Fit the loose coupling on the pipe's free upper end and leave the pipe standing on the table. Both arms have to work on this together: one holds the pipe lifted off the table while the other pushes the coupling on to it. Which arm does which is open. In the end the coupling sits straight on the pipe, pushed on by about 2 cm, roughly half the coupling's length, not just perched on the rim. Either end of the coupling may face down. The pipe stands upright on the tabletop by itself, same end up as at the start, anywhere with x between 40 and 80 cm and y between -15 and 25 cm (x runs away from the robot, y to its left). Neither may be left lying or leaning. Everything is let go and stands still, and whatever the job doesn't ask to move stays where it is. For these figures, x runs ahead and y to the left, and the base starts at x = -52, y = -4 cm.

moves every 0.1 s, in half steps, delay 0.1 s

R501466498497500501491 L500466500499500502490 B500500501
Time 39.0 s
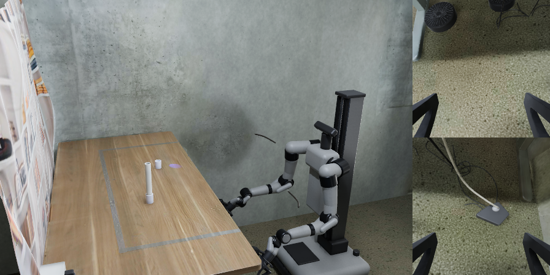C519 R516830800425566490468478592089e631776826 L564830665435567463468520593089e670776713

R502434501497500501491 L498434506501500504490
R500398500496500505495 L499402504502500507495
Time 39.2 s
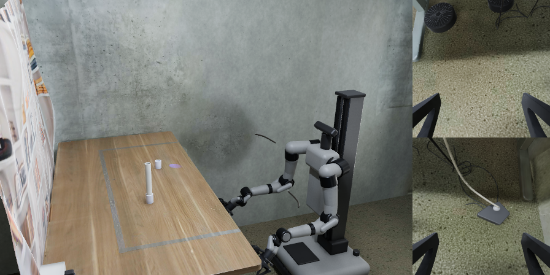C519 R517825799426566488468480592080e632776827 L563824666434566464469519593079e671776713

R499382504496500505500 L504390499502500507500
R501378504496500505500 L506384500
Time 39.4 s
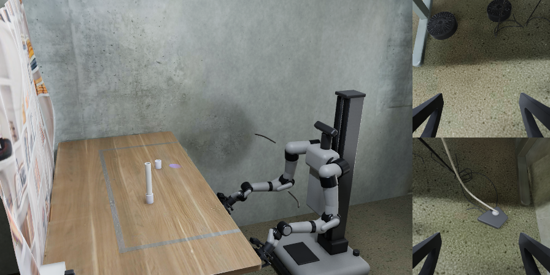C519 R517812798424564487468481593080e632776829 L563811666432564465468517593079e673776712

R503380503494500504500 L506386502501500504500e498498499
R502376501494500506500e489494501 L501384503502500507500e489498501
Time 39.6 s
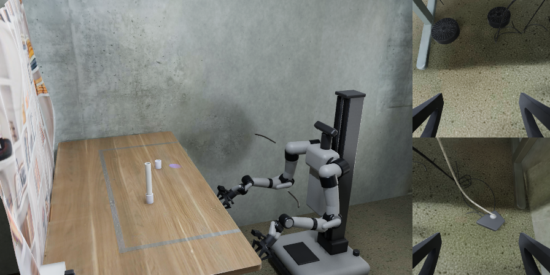C519 R518801799424564486468482593080e632775830 L565801667432564465468517593079e673775711

R500372500495498507500 L497378501501500509500
R500372500495498507500 L495376507503502510500
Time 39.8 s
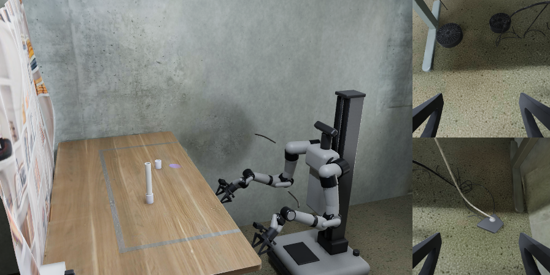C519 R518789799423562485468483593080e630774831 L565789666431563465467517593079e672774710

R501372498494500506500 L495376507503502510500
R501370496494500506500 L496374505501502509500
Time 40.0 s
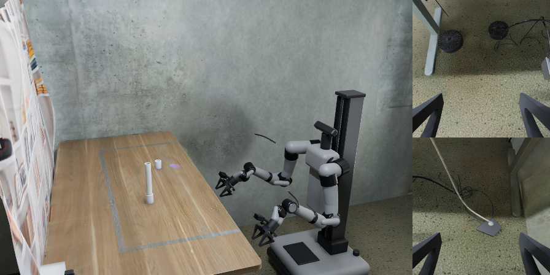C519 R518777799422561484468484593080e627772830 L565776667429561465467515593079e669772708

R499370496494498506500 L495374507501502509500
R499368496494498506500 L496372505502500511500
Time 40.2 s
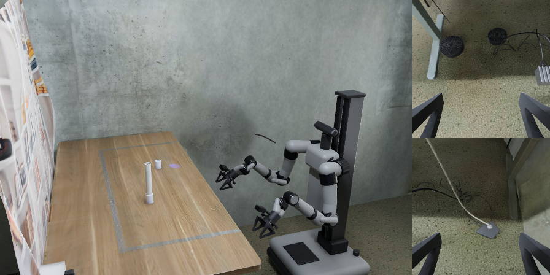C519 R519765799421559483468485594080e622770830 L566764667428560466467514593079e665770706

R501368496494500506500 L493372508502500511500
R503366492492498506500 L495372509503502510500
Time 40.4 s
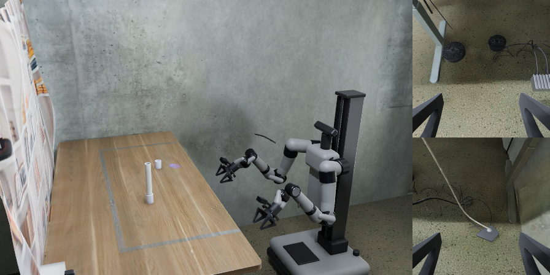C519 R519756799421559482468486594080e618767829 L565755668426559466467513594079e661767704

R501366496493500508500 L496372499498504512500
R499414508e481434517 L503422491499498502500
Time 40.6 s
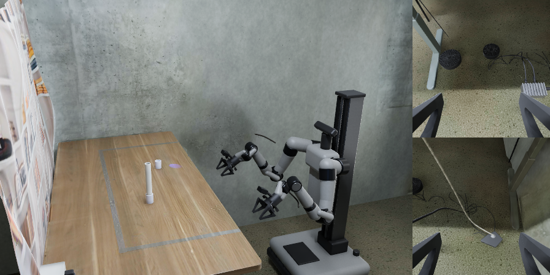C519 R520741796420555477467490594080e612760830 L565740669422555469469510594079e657760699

R499412510499502502500 L501418496499500504500
R501446503 L501444503503498499500
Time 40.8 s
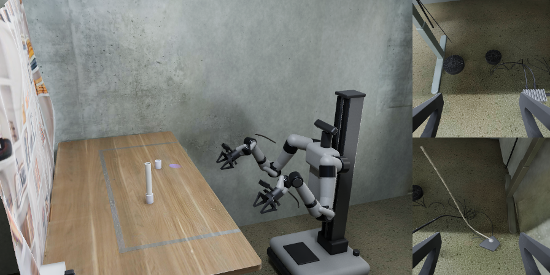C519 R519735797418554478468489594080e611756831 L565735668422554468468510594079e657756698

R501416503497500501500 L500420500501500504500
R501438504 L502438501502496501500
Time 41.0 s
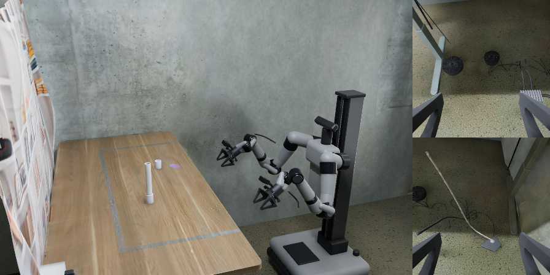C519 R520728797419554477467490594080e611749831 L565728668422554468468510594079e657750698

R503414503497502501500 L502416501500500506500
R501438503 L501436504504498501500
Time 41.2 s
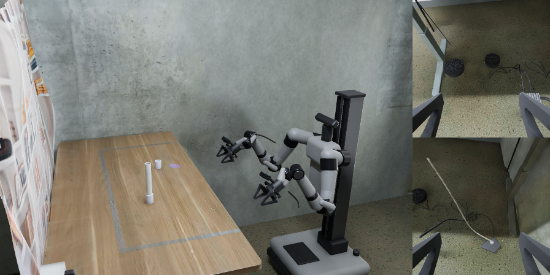C519 R520723797419553477467490594080e610744831 L565722669421552468468509594079e657745698

R504412501497502503500 L501418503502500507500
R504430501 L501436503502498501500
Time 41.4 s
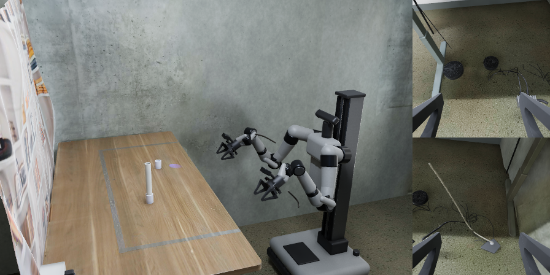C519 R520717797418553477467491594080e610739831 L565716669420551469468508594079e656740698

R504410499497500503500 L500416500500500506500
R502434501 L501438503503498499500
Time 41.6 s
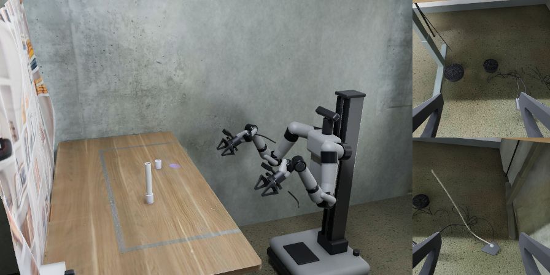C519 R520712797418552476467491594080e610736831 L565711669420551469468508594079e656736698

R504410501496500501500 L499416502502502507500
R504432501 L500436506504498501500
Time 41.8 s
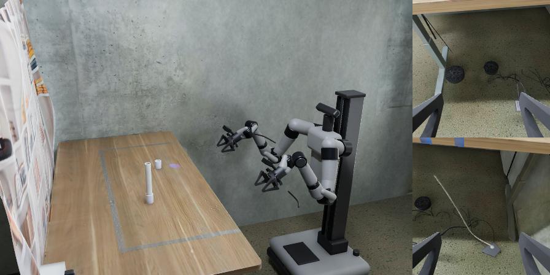C519 R520705797418551475467493594080e610729830 L566704669419550469468508594079e656730698

R504408499497502503500 L499414504502500507500
R505434498 L501436504504498499500
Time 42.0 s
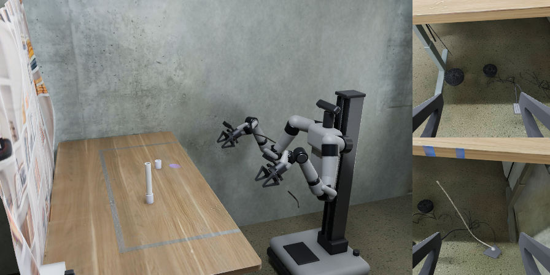C519 R520698797417550474467494594080e610724830 L565698669418549469468506595079e656725698

R504414499496498505500 L499416502500502506500
R503434503498502499500 L501436503503496499500
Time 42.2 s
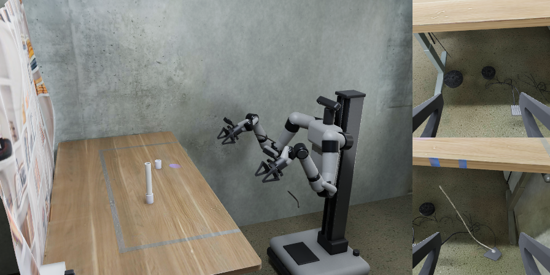C519 R520694797417549474467494594080e610721830 L565693669418548470469506595079e656721698

R504412501496500505500 L501416503500500506500
R504432499497502501500 L501436504504498499500
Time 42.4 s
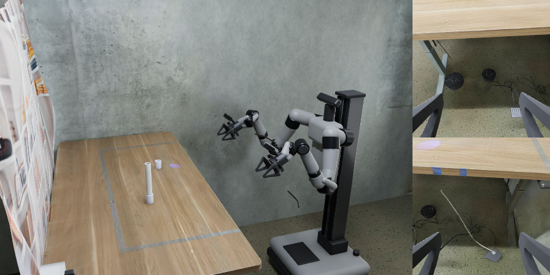C519 R520686797416548473467495594080e610714829 L566685670417547470468506595079e655715699

R504412499496498505500 L499416502502502507500
R504432501498502499500 L501436503504496499500
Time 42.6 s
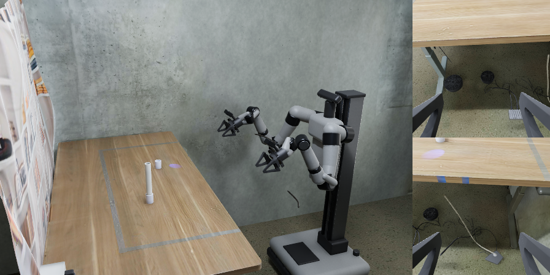C519 R521680796416547472466496594080e610709829 L566679670416546470469505595079e655710699

R504412501498500506500 L502414501500500506500
R506432502500502500500 L501436504501500503500
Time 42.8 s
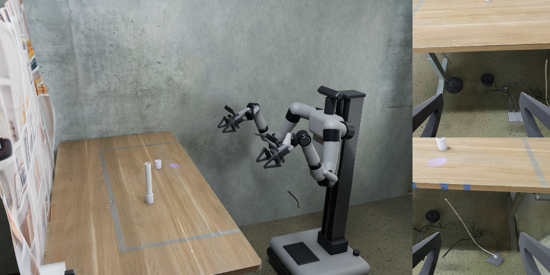C519 R521674796416546472467496594080e610704829 L566673670416545470469504595079e655705699

R506460502 L501462503503496497500
R504432501498502499500 L500436500501498503500
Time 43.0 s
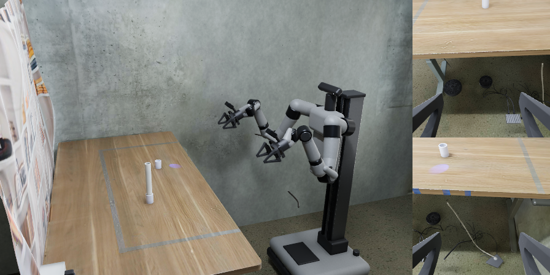C519 R521669796416546472467496594080e610700828 L566668669416544469468504595079e655700699

R504442501 L500446506504498499500
R503406499497500503500 L497416508502502507500
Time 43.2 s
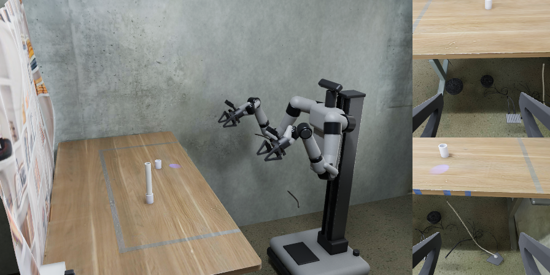C519 R521666796416546472467497594080e611697828 L566665670416545470468503595079e655697700

R504434501 L501436504504498501500
R504410501497502503500 L499416502500500506500
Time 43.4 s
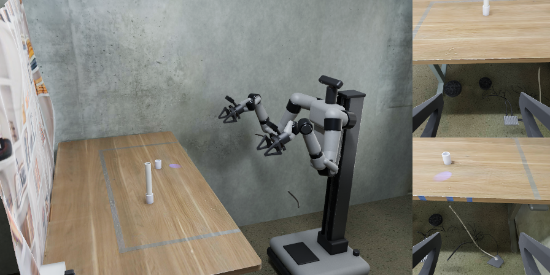C519 R522658796415544471466498594080e610690828 L566657671415543471468502595079e654691700

R504436499 L501434503502498501500
R504426501497502501500 L501430503504498501500
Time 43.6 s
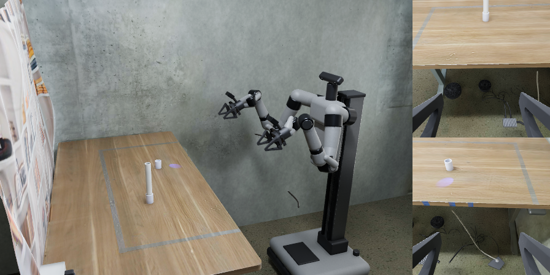C519 R522654795415544470466498594080e610686827 L566653671415543470468502595079e654687701

R503416503496502501500 L499420502502500505500
R504438501 L502440501502498501500
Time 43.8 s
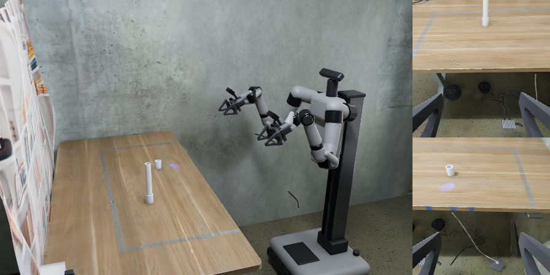C519 R522647796415543470466499594080e610680827 L566646671414542471468501595079e654680701

R504464501 L501468503
R503486503 L501486503
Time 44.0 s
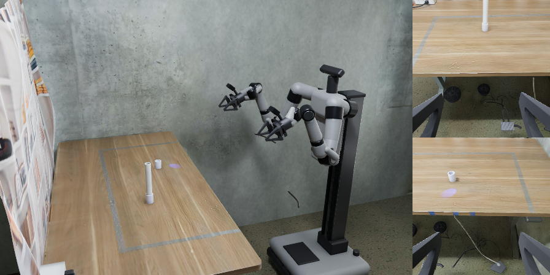C519 R522642795415542470467500594080e610677826 L566641671414541470468501595079e654677701

R501496503
hold
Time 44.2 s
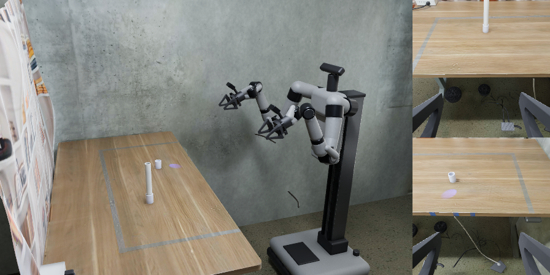C519 R522642796415542470467500594080e610676826 L567641671414541470468501595079e654676701

hold
hold
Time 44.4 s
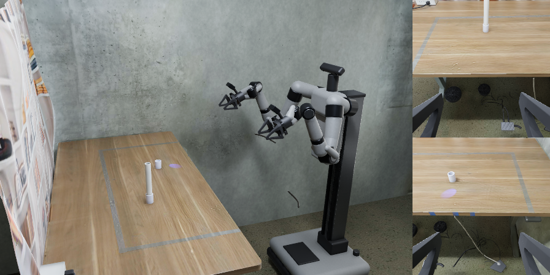C519 R522642796415543470467500594080e610676826 L567641671414541470468501595079e654676701

hold
hold
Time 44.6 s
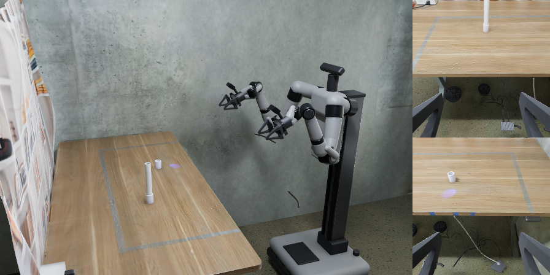C519 R522642796415543470467500594080e610676826 L567641671414541470467501595079e654676701

hold
B505501500
B510501500
B515502500
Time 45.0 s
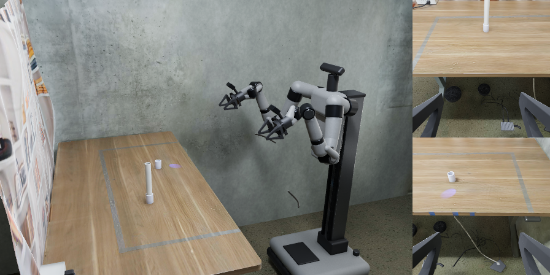C519 R522642796415543470467500594080e610676826 L566641671414541470467501594079e653676701

B518502500
B519503501
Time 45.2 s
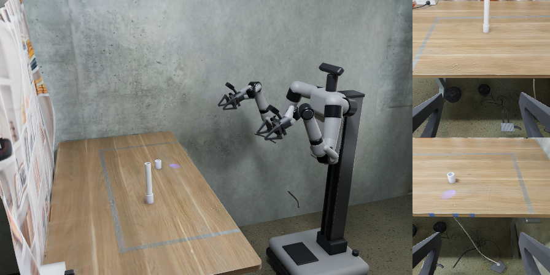C519 R520642795415543470467500594080e608676825 L564641670414541470467501595079e651676700

B519503501
B519503500
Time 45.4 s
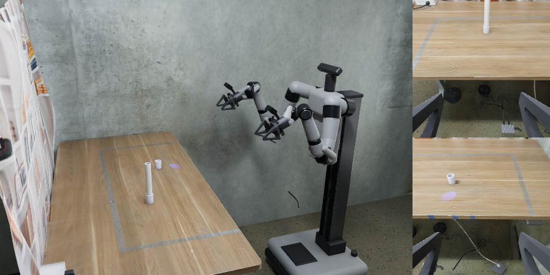C519 R518642794415543470467500594080e606676824 L562641669414541470467501595079e649676700

B519503500
B519502500
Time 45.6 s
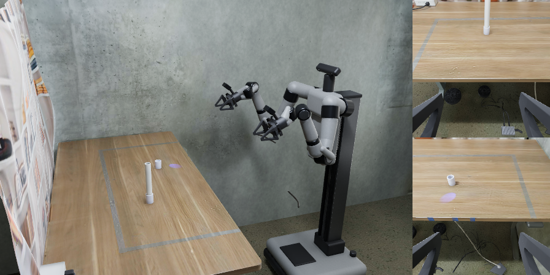C519 R515642792415543470467500594080e603676822 L559641667414541470467501595079e647676698

B519502500
B519502500
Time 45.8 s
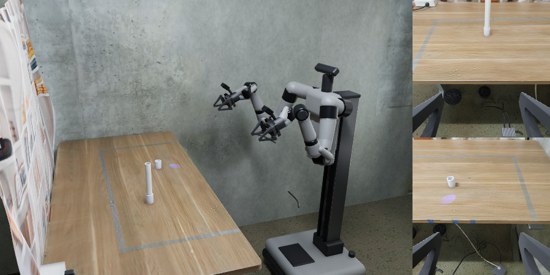C519 R513642791415543470467500594080e601676821 L557641666414541470467501595079e644676697

B519503500
B519503500
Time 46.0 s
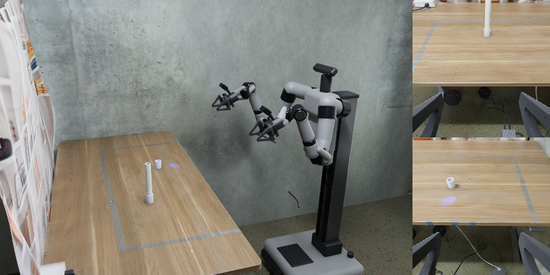C519 R511642791415543470467500594080e599676821 L555641666414541470467501595079e643676696

B519503500
B519503500
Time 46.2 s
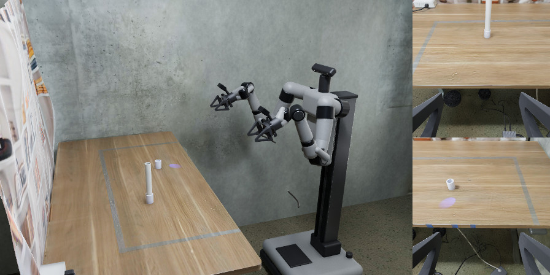C519 R509642790415543470467500594080e597676820 L553641665414541470467501595079e640676695

B519503500
B519503500
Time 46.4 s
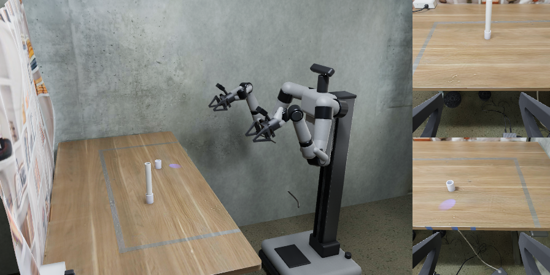C519 R506642788415543470467500594080e594676818 L550641663414541470467501595079e637676694

B519502500
B519502500
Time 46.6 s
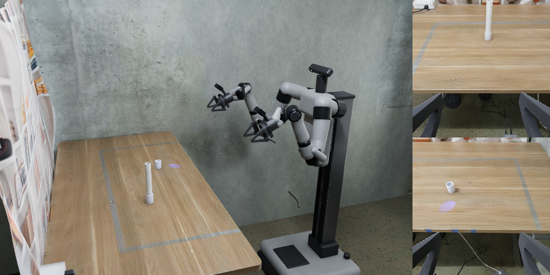C519 R504642787415543470467500594080e593676817 L549641662414541470467501595079e636676693

B519502500
B519503500
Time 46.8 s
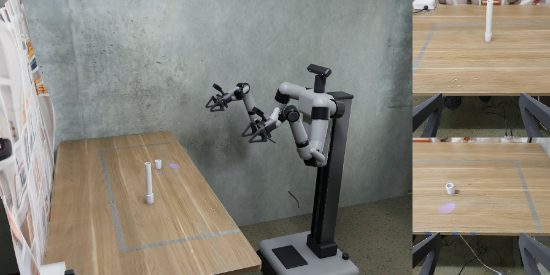C519 R502642786415543470467500594080e590676816 L546641661414541470467501595079e633676692

B519503500
B518503500
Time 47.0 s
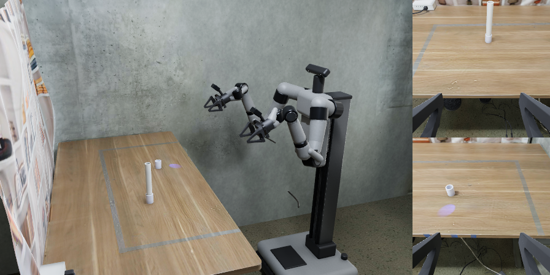C519 R499642785415543470467500594080e587676815 L543641660414541470467501595079e631676691

B518503500
B518502500
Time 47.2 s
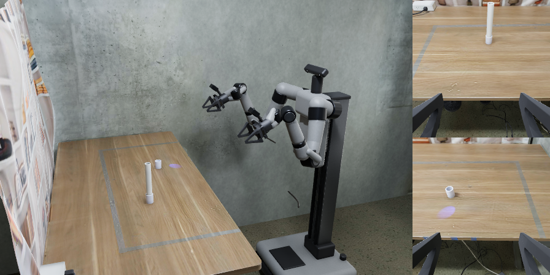C519 R498642784415543470467500594080e586676814 L542641659414541470467501595079e629676690

B519502500
B519502500
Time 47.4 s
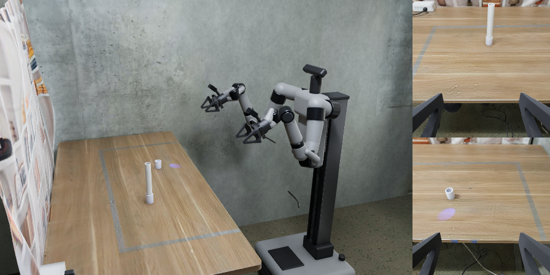C519 R495642783415543470467500594080e584676813 L540641658414541470467501595079e627676689

B519503500
B519503500
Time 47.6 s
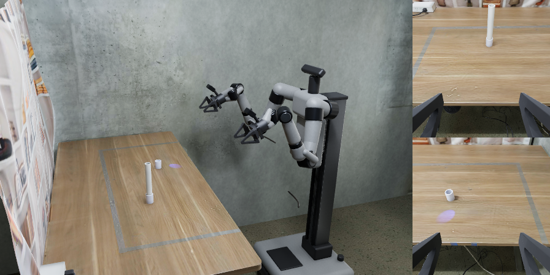C519 R493642782415543470467500594080e581676812 L537641657414541470467501595079e624676688

B519503500
B519503500
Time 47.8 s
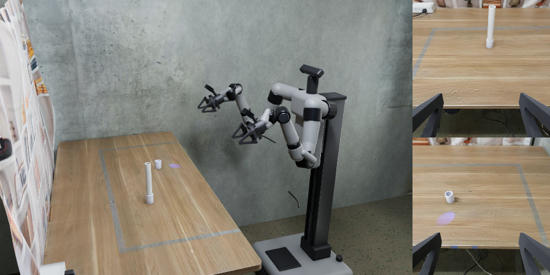C519 R490642781415543470467500594080e578676811 L535641656414541470467501595079e622676686

B519503500
B519503500
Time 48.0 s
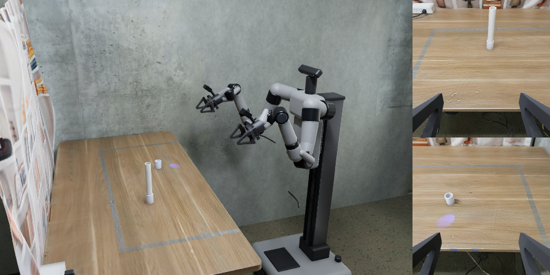C519 R488642780415543470467500594080e576676810 L532641655414541470467501595079e619676685

B519502500
B519502500
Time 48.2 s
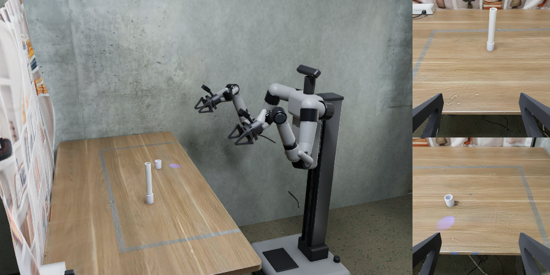C519 R486642779415543470467500594080e574676809 L531641654414541470467501595079e618676684

B519502500
B519503500
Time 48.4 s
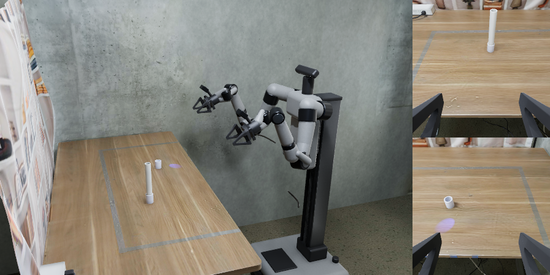C519 R483642778415543470467500594080e572676808 L528641653414541470467501595079e615676683

B519503500
B519503500
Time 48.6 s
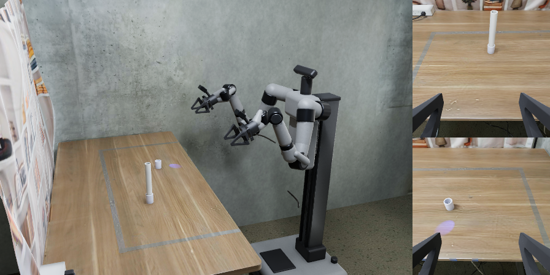C519 R482642777415543470467500594080e570676807 L526641652414541470467501595079e613676682

B519503500
B519502500
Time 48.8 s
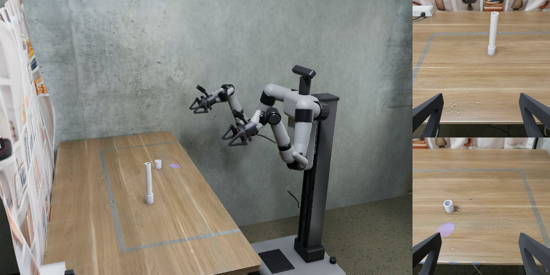C519 R479642775415543470467500594080e567676805 L523641650414541470467501595079e610676681

B519502500
B519502500
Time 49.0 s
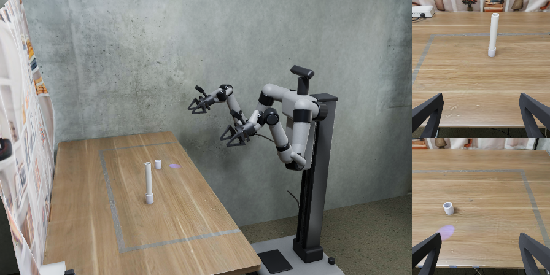C519 R477642775415543470467500594080e565676805 L521641650414541470467501595079e608676680

B519503500
B519503500
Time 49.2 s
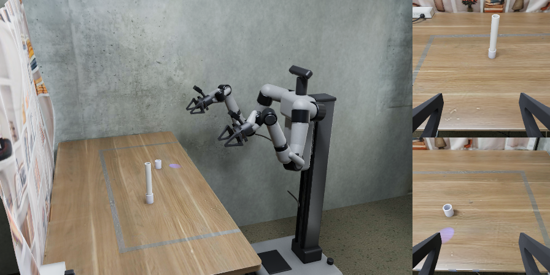C519 R474642773415543470467500594080e562676803 L518641648414541470467501595079e606676679

B519503500
B519503500
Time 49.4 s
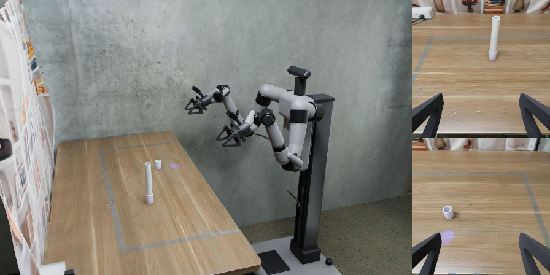C519 R472642772415543470467500594080e560676802 L516641647414541470467501595079e603676678

B519503500
B518503500
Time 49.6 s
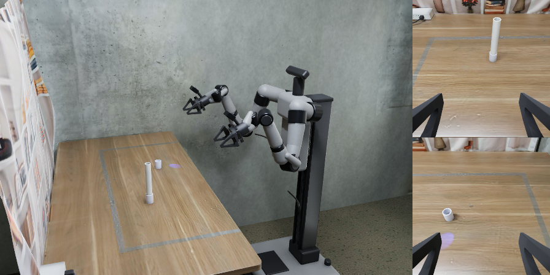C519 R470642771415543470467500594080e558676801 L514641646414541470467501595079e601676677

B518502500
B518502500
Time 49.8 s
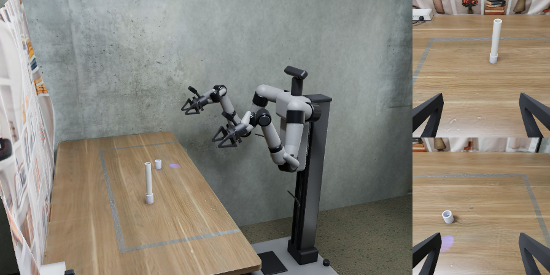C519 R468642770415543470467500594080e556676800 L512641645414541470467501595079e599676676

B519502500
B519503500
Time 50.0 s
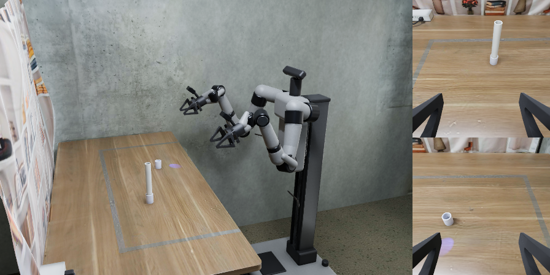C519 R466642769415543470467500594080e554676799 L510641644414541470467501595079e597676675

B519503500
B519503500
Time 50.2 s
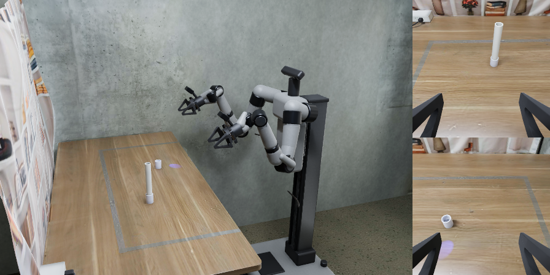C519 R463642768415543470467500594080e551676798 L507641643414541470467501595079e594676674

B519503500
B519502500
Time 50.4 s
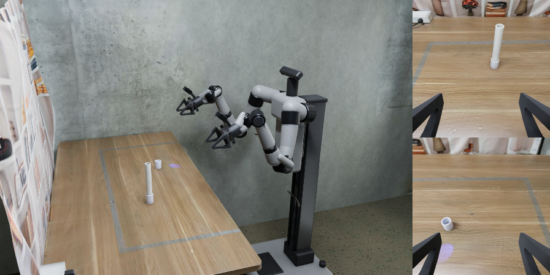C519 R461642767415543470467500594080e549676797 L505641642414541470467501595079e592676672

B519502500
B519502500
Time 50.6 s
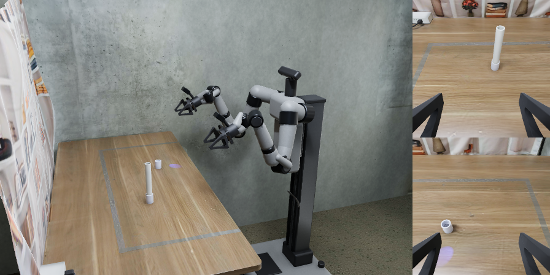C519 R458642766415543470467500594080e547676796 L503641641414541470467501595079e590676671

B519503500
B519503500
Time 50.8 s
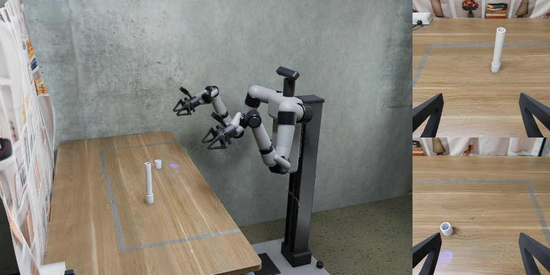C519 R457642765415543470467500594080e545676795 L501641640414541470467501595079e588676671

B519503500
B519503500
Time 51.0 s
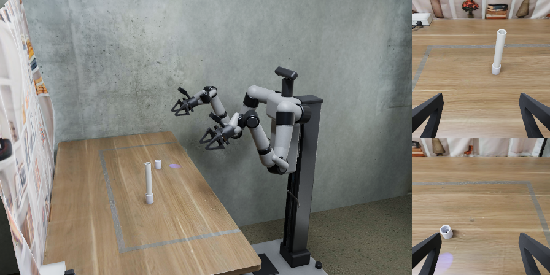C519 R455642764415543470467500594080e543676794 L499641639414541470467501595079e586676670

B519503500
B519503500
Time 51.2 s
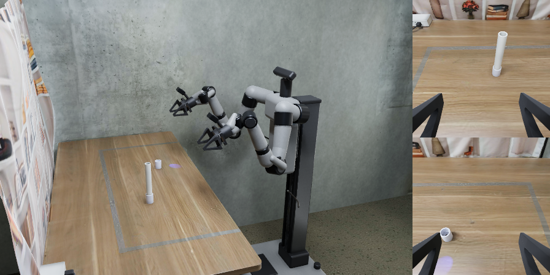C519 R452642763415543470467500594080e540676793 L496641638414541470467501595079e584676668

B519502500
B519502500
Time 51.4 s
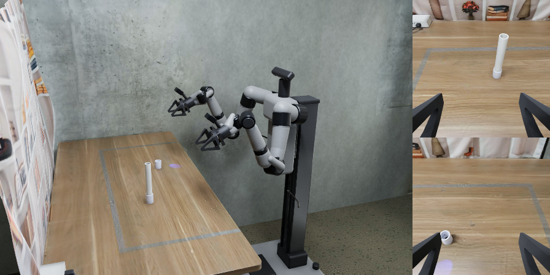C519 R450642762415543470467500594080e538676792 L494641637414541470467501595079e581676667

B519502500
B519503500
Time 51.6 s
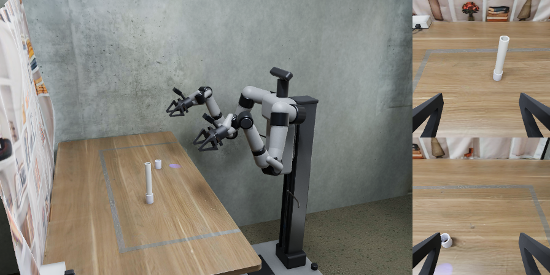C519 R447642760415543470467500594080e535676790 L491641635414541470467501595079e578676666

B519503500
B519503500
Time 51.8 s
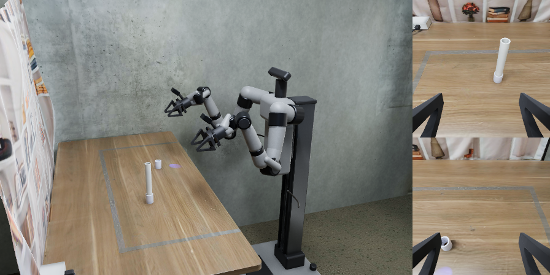C519 R445642760415543470467500594080e533676790 L490641635414541470467501595079e577676665

B519503500
B519502500
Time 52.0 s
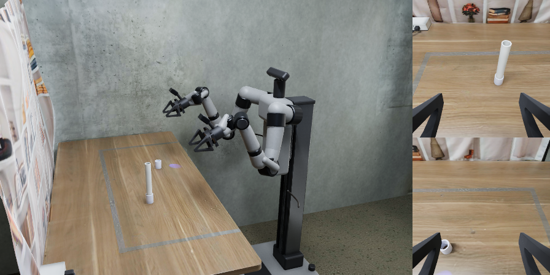C519 R443642758415543470467500594080e531676788 L487641633414541470467501595079e574676664

B519502500
B519502500
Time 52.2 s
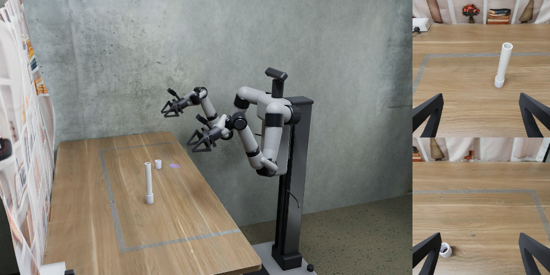C519 R440642757415543470467500594080e528676787 L484641632414541470467501595079e571676663

B514502500
B509502500
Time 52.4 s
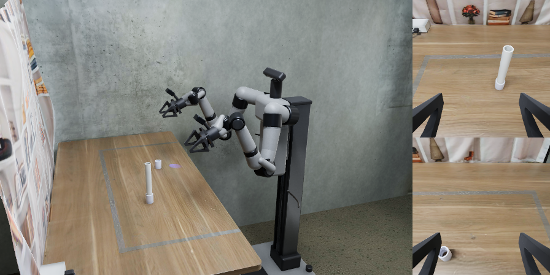C519 R439642756415543470467500594080e527676787 L483641631414541470467501595079e570676662

hold
hold
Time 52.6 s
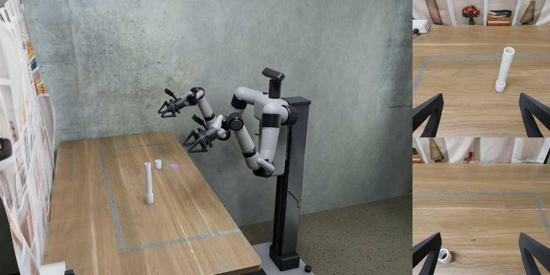C519 R437642756415543470467500594080e525676786 L482641631414541470467501595079e569676661

hold
hold
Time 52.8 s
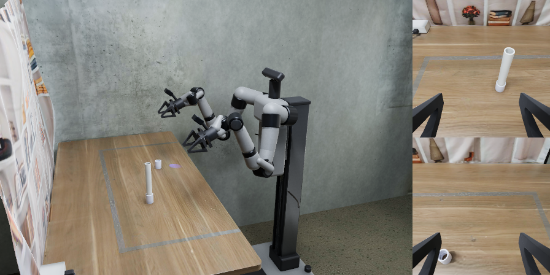C519 R437642756415543470467500594080e525676786 L481641631414541470467501595079e569676661

R503518492503490497490 L491512497501510504491
R507540486506480494490 L481526493501518511491
R509562480510472491495 L477546486500526513495
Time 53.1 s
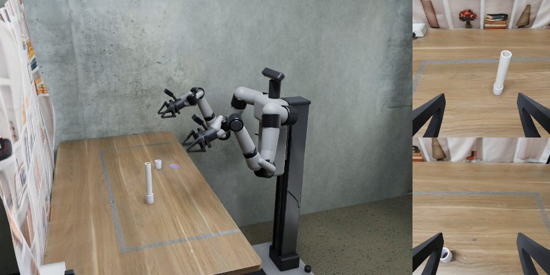C519 R438645754417544466461499592070e527676791 L479642631410537476474499597070e574677658

R510572478510470489500 L474556483502530513500
R506552489507480492500 L486538485500520506500e554500478
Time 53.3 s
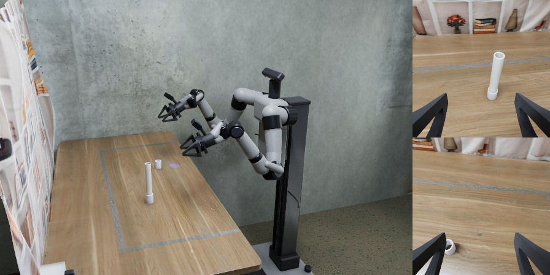C519 R439651751423548458451497587070e529675797 L475647631406531487486497599070e582677655

R505552491507480492500 L486534485499518508500
R507562479510472491500 L476532490500528517500
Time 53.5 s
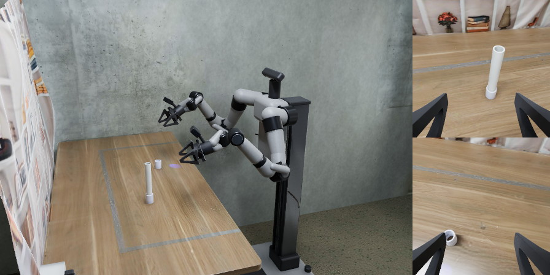C519 R440655750427550454445497583070e530673804 L474649630404528494492496600070e587677653

R503552491510482491500 L484538484499518508500
R503554492508482490500 L486544487500518506500
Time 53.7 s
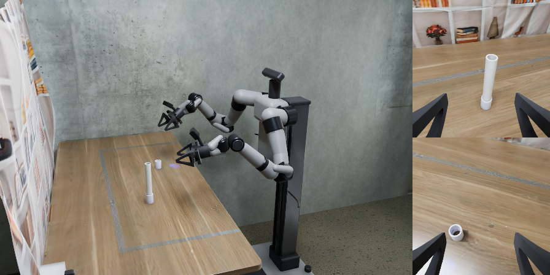C519 R441660748432553450439496579070e531671808 L472653628403524499498496600070e589677652

R504560482508474490500 L471536498499528515500
R503548492509482493500 L481532487499518508500
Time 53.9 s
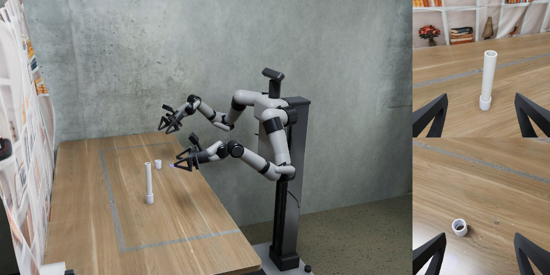C519 R442667745440557444430497571070e532668813 L469656627402518510509496599070e592677651

R502548494509482493500e498454537 L482536492499520508500
R502556482510474491500e491444537 L470528500499530516500
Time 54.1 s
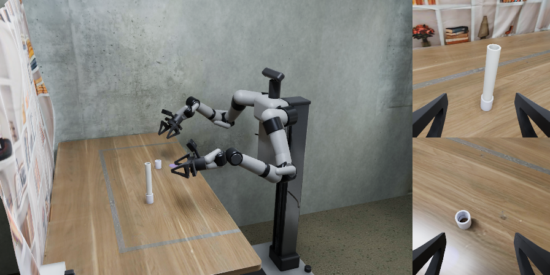C519 R442671743445559442426496567070e532664816 L467660627402514516516496599070e592676650

R500546494510482491500 L478532490499520508500
R495530496508486496500 L480520495499516508500
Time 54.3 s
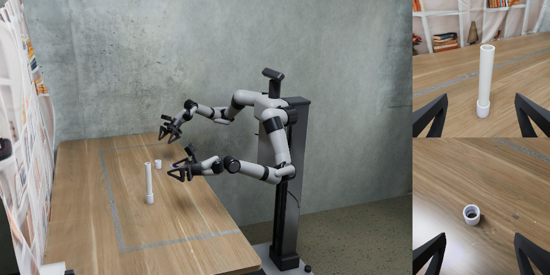C519 R443677742452564440421498561070e531661818 L465665625403512522522496597070e591676650

R495528490505482498500 L476502502499520515500
R499536491506484494500 L477512498501518511500
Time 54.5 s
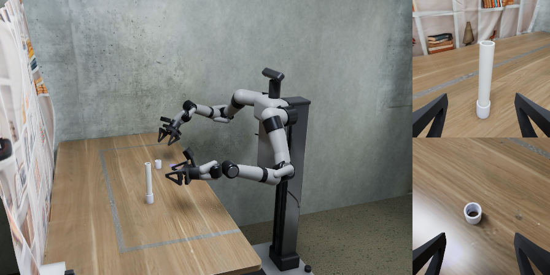C519 R443679740456565438418498557070e530658819 L463666625405509528528497596070e589675650

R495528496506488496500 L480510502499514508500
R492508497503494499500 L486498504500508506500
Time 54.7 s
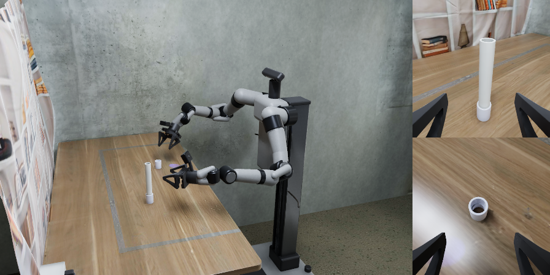C519 R444684739462568437414499551070e529656819 L460670625406505535535498594070e586674650

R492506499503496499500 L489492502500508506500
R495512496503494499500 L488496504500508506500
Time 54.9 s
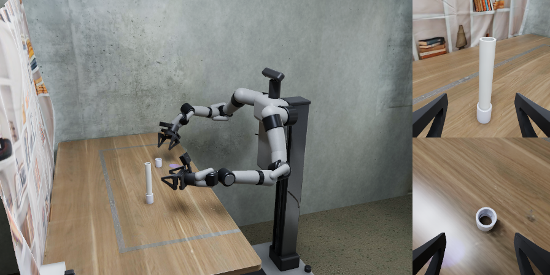C519 R443685738463568437413499549070e528655819 L459669625407503537537499593070e584673650

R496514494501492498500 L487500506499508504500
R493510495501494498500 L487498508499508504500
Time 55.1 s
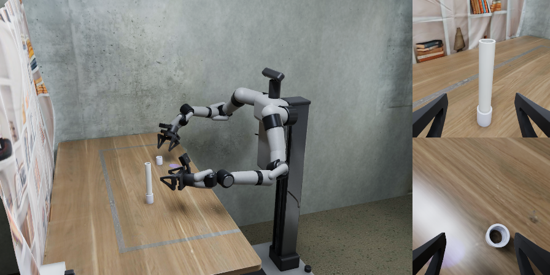C519 R443686738465569436412499547070e528654819 L459670625407503538538499593070e583673650

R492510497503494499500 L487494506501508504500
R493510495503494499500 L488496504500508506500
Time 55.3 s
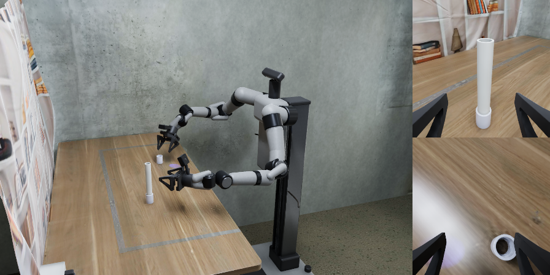C519 R443688737467570436411499545070e527653818 L457670625409501540540499591070e581672650

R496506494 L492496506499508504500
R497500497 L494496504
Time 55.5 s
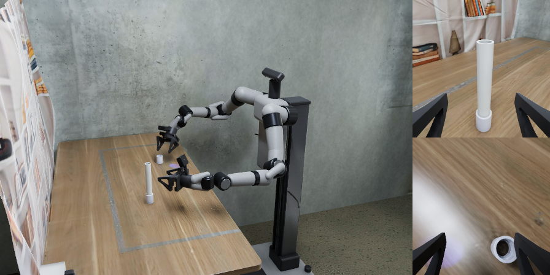C519 R443689737469571436410499544070e526653818 L456670625409500542542500591070e580672650

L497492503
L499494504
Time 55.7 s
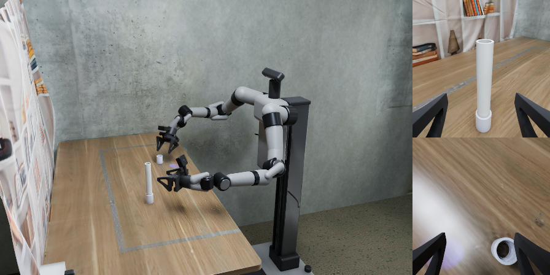C519 R443689737469570436410499544070e526653818 L456670625410500543543500590070e579671650

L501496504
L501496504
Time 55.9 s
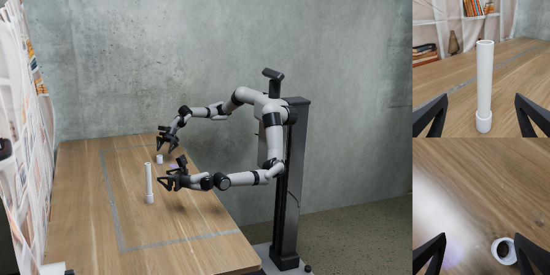C519 R443689737469570436410499544070e526653818 L456670625410500543543500590070e579671650

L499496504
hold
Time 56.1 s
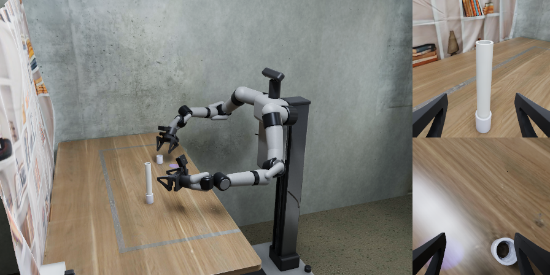C519 R443689737469570436410499544070e526653818 L456670626410500543543500590070e579671650

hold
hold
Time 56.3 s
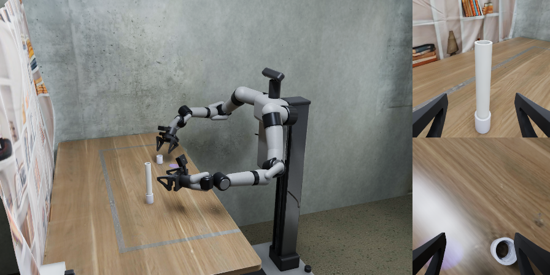C519 R443689737469570436410499544070e526653818 L456670626410500544544500590070e579671650

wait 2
R497506514501498498510 L487500506500500500495
R495512528501498498510 L474504514500500500495
R487526550502500501506 L455506525
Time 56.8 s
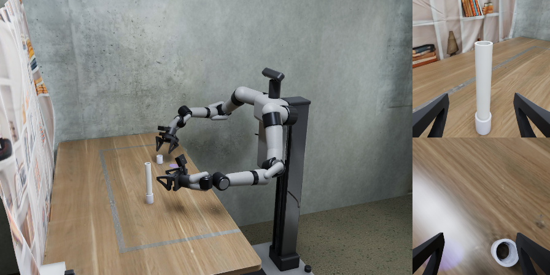C519 R442689737470570435409500542076e526653818 L454670627410500544544500590066e578671650

R486534559 L447506526
R491532550 L459500520
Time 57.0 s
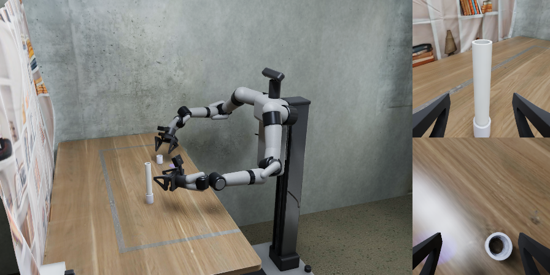C519 R440693743470570435409499542079e528652820 L449672630410501544544500590065e573670652

R492528516 L466494513
R487528495 L467500510
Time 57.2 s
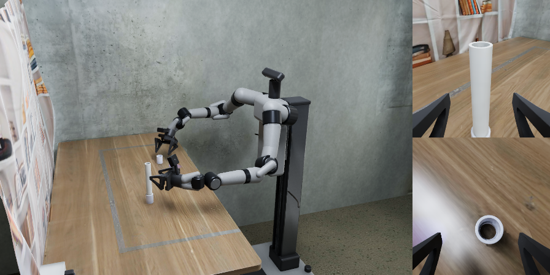C519 R439695746469571436410499543079e528653821 L445672632410500545545500590065e569669653

R489530488 L468502512
R493520485 L475500512
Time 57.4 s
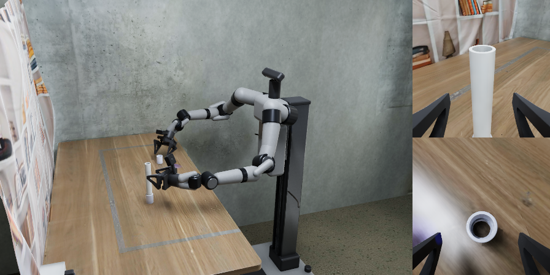C519 R438700745470571436410499543079e528654819 L442672634410500545545500590065e567667654

R491508490 L481498506
R493506491498500499479 L484498503502498501487
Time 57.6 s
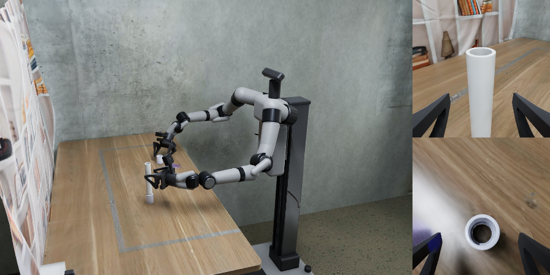C519 R437701744469571436410499543079e527655818 L440672635410500544544500590065e565667655

R495508490498500499479 L486500504502498501487
R497508490500500500489 L486500504500498500494
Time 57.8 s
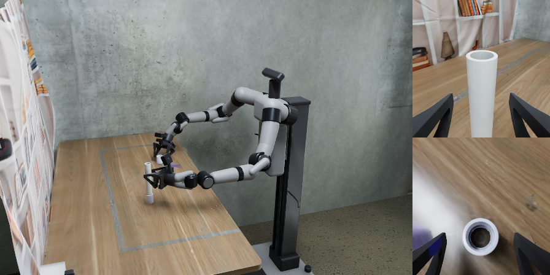C519 R437701743469570436410500543063e527655817 L439672635410500544544500590054e564666655

R498508489 L485500506
R495506490 L486498504
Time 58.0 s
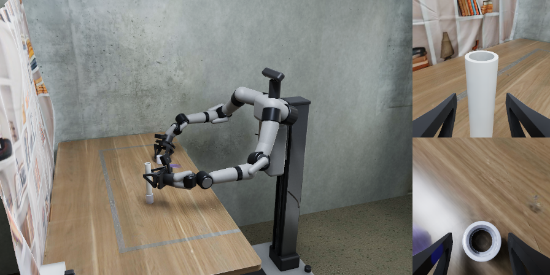C519 R437703742470571436410500543057e527656816 L438673636410500544544500590051e562665656

R496504494 L491498501
R497500497 L496500499
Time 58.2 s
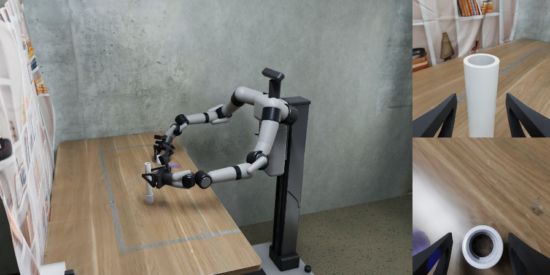C519 R436703741470571436410500543057e526657815 L437672636410500544544500590051e561665656

L499500497
L499502497
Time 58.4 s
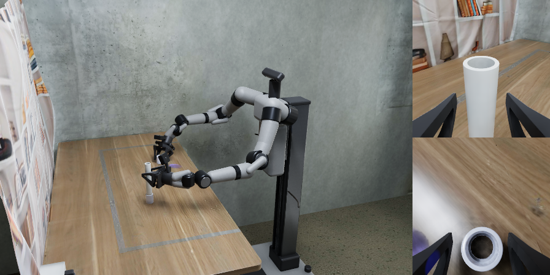C519 R436704741470570436410500543057e526657815 L436672636410499544544500590051e561665656

hold
L499502497
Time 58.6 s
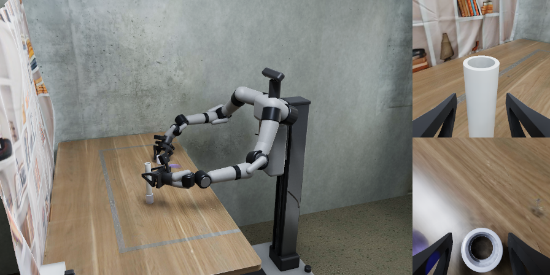C519 R436704741470570436410500543057e526657815 L436672636410499544544500590051e561665656

hold
hold
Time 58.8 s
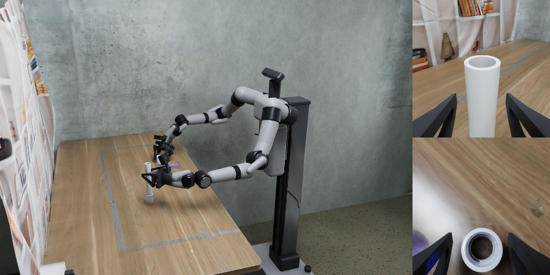C519 R436704741470570436410500543057e526657815 L436672636410499544544500590051e561665656

hold
hold
R499498502500500500460 L501500498500500500460
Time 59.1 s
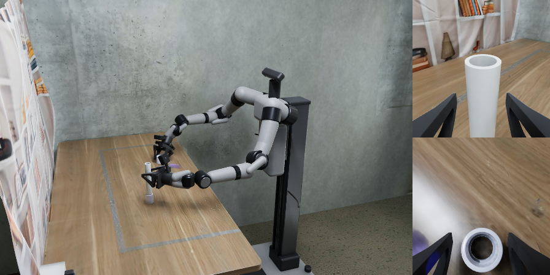C519 R436704741470570436410500543057e526657815 L436672636410500544544500590051e561665656

R500498500500500500460 L500498500500500500460
R499498502500500500460 L500496500500500500464
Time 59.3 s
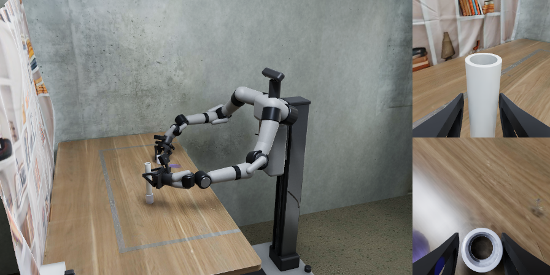C519 R436704741470570436410500543038e526657815 L436673636410500543543500590031e561665656

R499498502500500500468 L500496500500500500475
R499498502500500500468 L500498500500500500475
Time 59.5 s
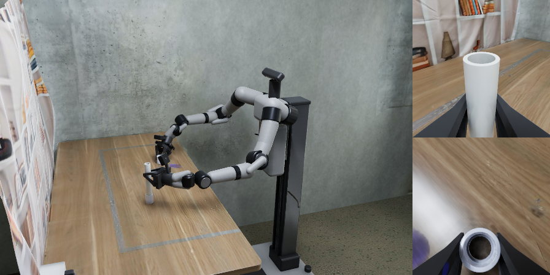C519 R436704741470570436410500543033e526657815 L436673636410500543543500590026e561665656

R500498500500500500468 L501498498500500500475
R500480500 L500492500
R501462498 L500484500
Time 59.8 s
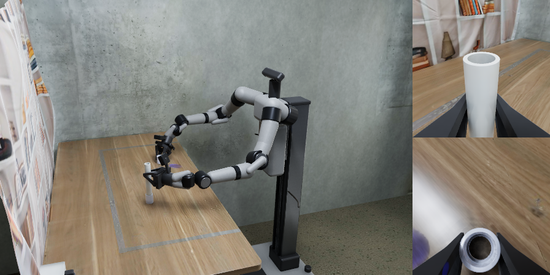C519 R436703741470571436410500543033e526657815 L436673636410500543543500590026e561665656

R501438492497500501490 L501474504
R500416481494500504490 L502470507
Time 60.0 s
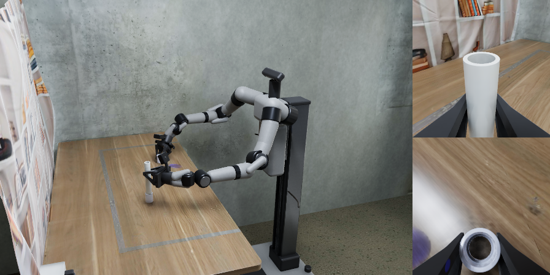C519 R436701742470571436410501543033e526655815 L436671637410500544544500590026e561665656

R500430483496498505490 L503476503
R503438480497498503490 L502484507
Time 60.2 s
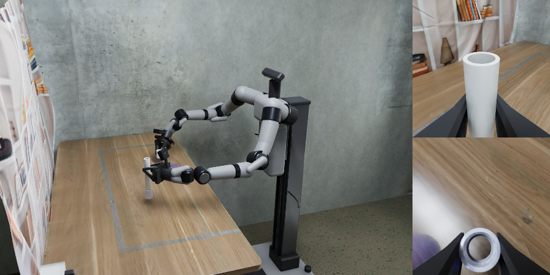C519 R435691740468569435410499543033e525653816 L436666638410499544544501590026e562665656

R505432474 L502490513
R505420468495498502490 L502482520
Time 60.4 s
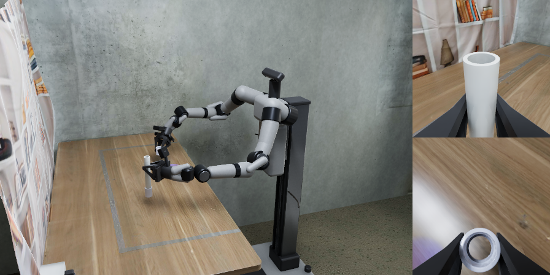C519 R436689739469569435410501544033e524652816 L436666639410499544544501590026e562665656

R502440475496498505490 L503488510
R506448470497498503490 L503492510
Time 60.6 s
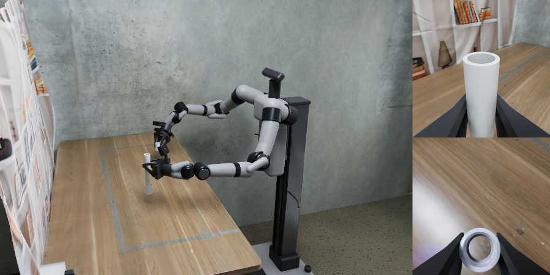C519 R435679737467567434410499543033e523650815 L435663642410499544544501590026e563666656

R508444465 L503494516
R506424451495498502490 L504488525
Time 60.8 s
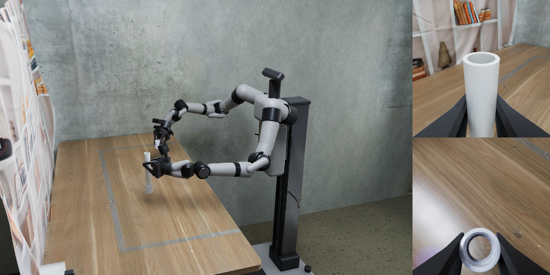C519 R435677735468568434410500544033e521649814 L435663643410499544544501590026e563666656

R504444463494498504490 L504492514
R508454465495498502490 L502498511
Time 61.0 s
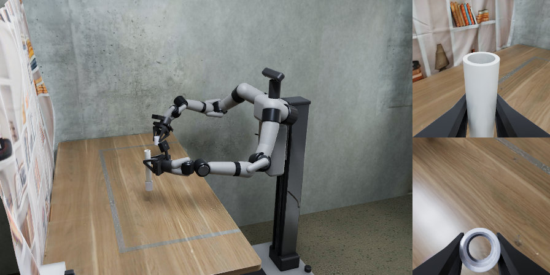C519 R435671732467567433410499544033e520648812 L435661645410499544544501590026e564667656

R510450459 L502498518
R508430446495496502490 L502492526
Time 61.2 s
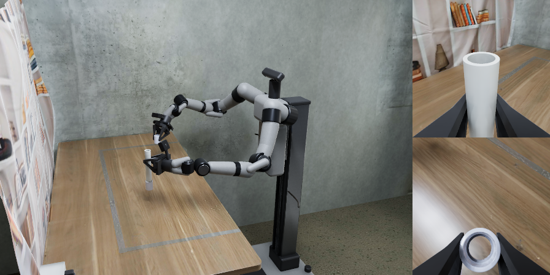C519 R436668729467566433410500544033e518647811 L435661647410499543543501590026e564668656

R505448461494496504490 L504494514
R506462464 L502496513
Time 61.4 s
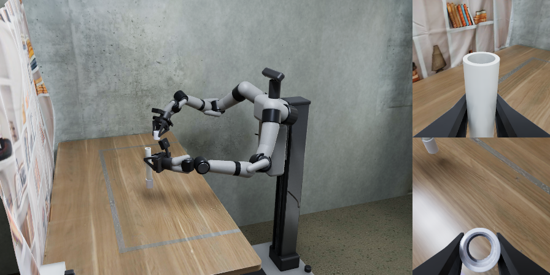C519 R436659723466563430410498543033e516645808 L435660650410499544544501590026e565668656

R508460454498500499490 L502500520
R506440441 L503496528
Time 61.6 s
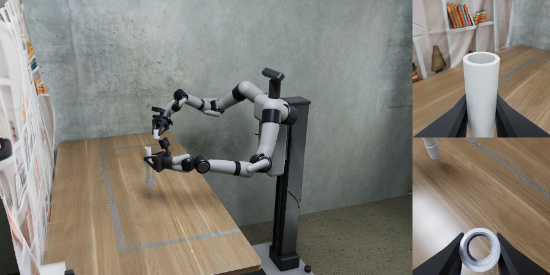C519 R436658721466564431410499543033e515645806 L435660651410499543543501590026e565669657

R505456461495498502490 L503498516
R505468461 L500498517
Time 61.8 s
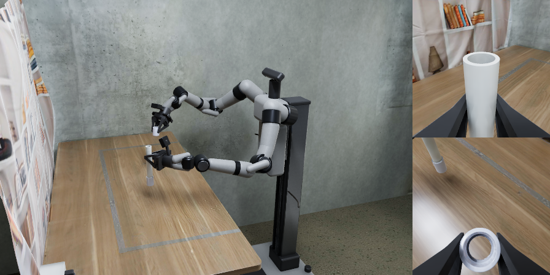C519 R437651715466562429409498542033e513643801 L435659654410499544544501590026e565669657

R505468449496500499490 L501498522
R506452434 L502496532
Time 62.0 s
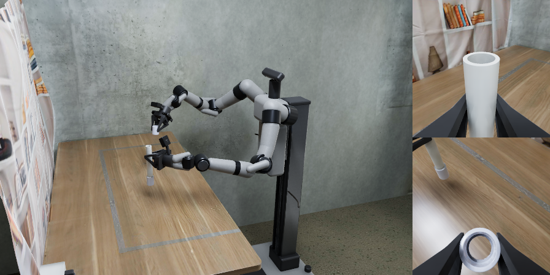C519 R436650711466562429410500543033e511642798 L435659656410500543543501590026e566670657

R507462456 L502498518
R504470457497500503490 L500498517
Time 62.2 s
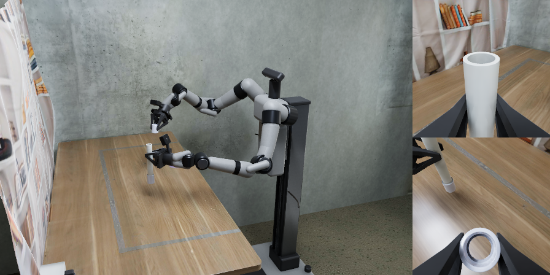C519 R437644705466560428409500542033e509641794 L435659658410500544544501590026e566671658

R503474448 L500498523
R507468431497498501490 L499496534
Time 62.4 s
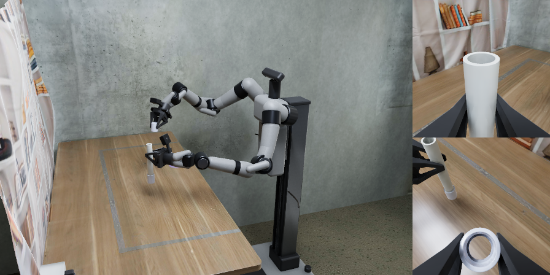C519 R437643702465560428410500544033e508640789 L435659660410500543543501590026e566671658

R507470454 L499498521
R503478454497500501490 L500500517
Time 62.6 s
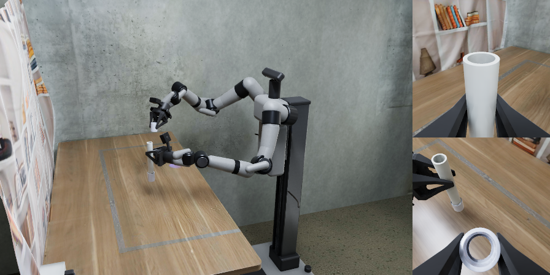C519 R438639695466559427409499542033e507639785 L435658663410499544544501590026e566672659

R501484441497502501490 L501500522
R509486425 L502500532
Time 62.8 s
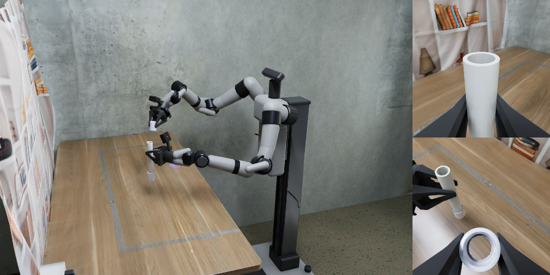C519 R437639691464559427410499544033e506638781 L435658665410500544544501590026e566672659

R511482449 L500500519
R506486460497500501490 L499500515
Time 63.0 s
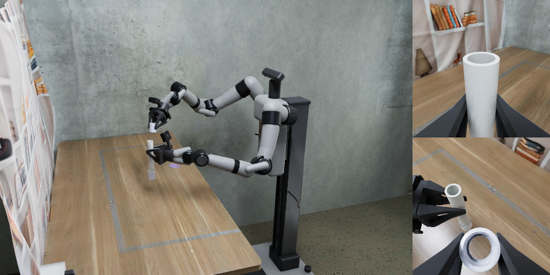C519 R438637684465558426409500542033e506637776 L435658667410499544544501590026e566673660

R501496460e500486477 L499500515
R504500457497498501490e500486477 L501500522
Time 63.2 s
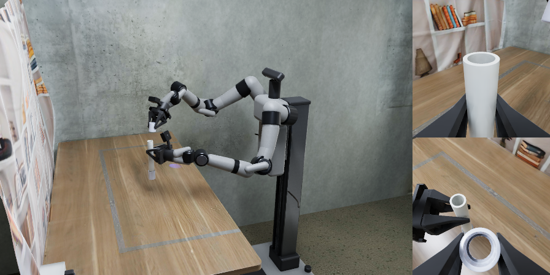C519 R437638682464558427410499544033e506636774 L435658668410500544544501590026e566673660

R507492462 L501500515
R503492472 L501500511
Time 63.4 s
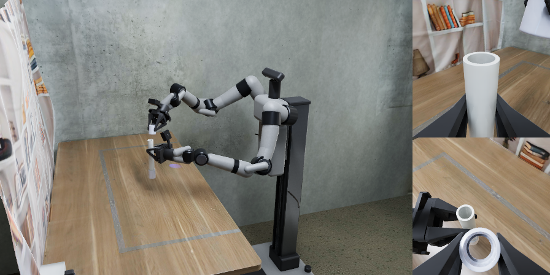C519 R438638678465557426410500543033e506635771 L435658670410500544544501590026e566673660

R502496477 L501500509
R503498480 L501500509
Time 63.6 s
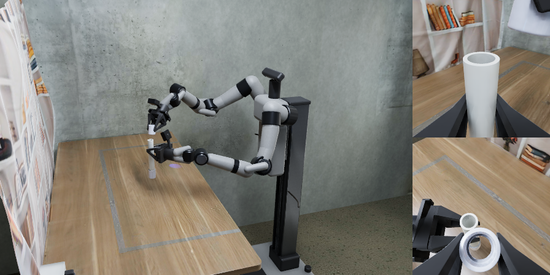C519 R438637676465557426410500543033e506635770 L435658671410500544544501590026e566673661

R502498482497500501490 L500500506
R502498482 L500500506
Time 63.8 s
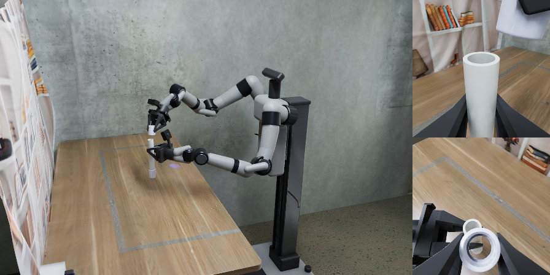C519 R438637675464556425410499543033e506635769 L435658671410500544544501590026e566673661

R502500482 L501500509
R501502485 L501500509
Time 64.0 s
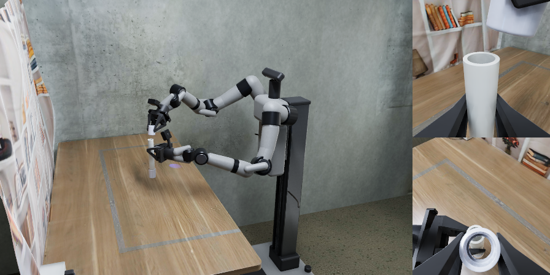C519 R438637672464556425410500543033e506635767 L435658672410500544544501590026e566674661

R501500490 L501500504
R502496494
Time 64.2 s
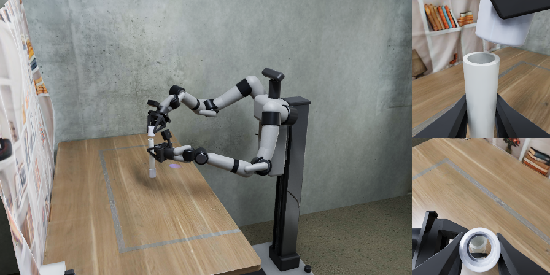C519 R438638672465556425410500543033e506635767 L435658672410500544544501590026e566674661

R501496498
hold
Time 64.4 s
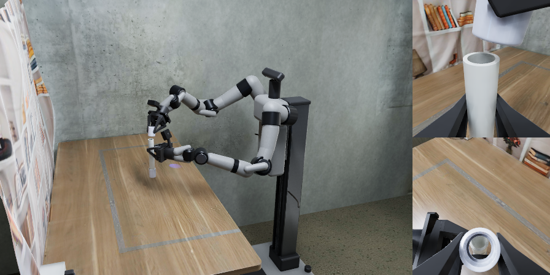C519 R438638671464556425410500543032e506635766 L435658672410500544544500590026e566674661

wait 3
R505506493497500501490
R508516490495500502490
R509526493
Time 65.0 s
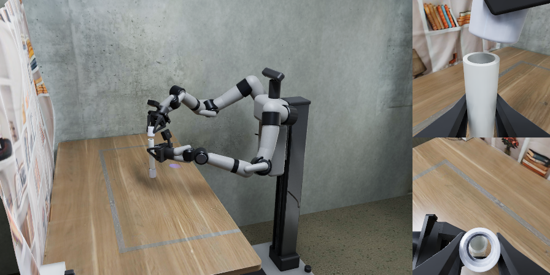C519 R438639671463554425410499544033e506637766 L435659673410500544544500590026e566674661

R507524498
R503514499
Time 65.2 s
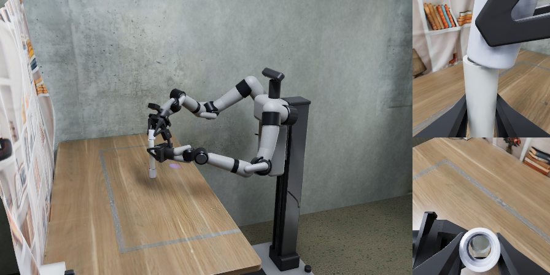C519 R439642670463554424410500543033e507639767 L435659673410500544544500590026e566674661

R505514498 L500496500
R503512497499498497490 L499496502
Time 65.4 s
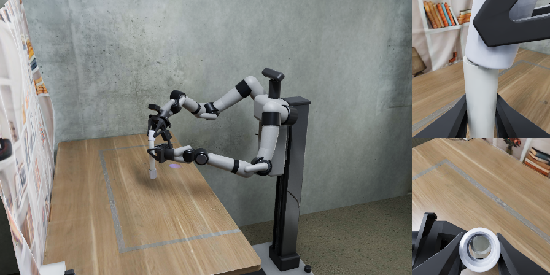C519 R439642670463553424410500544033e507639767 L435660672410501544544500590026e566674661

R504512495 L499494502
R502512494 L500494500
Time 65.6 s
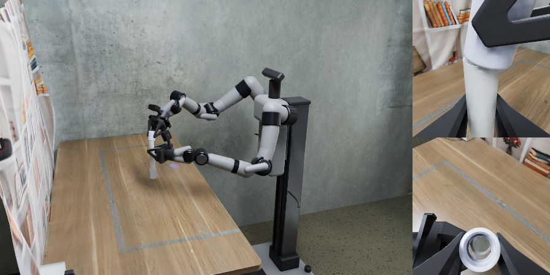C519 R439643670463553424410499543033e507640767 L435660672410501544544500590026e566674661

R499512496 L500494500
R499514496502498494490 L500494500
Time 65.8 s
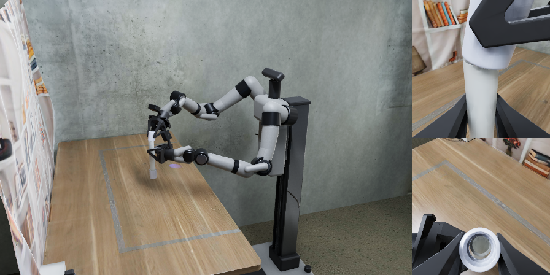C519 R438643670463553424410499543033e507640767 L435660672410501544544500590026e566674661

R502516494506498494490 L499494502
R502516494511500491490 L499496502
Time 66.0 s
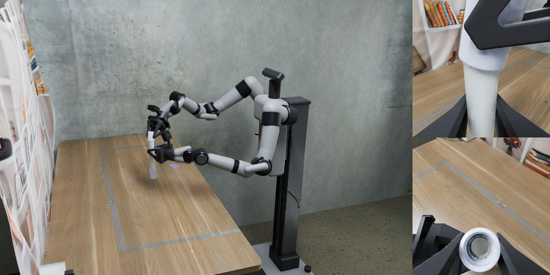C519 R438643669464554424410500543033e507638766 L435660672410501543543499590026e566674661

R503520497517500489490 L499494502
R503520499517498489490 L499492502
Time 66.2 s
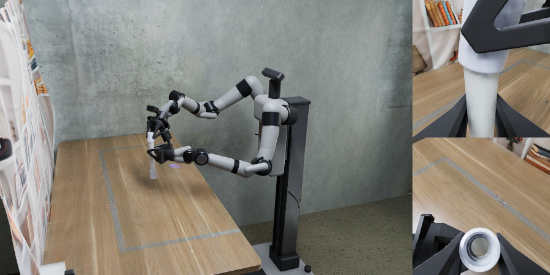C519 R438644669464557426410500543033e507636764 L435660672410501543543500590026e566674661

R504520501519498488490 L499494502
R504522501519500488490 L499492502
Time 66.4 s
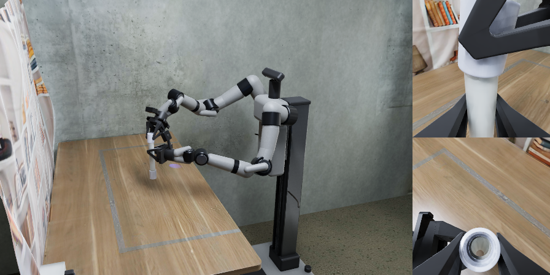C519 R438645668467562429410500543033e507632762 L435660672410501543543500590026e566674661

R504524501517500489490 L499492502
R504518501509498493490
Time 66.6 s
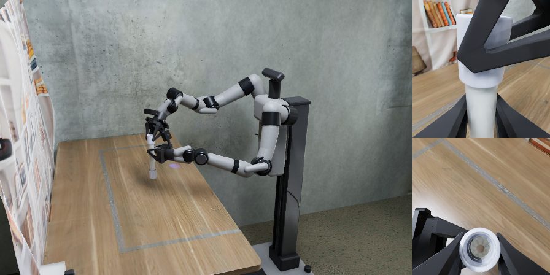C519 R437647668469568433410501543033e507628760 L435660672410501543543500590026e566674661

R504518501506498494490
R503524503505500493490
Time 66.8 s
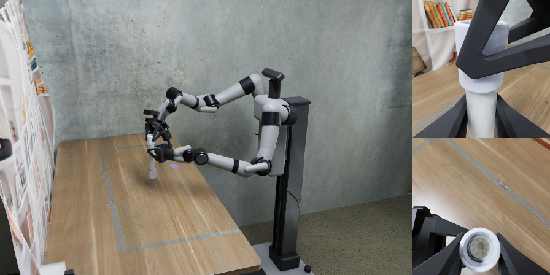C519 R437647668470569435410501543033e507626759 L435660672410501543543500590026e566674661

R505530504504500495490
R505528504504500495490
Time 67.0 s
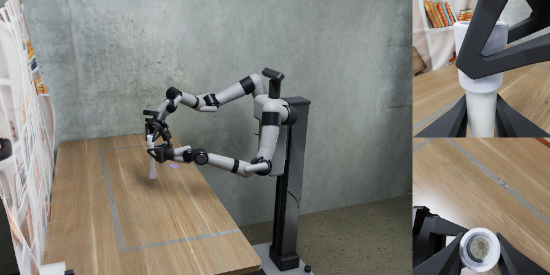C519 R437648668470570435410501543033e507625758 L435660672410501543543500590026e566674661

R505526504504500495490
R505524504502500494490 L500494500
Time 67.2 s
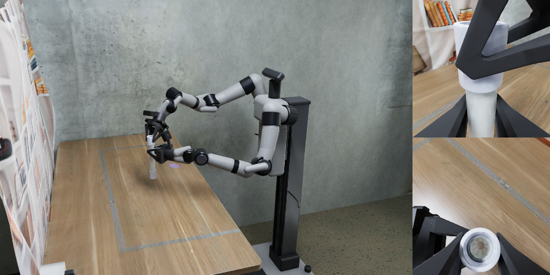C519 R437648668470570435410501543033e507625758 L435660672410501543543500590026e566674661

R505524504502500494490 L500494500
R505524504502500494490 L499494502
R505524504502500494490 L499494502
R505524504502500494490 L500494500
R505524504502500494490 L500494500
R505524504502500494490 L499496502
R505510504499500496490 L499496502
R505496504495500496490 L500496500
R505498504497500497528 L500496500
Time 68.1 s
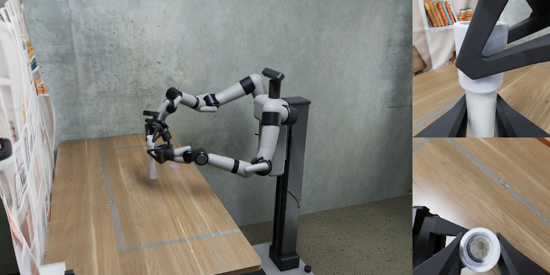C519 R437648668470569435410501543033e507626758 L435660672410501543543500590026e566674661

R506506502499500497528
R506510502501500498525 L502504501
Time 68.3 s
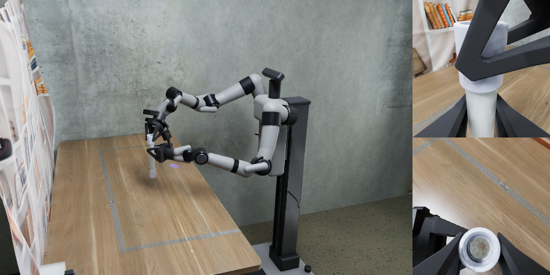C519 R437648669470569435410502543053e507626759 L435657673410498544544501590026e566674661

R506504500499498497507 L502522494
R506498500 L503526492500498494490
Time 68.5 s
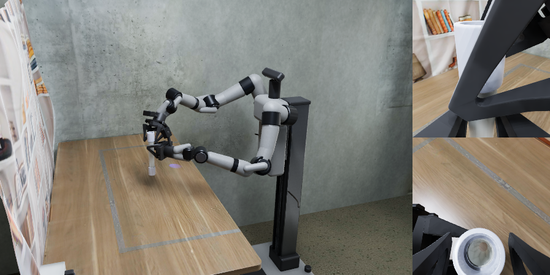C519 R437649669470569435410502543059e507627759 L435656673410498544544501590026e566674661

R504496501 L501520492
R504498499 L499514496
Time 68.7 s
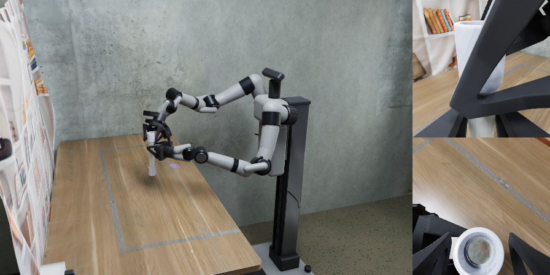C519 R437648669470569435410502543059e507627759 L435657673410498544544501590026e566674662

R507490509501500498516 L501522498
R512482521501500498516 L501530498
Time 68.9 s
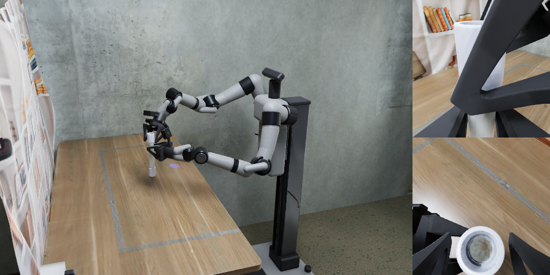C519 R438648669471570434410502543062e507627759 L435658673410499544544500590026e566674662

R516474539500500500509 L501546498
R516472552 L501548503
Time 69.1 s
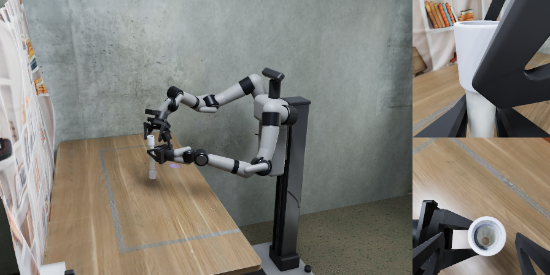C519 R441646671472570434409503542073e506628762 L435662672410500543543500590026e566675662

R506484542 L500534506
R507494536 L499518508
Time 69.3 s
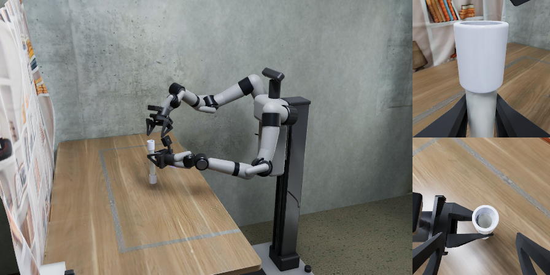C519 R442643676472570434409503542074e506629766 L435669671409501542542499591026e567676663

R512494534 L499512508
R508492532e498496537 L499510508
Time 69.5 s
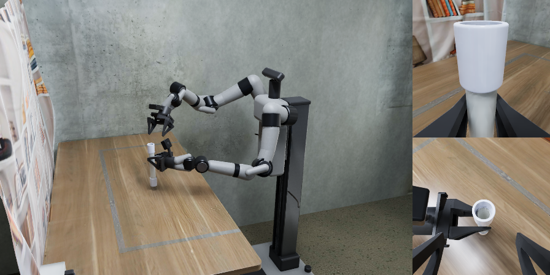C519 R444643679472570434409503542074e506630769 L435669671410501543543500591026e567676663

R505494527e499490534 L499510508
R500492523 L500510506
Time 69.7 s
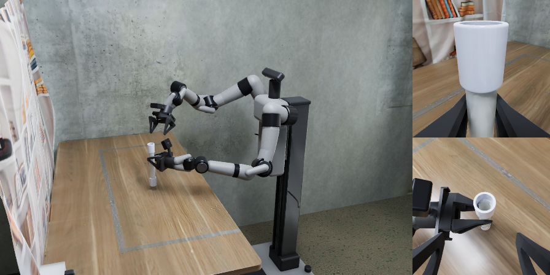C519 R445643682473570434409504542074e505631772 L435670671410500543543500590026e567677663

R503488516 L499506508
R504494514 L499502508
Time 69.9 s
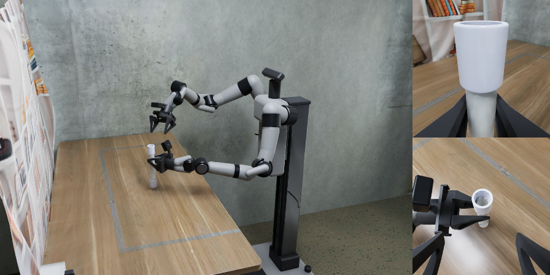C519 R445642683472570434409503542074e505630774 L435672671409501543543500591026e568677664

R503496516 L499502508
R502498518e500488523 L499504508
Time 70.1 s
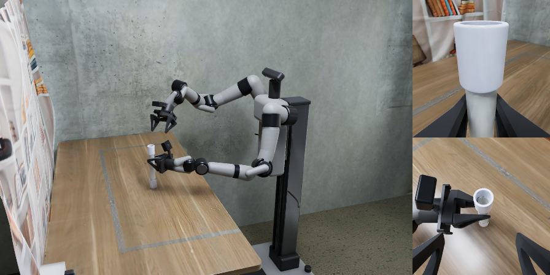C519 R446642684472570434409503542074e505630775 L435672671410500543543500590026e567677664

R503496516e502482526 L499504508
R496494511 L499502508
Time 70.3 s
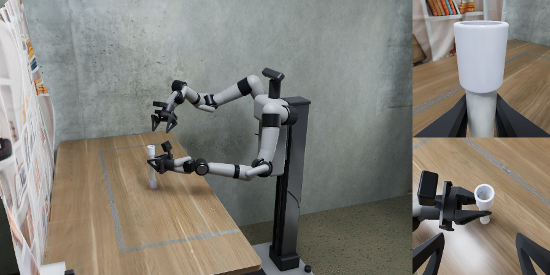C519 R447642686473570434409504542074e506630777 L435673671410500543543500590026e568677664

R494492504 L500498506
R498494499 L499496508
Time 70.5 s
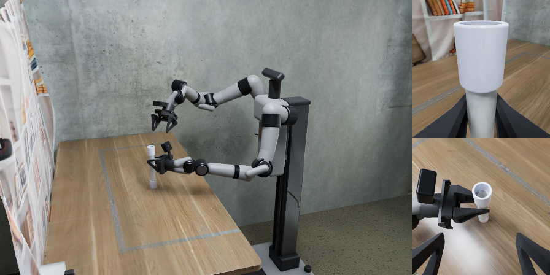C519 R447642687472570435410504543074e506629778 L435673671410500543543500590026e568677664

R498494499 L500496506
R498496499 L500498506
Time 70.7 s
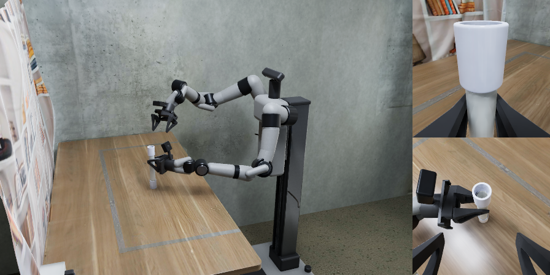C519 R447642687472570434410504543074e506629778 L435673672410500543543500590026e567677664

L500498506
L501498504
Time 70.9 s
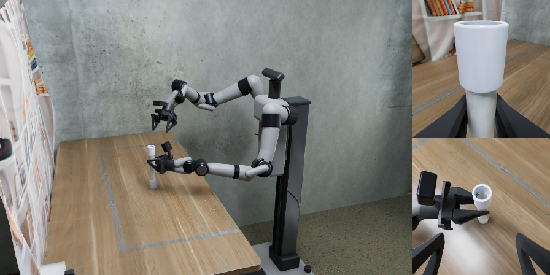C519 R447642687472570434410503543074e506629778 L435673672410500543543500590026e567677664

hold
hold
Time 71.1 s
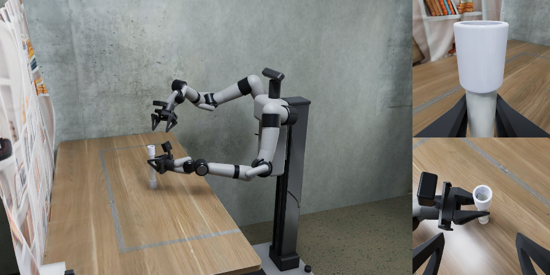C519 R447642687472570434410503543074e506629778 L435673672410500543543500590026e567677664

hold
L500498500500500500530
L500500500500500500530
L500498500500500500525
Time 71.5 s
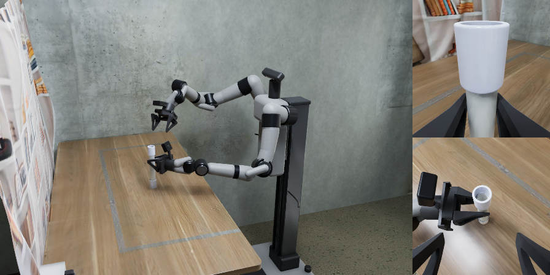C519 R447642687472570434410503543074e506629778 L435673672410500543543500590039e567677664

L500498500500500500506
hold
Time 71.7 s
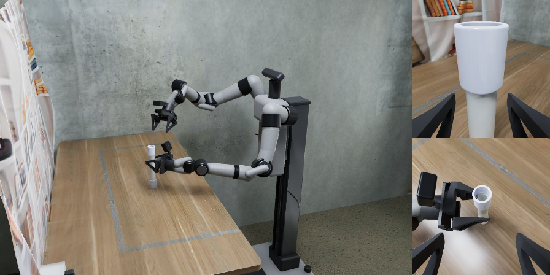C519 R447642687472570434410503543074e506629778 L435673672410500543543500590054e567677664

hold
hold
L523498489500500500525
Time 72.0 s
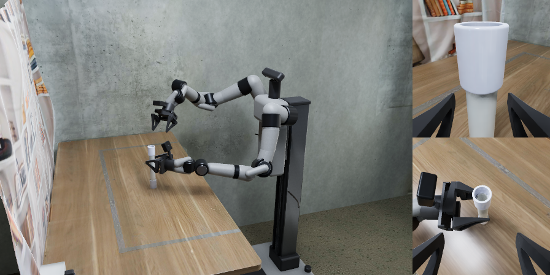C519 R447642687472570434410503543074e506629778 L435673672410500543543500590054e568677664

L546498476500500500525
L560502466501500498514
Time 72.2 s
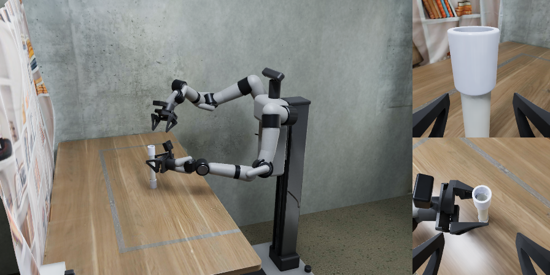C519 R446642687472570434410503543074e506629779 L439671673411498545545501589078e571679663

L557506458
L547502468
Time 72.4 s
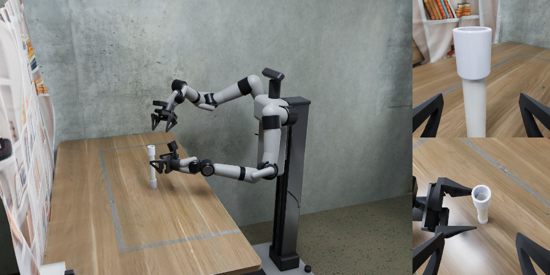C519 R446642687472570434410503543074e506629779 L445671669410498544544500590079e576680661

L538500475
L522502480
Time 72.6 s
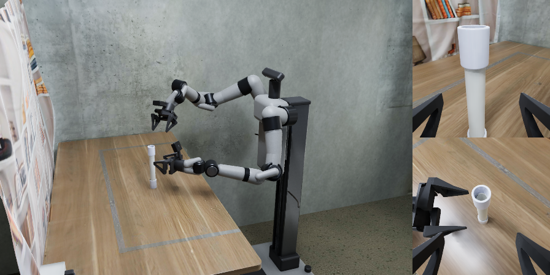C519 R446642687472570434410503543074e506629779 L447671668410498545545500590079e579681660

L518500485
L518496485
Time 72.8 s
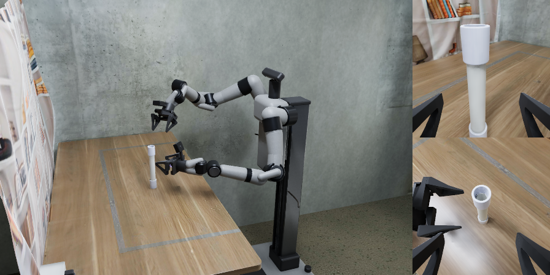C519 R446642687472570434410503543074e506629779 L450671667411499545545500590079e581681659

L519492481
L516496484
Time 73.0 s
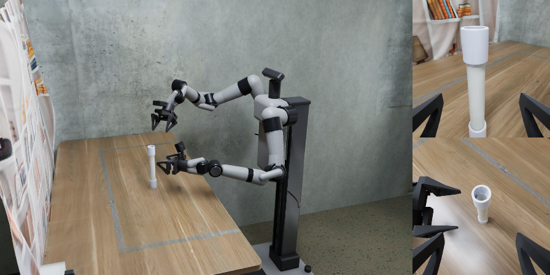C519 R446642687472570434410503543074e506629779 L451670666410499544544500590079e583681659

L515498486
L515498486
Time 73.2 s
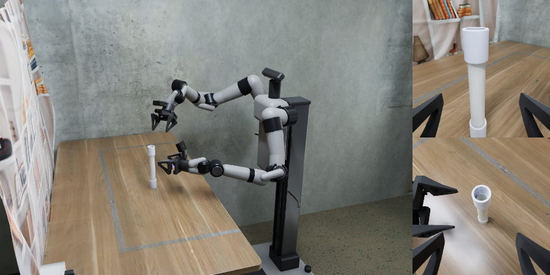C519 R446642687472570434410503543074e506629779 L452670666410499544544500590079e584681658

L516496484
L513496487
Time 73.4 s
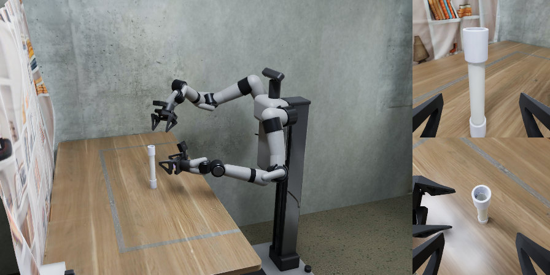C519 R446642687472570434410503543074e506629779 L454669665410499544544500590079e585681658

L508498490
L503500492
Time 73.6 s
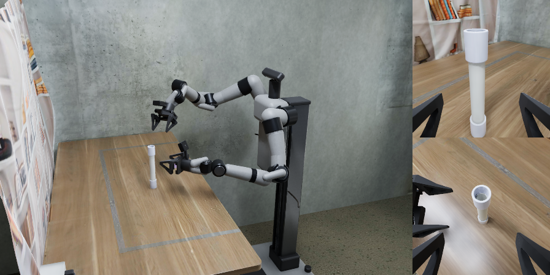C519 R446642687472570434410503543074e506629779 L455669665410499544544500590079e586681658

L503500492
L503500492
L502500494
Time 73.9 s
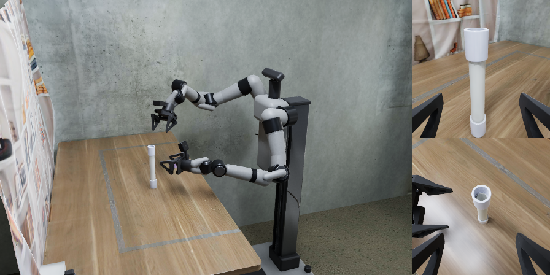C519 R446642687472570434410503543074e506629779 L455669664410499544544500590079e586681658

hold
hold
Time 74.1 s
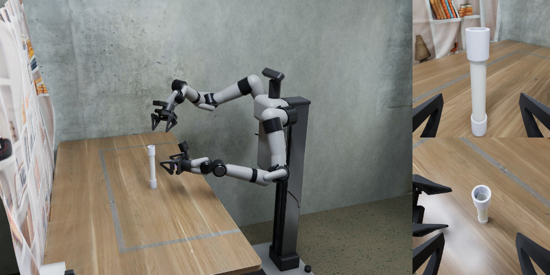C519 R446642687472570434410503543074e506629779 L455669664410499544544500590079e586681658

hold
hold
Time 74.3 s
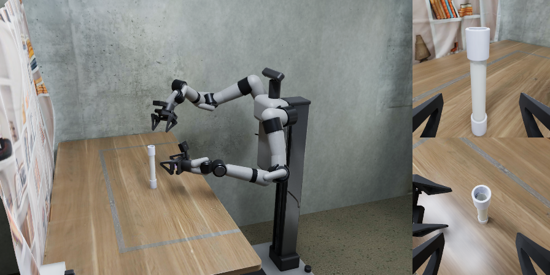C519 R446642687472570434410503543074e506629779 L455669664410499544544500590079e586681658

hold
hold
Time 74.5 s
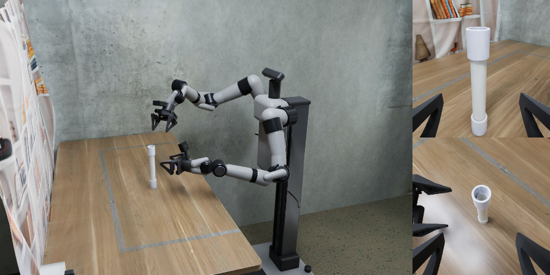C519 R446642687472570434410503543074e506629779 L455669664410499544544500590079e586681658

hold
hold
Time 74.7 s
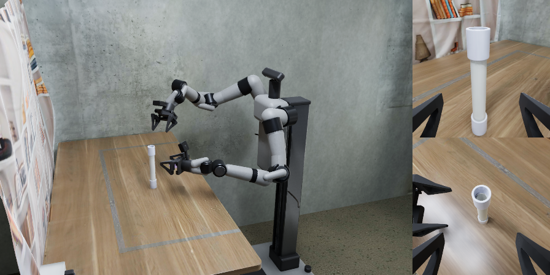C519 R446642687472570434410503543074e506629779 L455669664410499544544500590079e586681658

hold
hold
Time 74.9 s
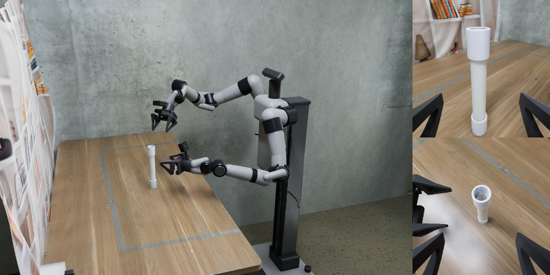C519 R446642687472570434410503543074e506629779 L455669664410499544544500590079e586681658

hold
hold
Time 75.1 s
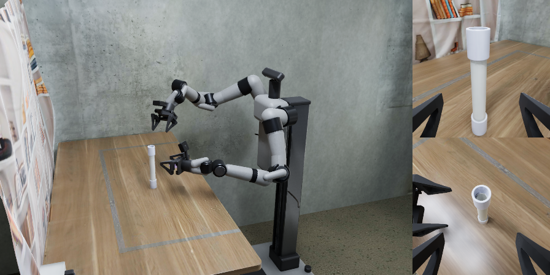C519 R446642687472570434410503543074e506629779 L455669664410499544544500590079e586681658

done
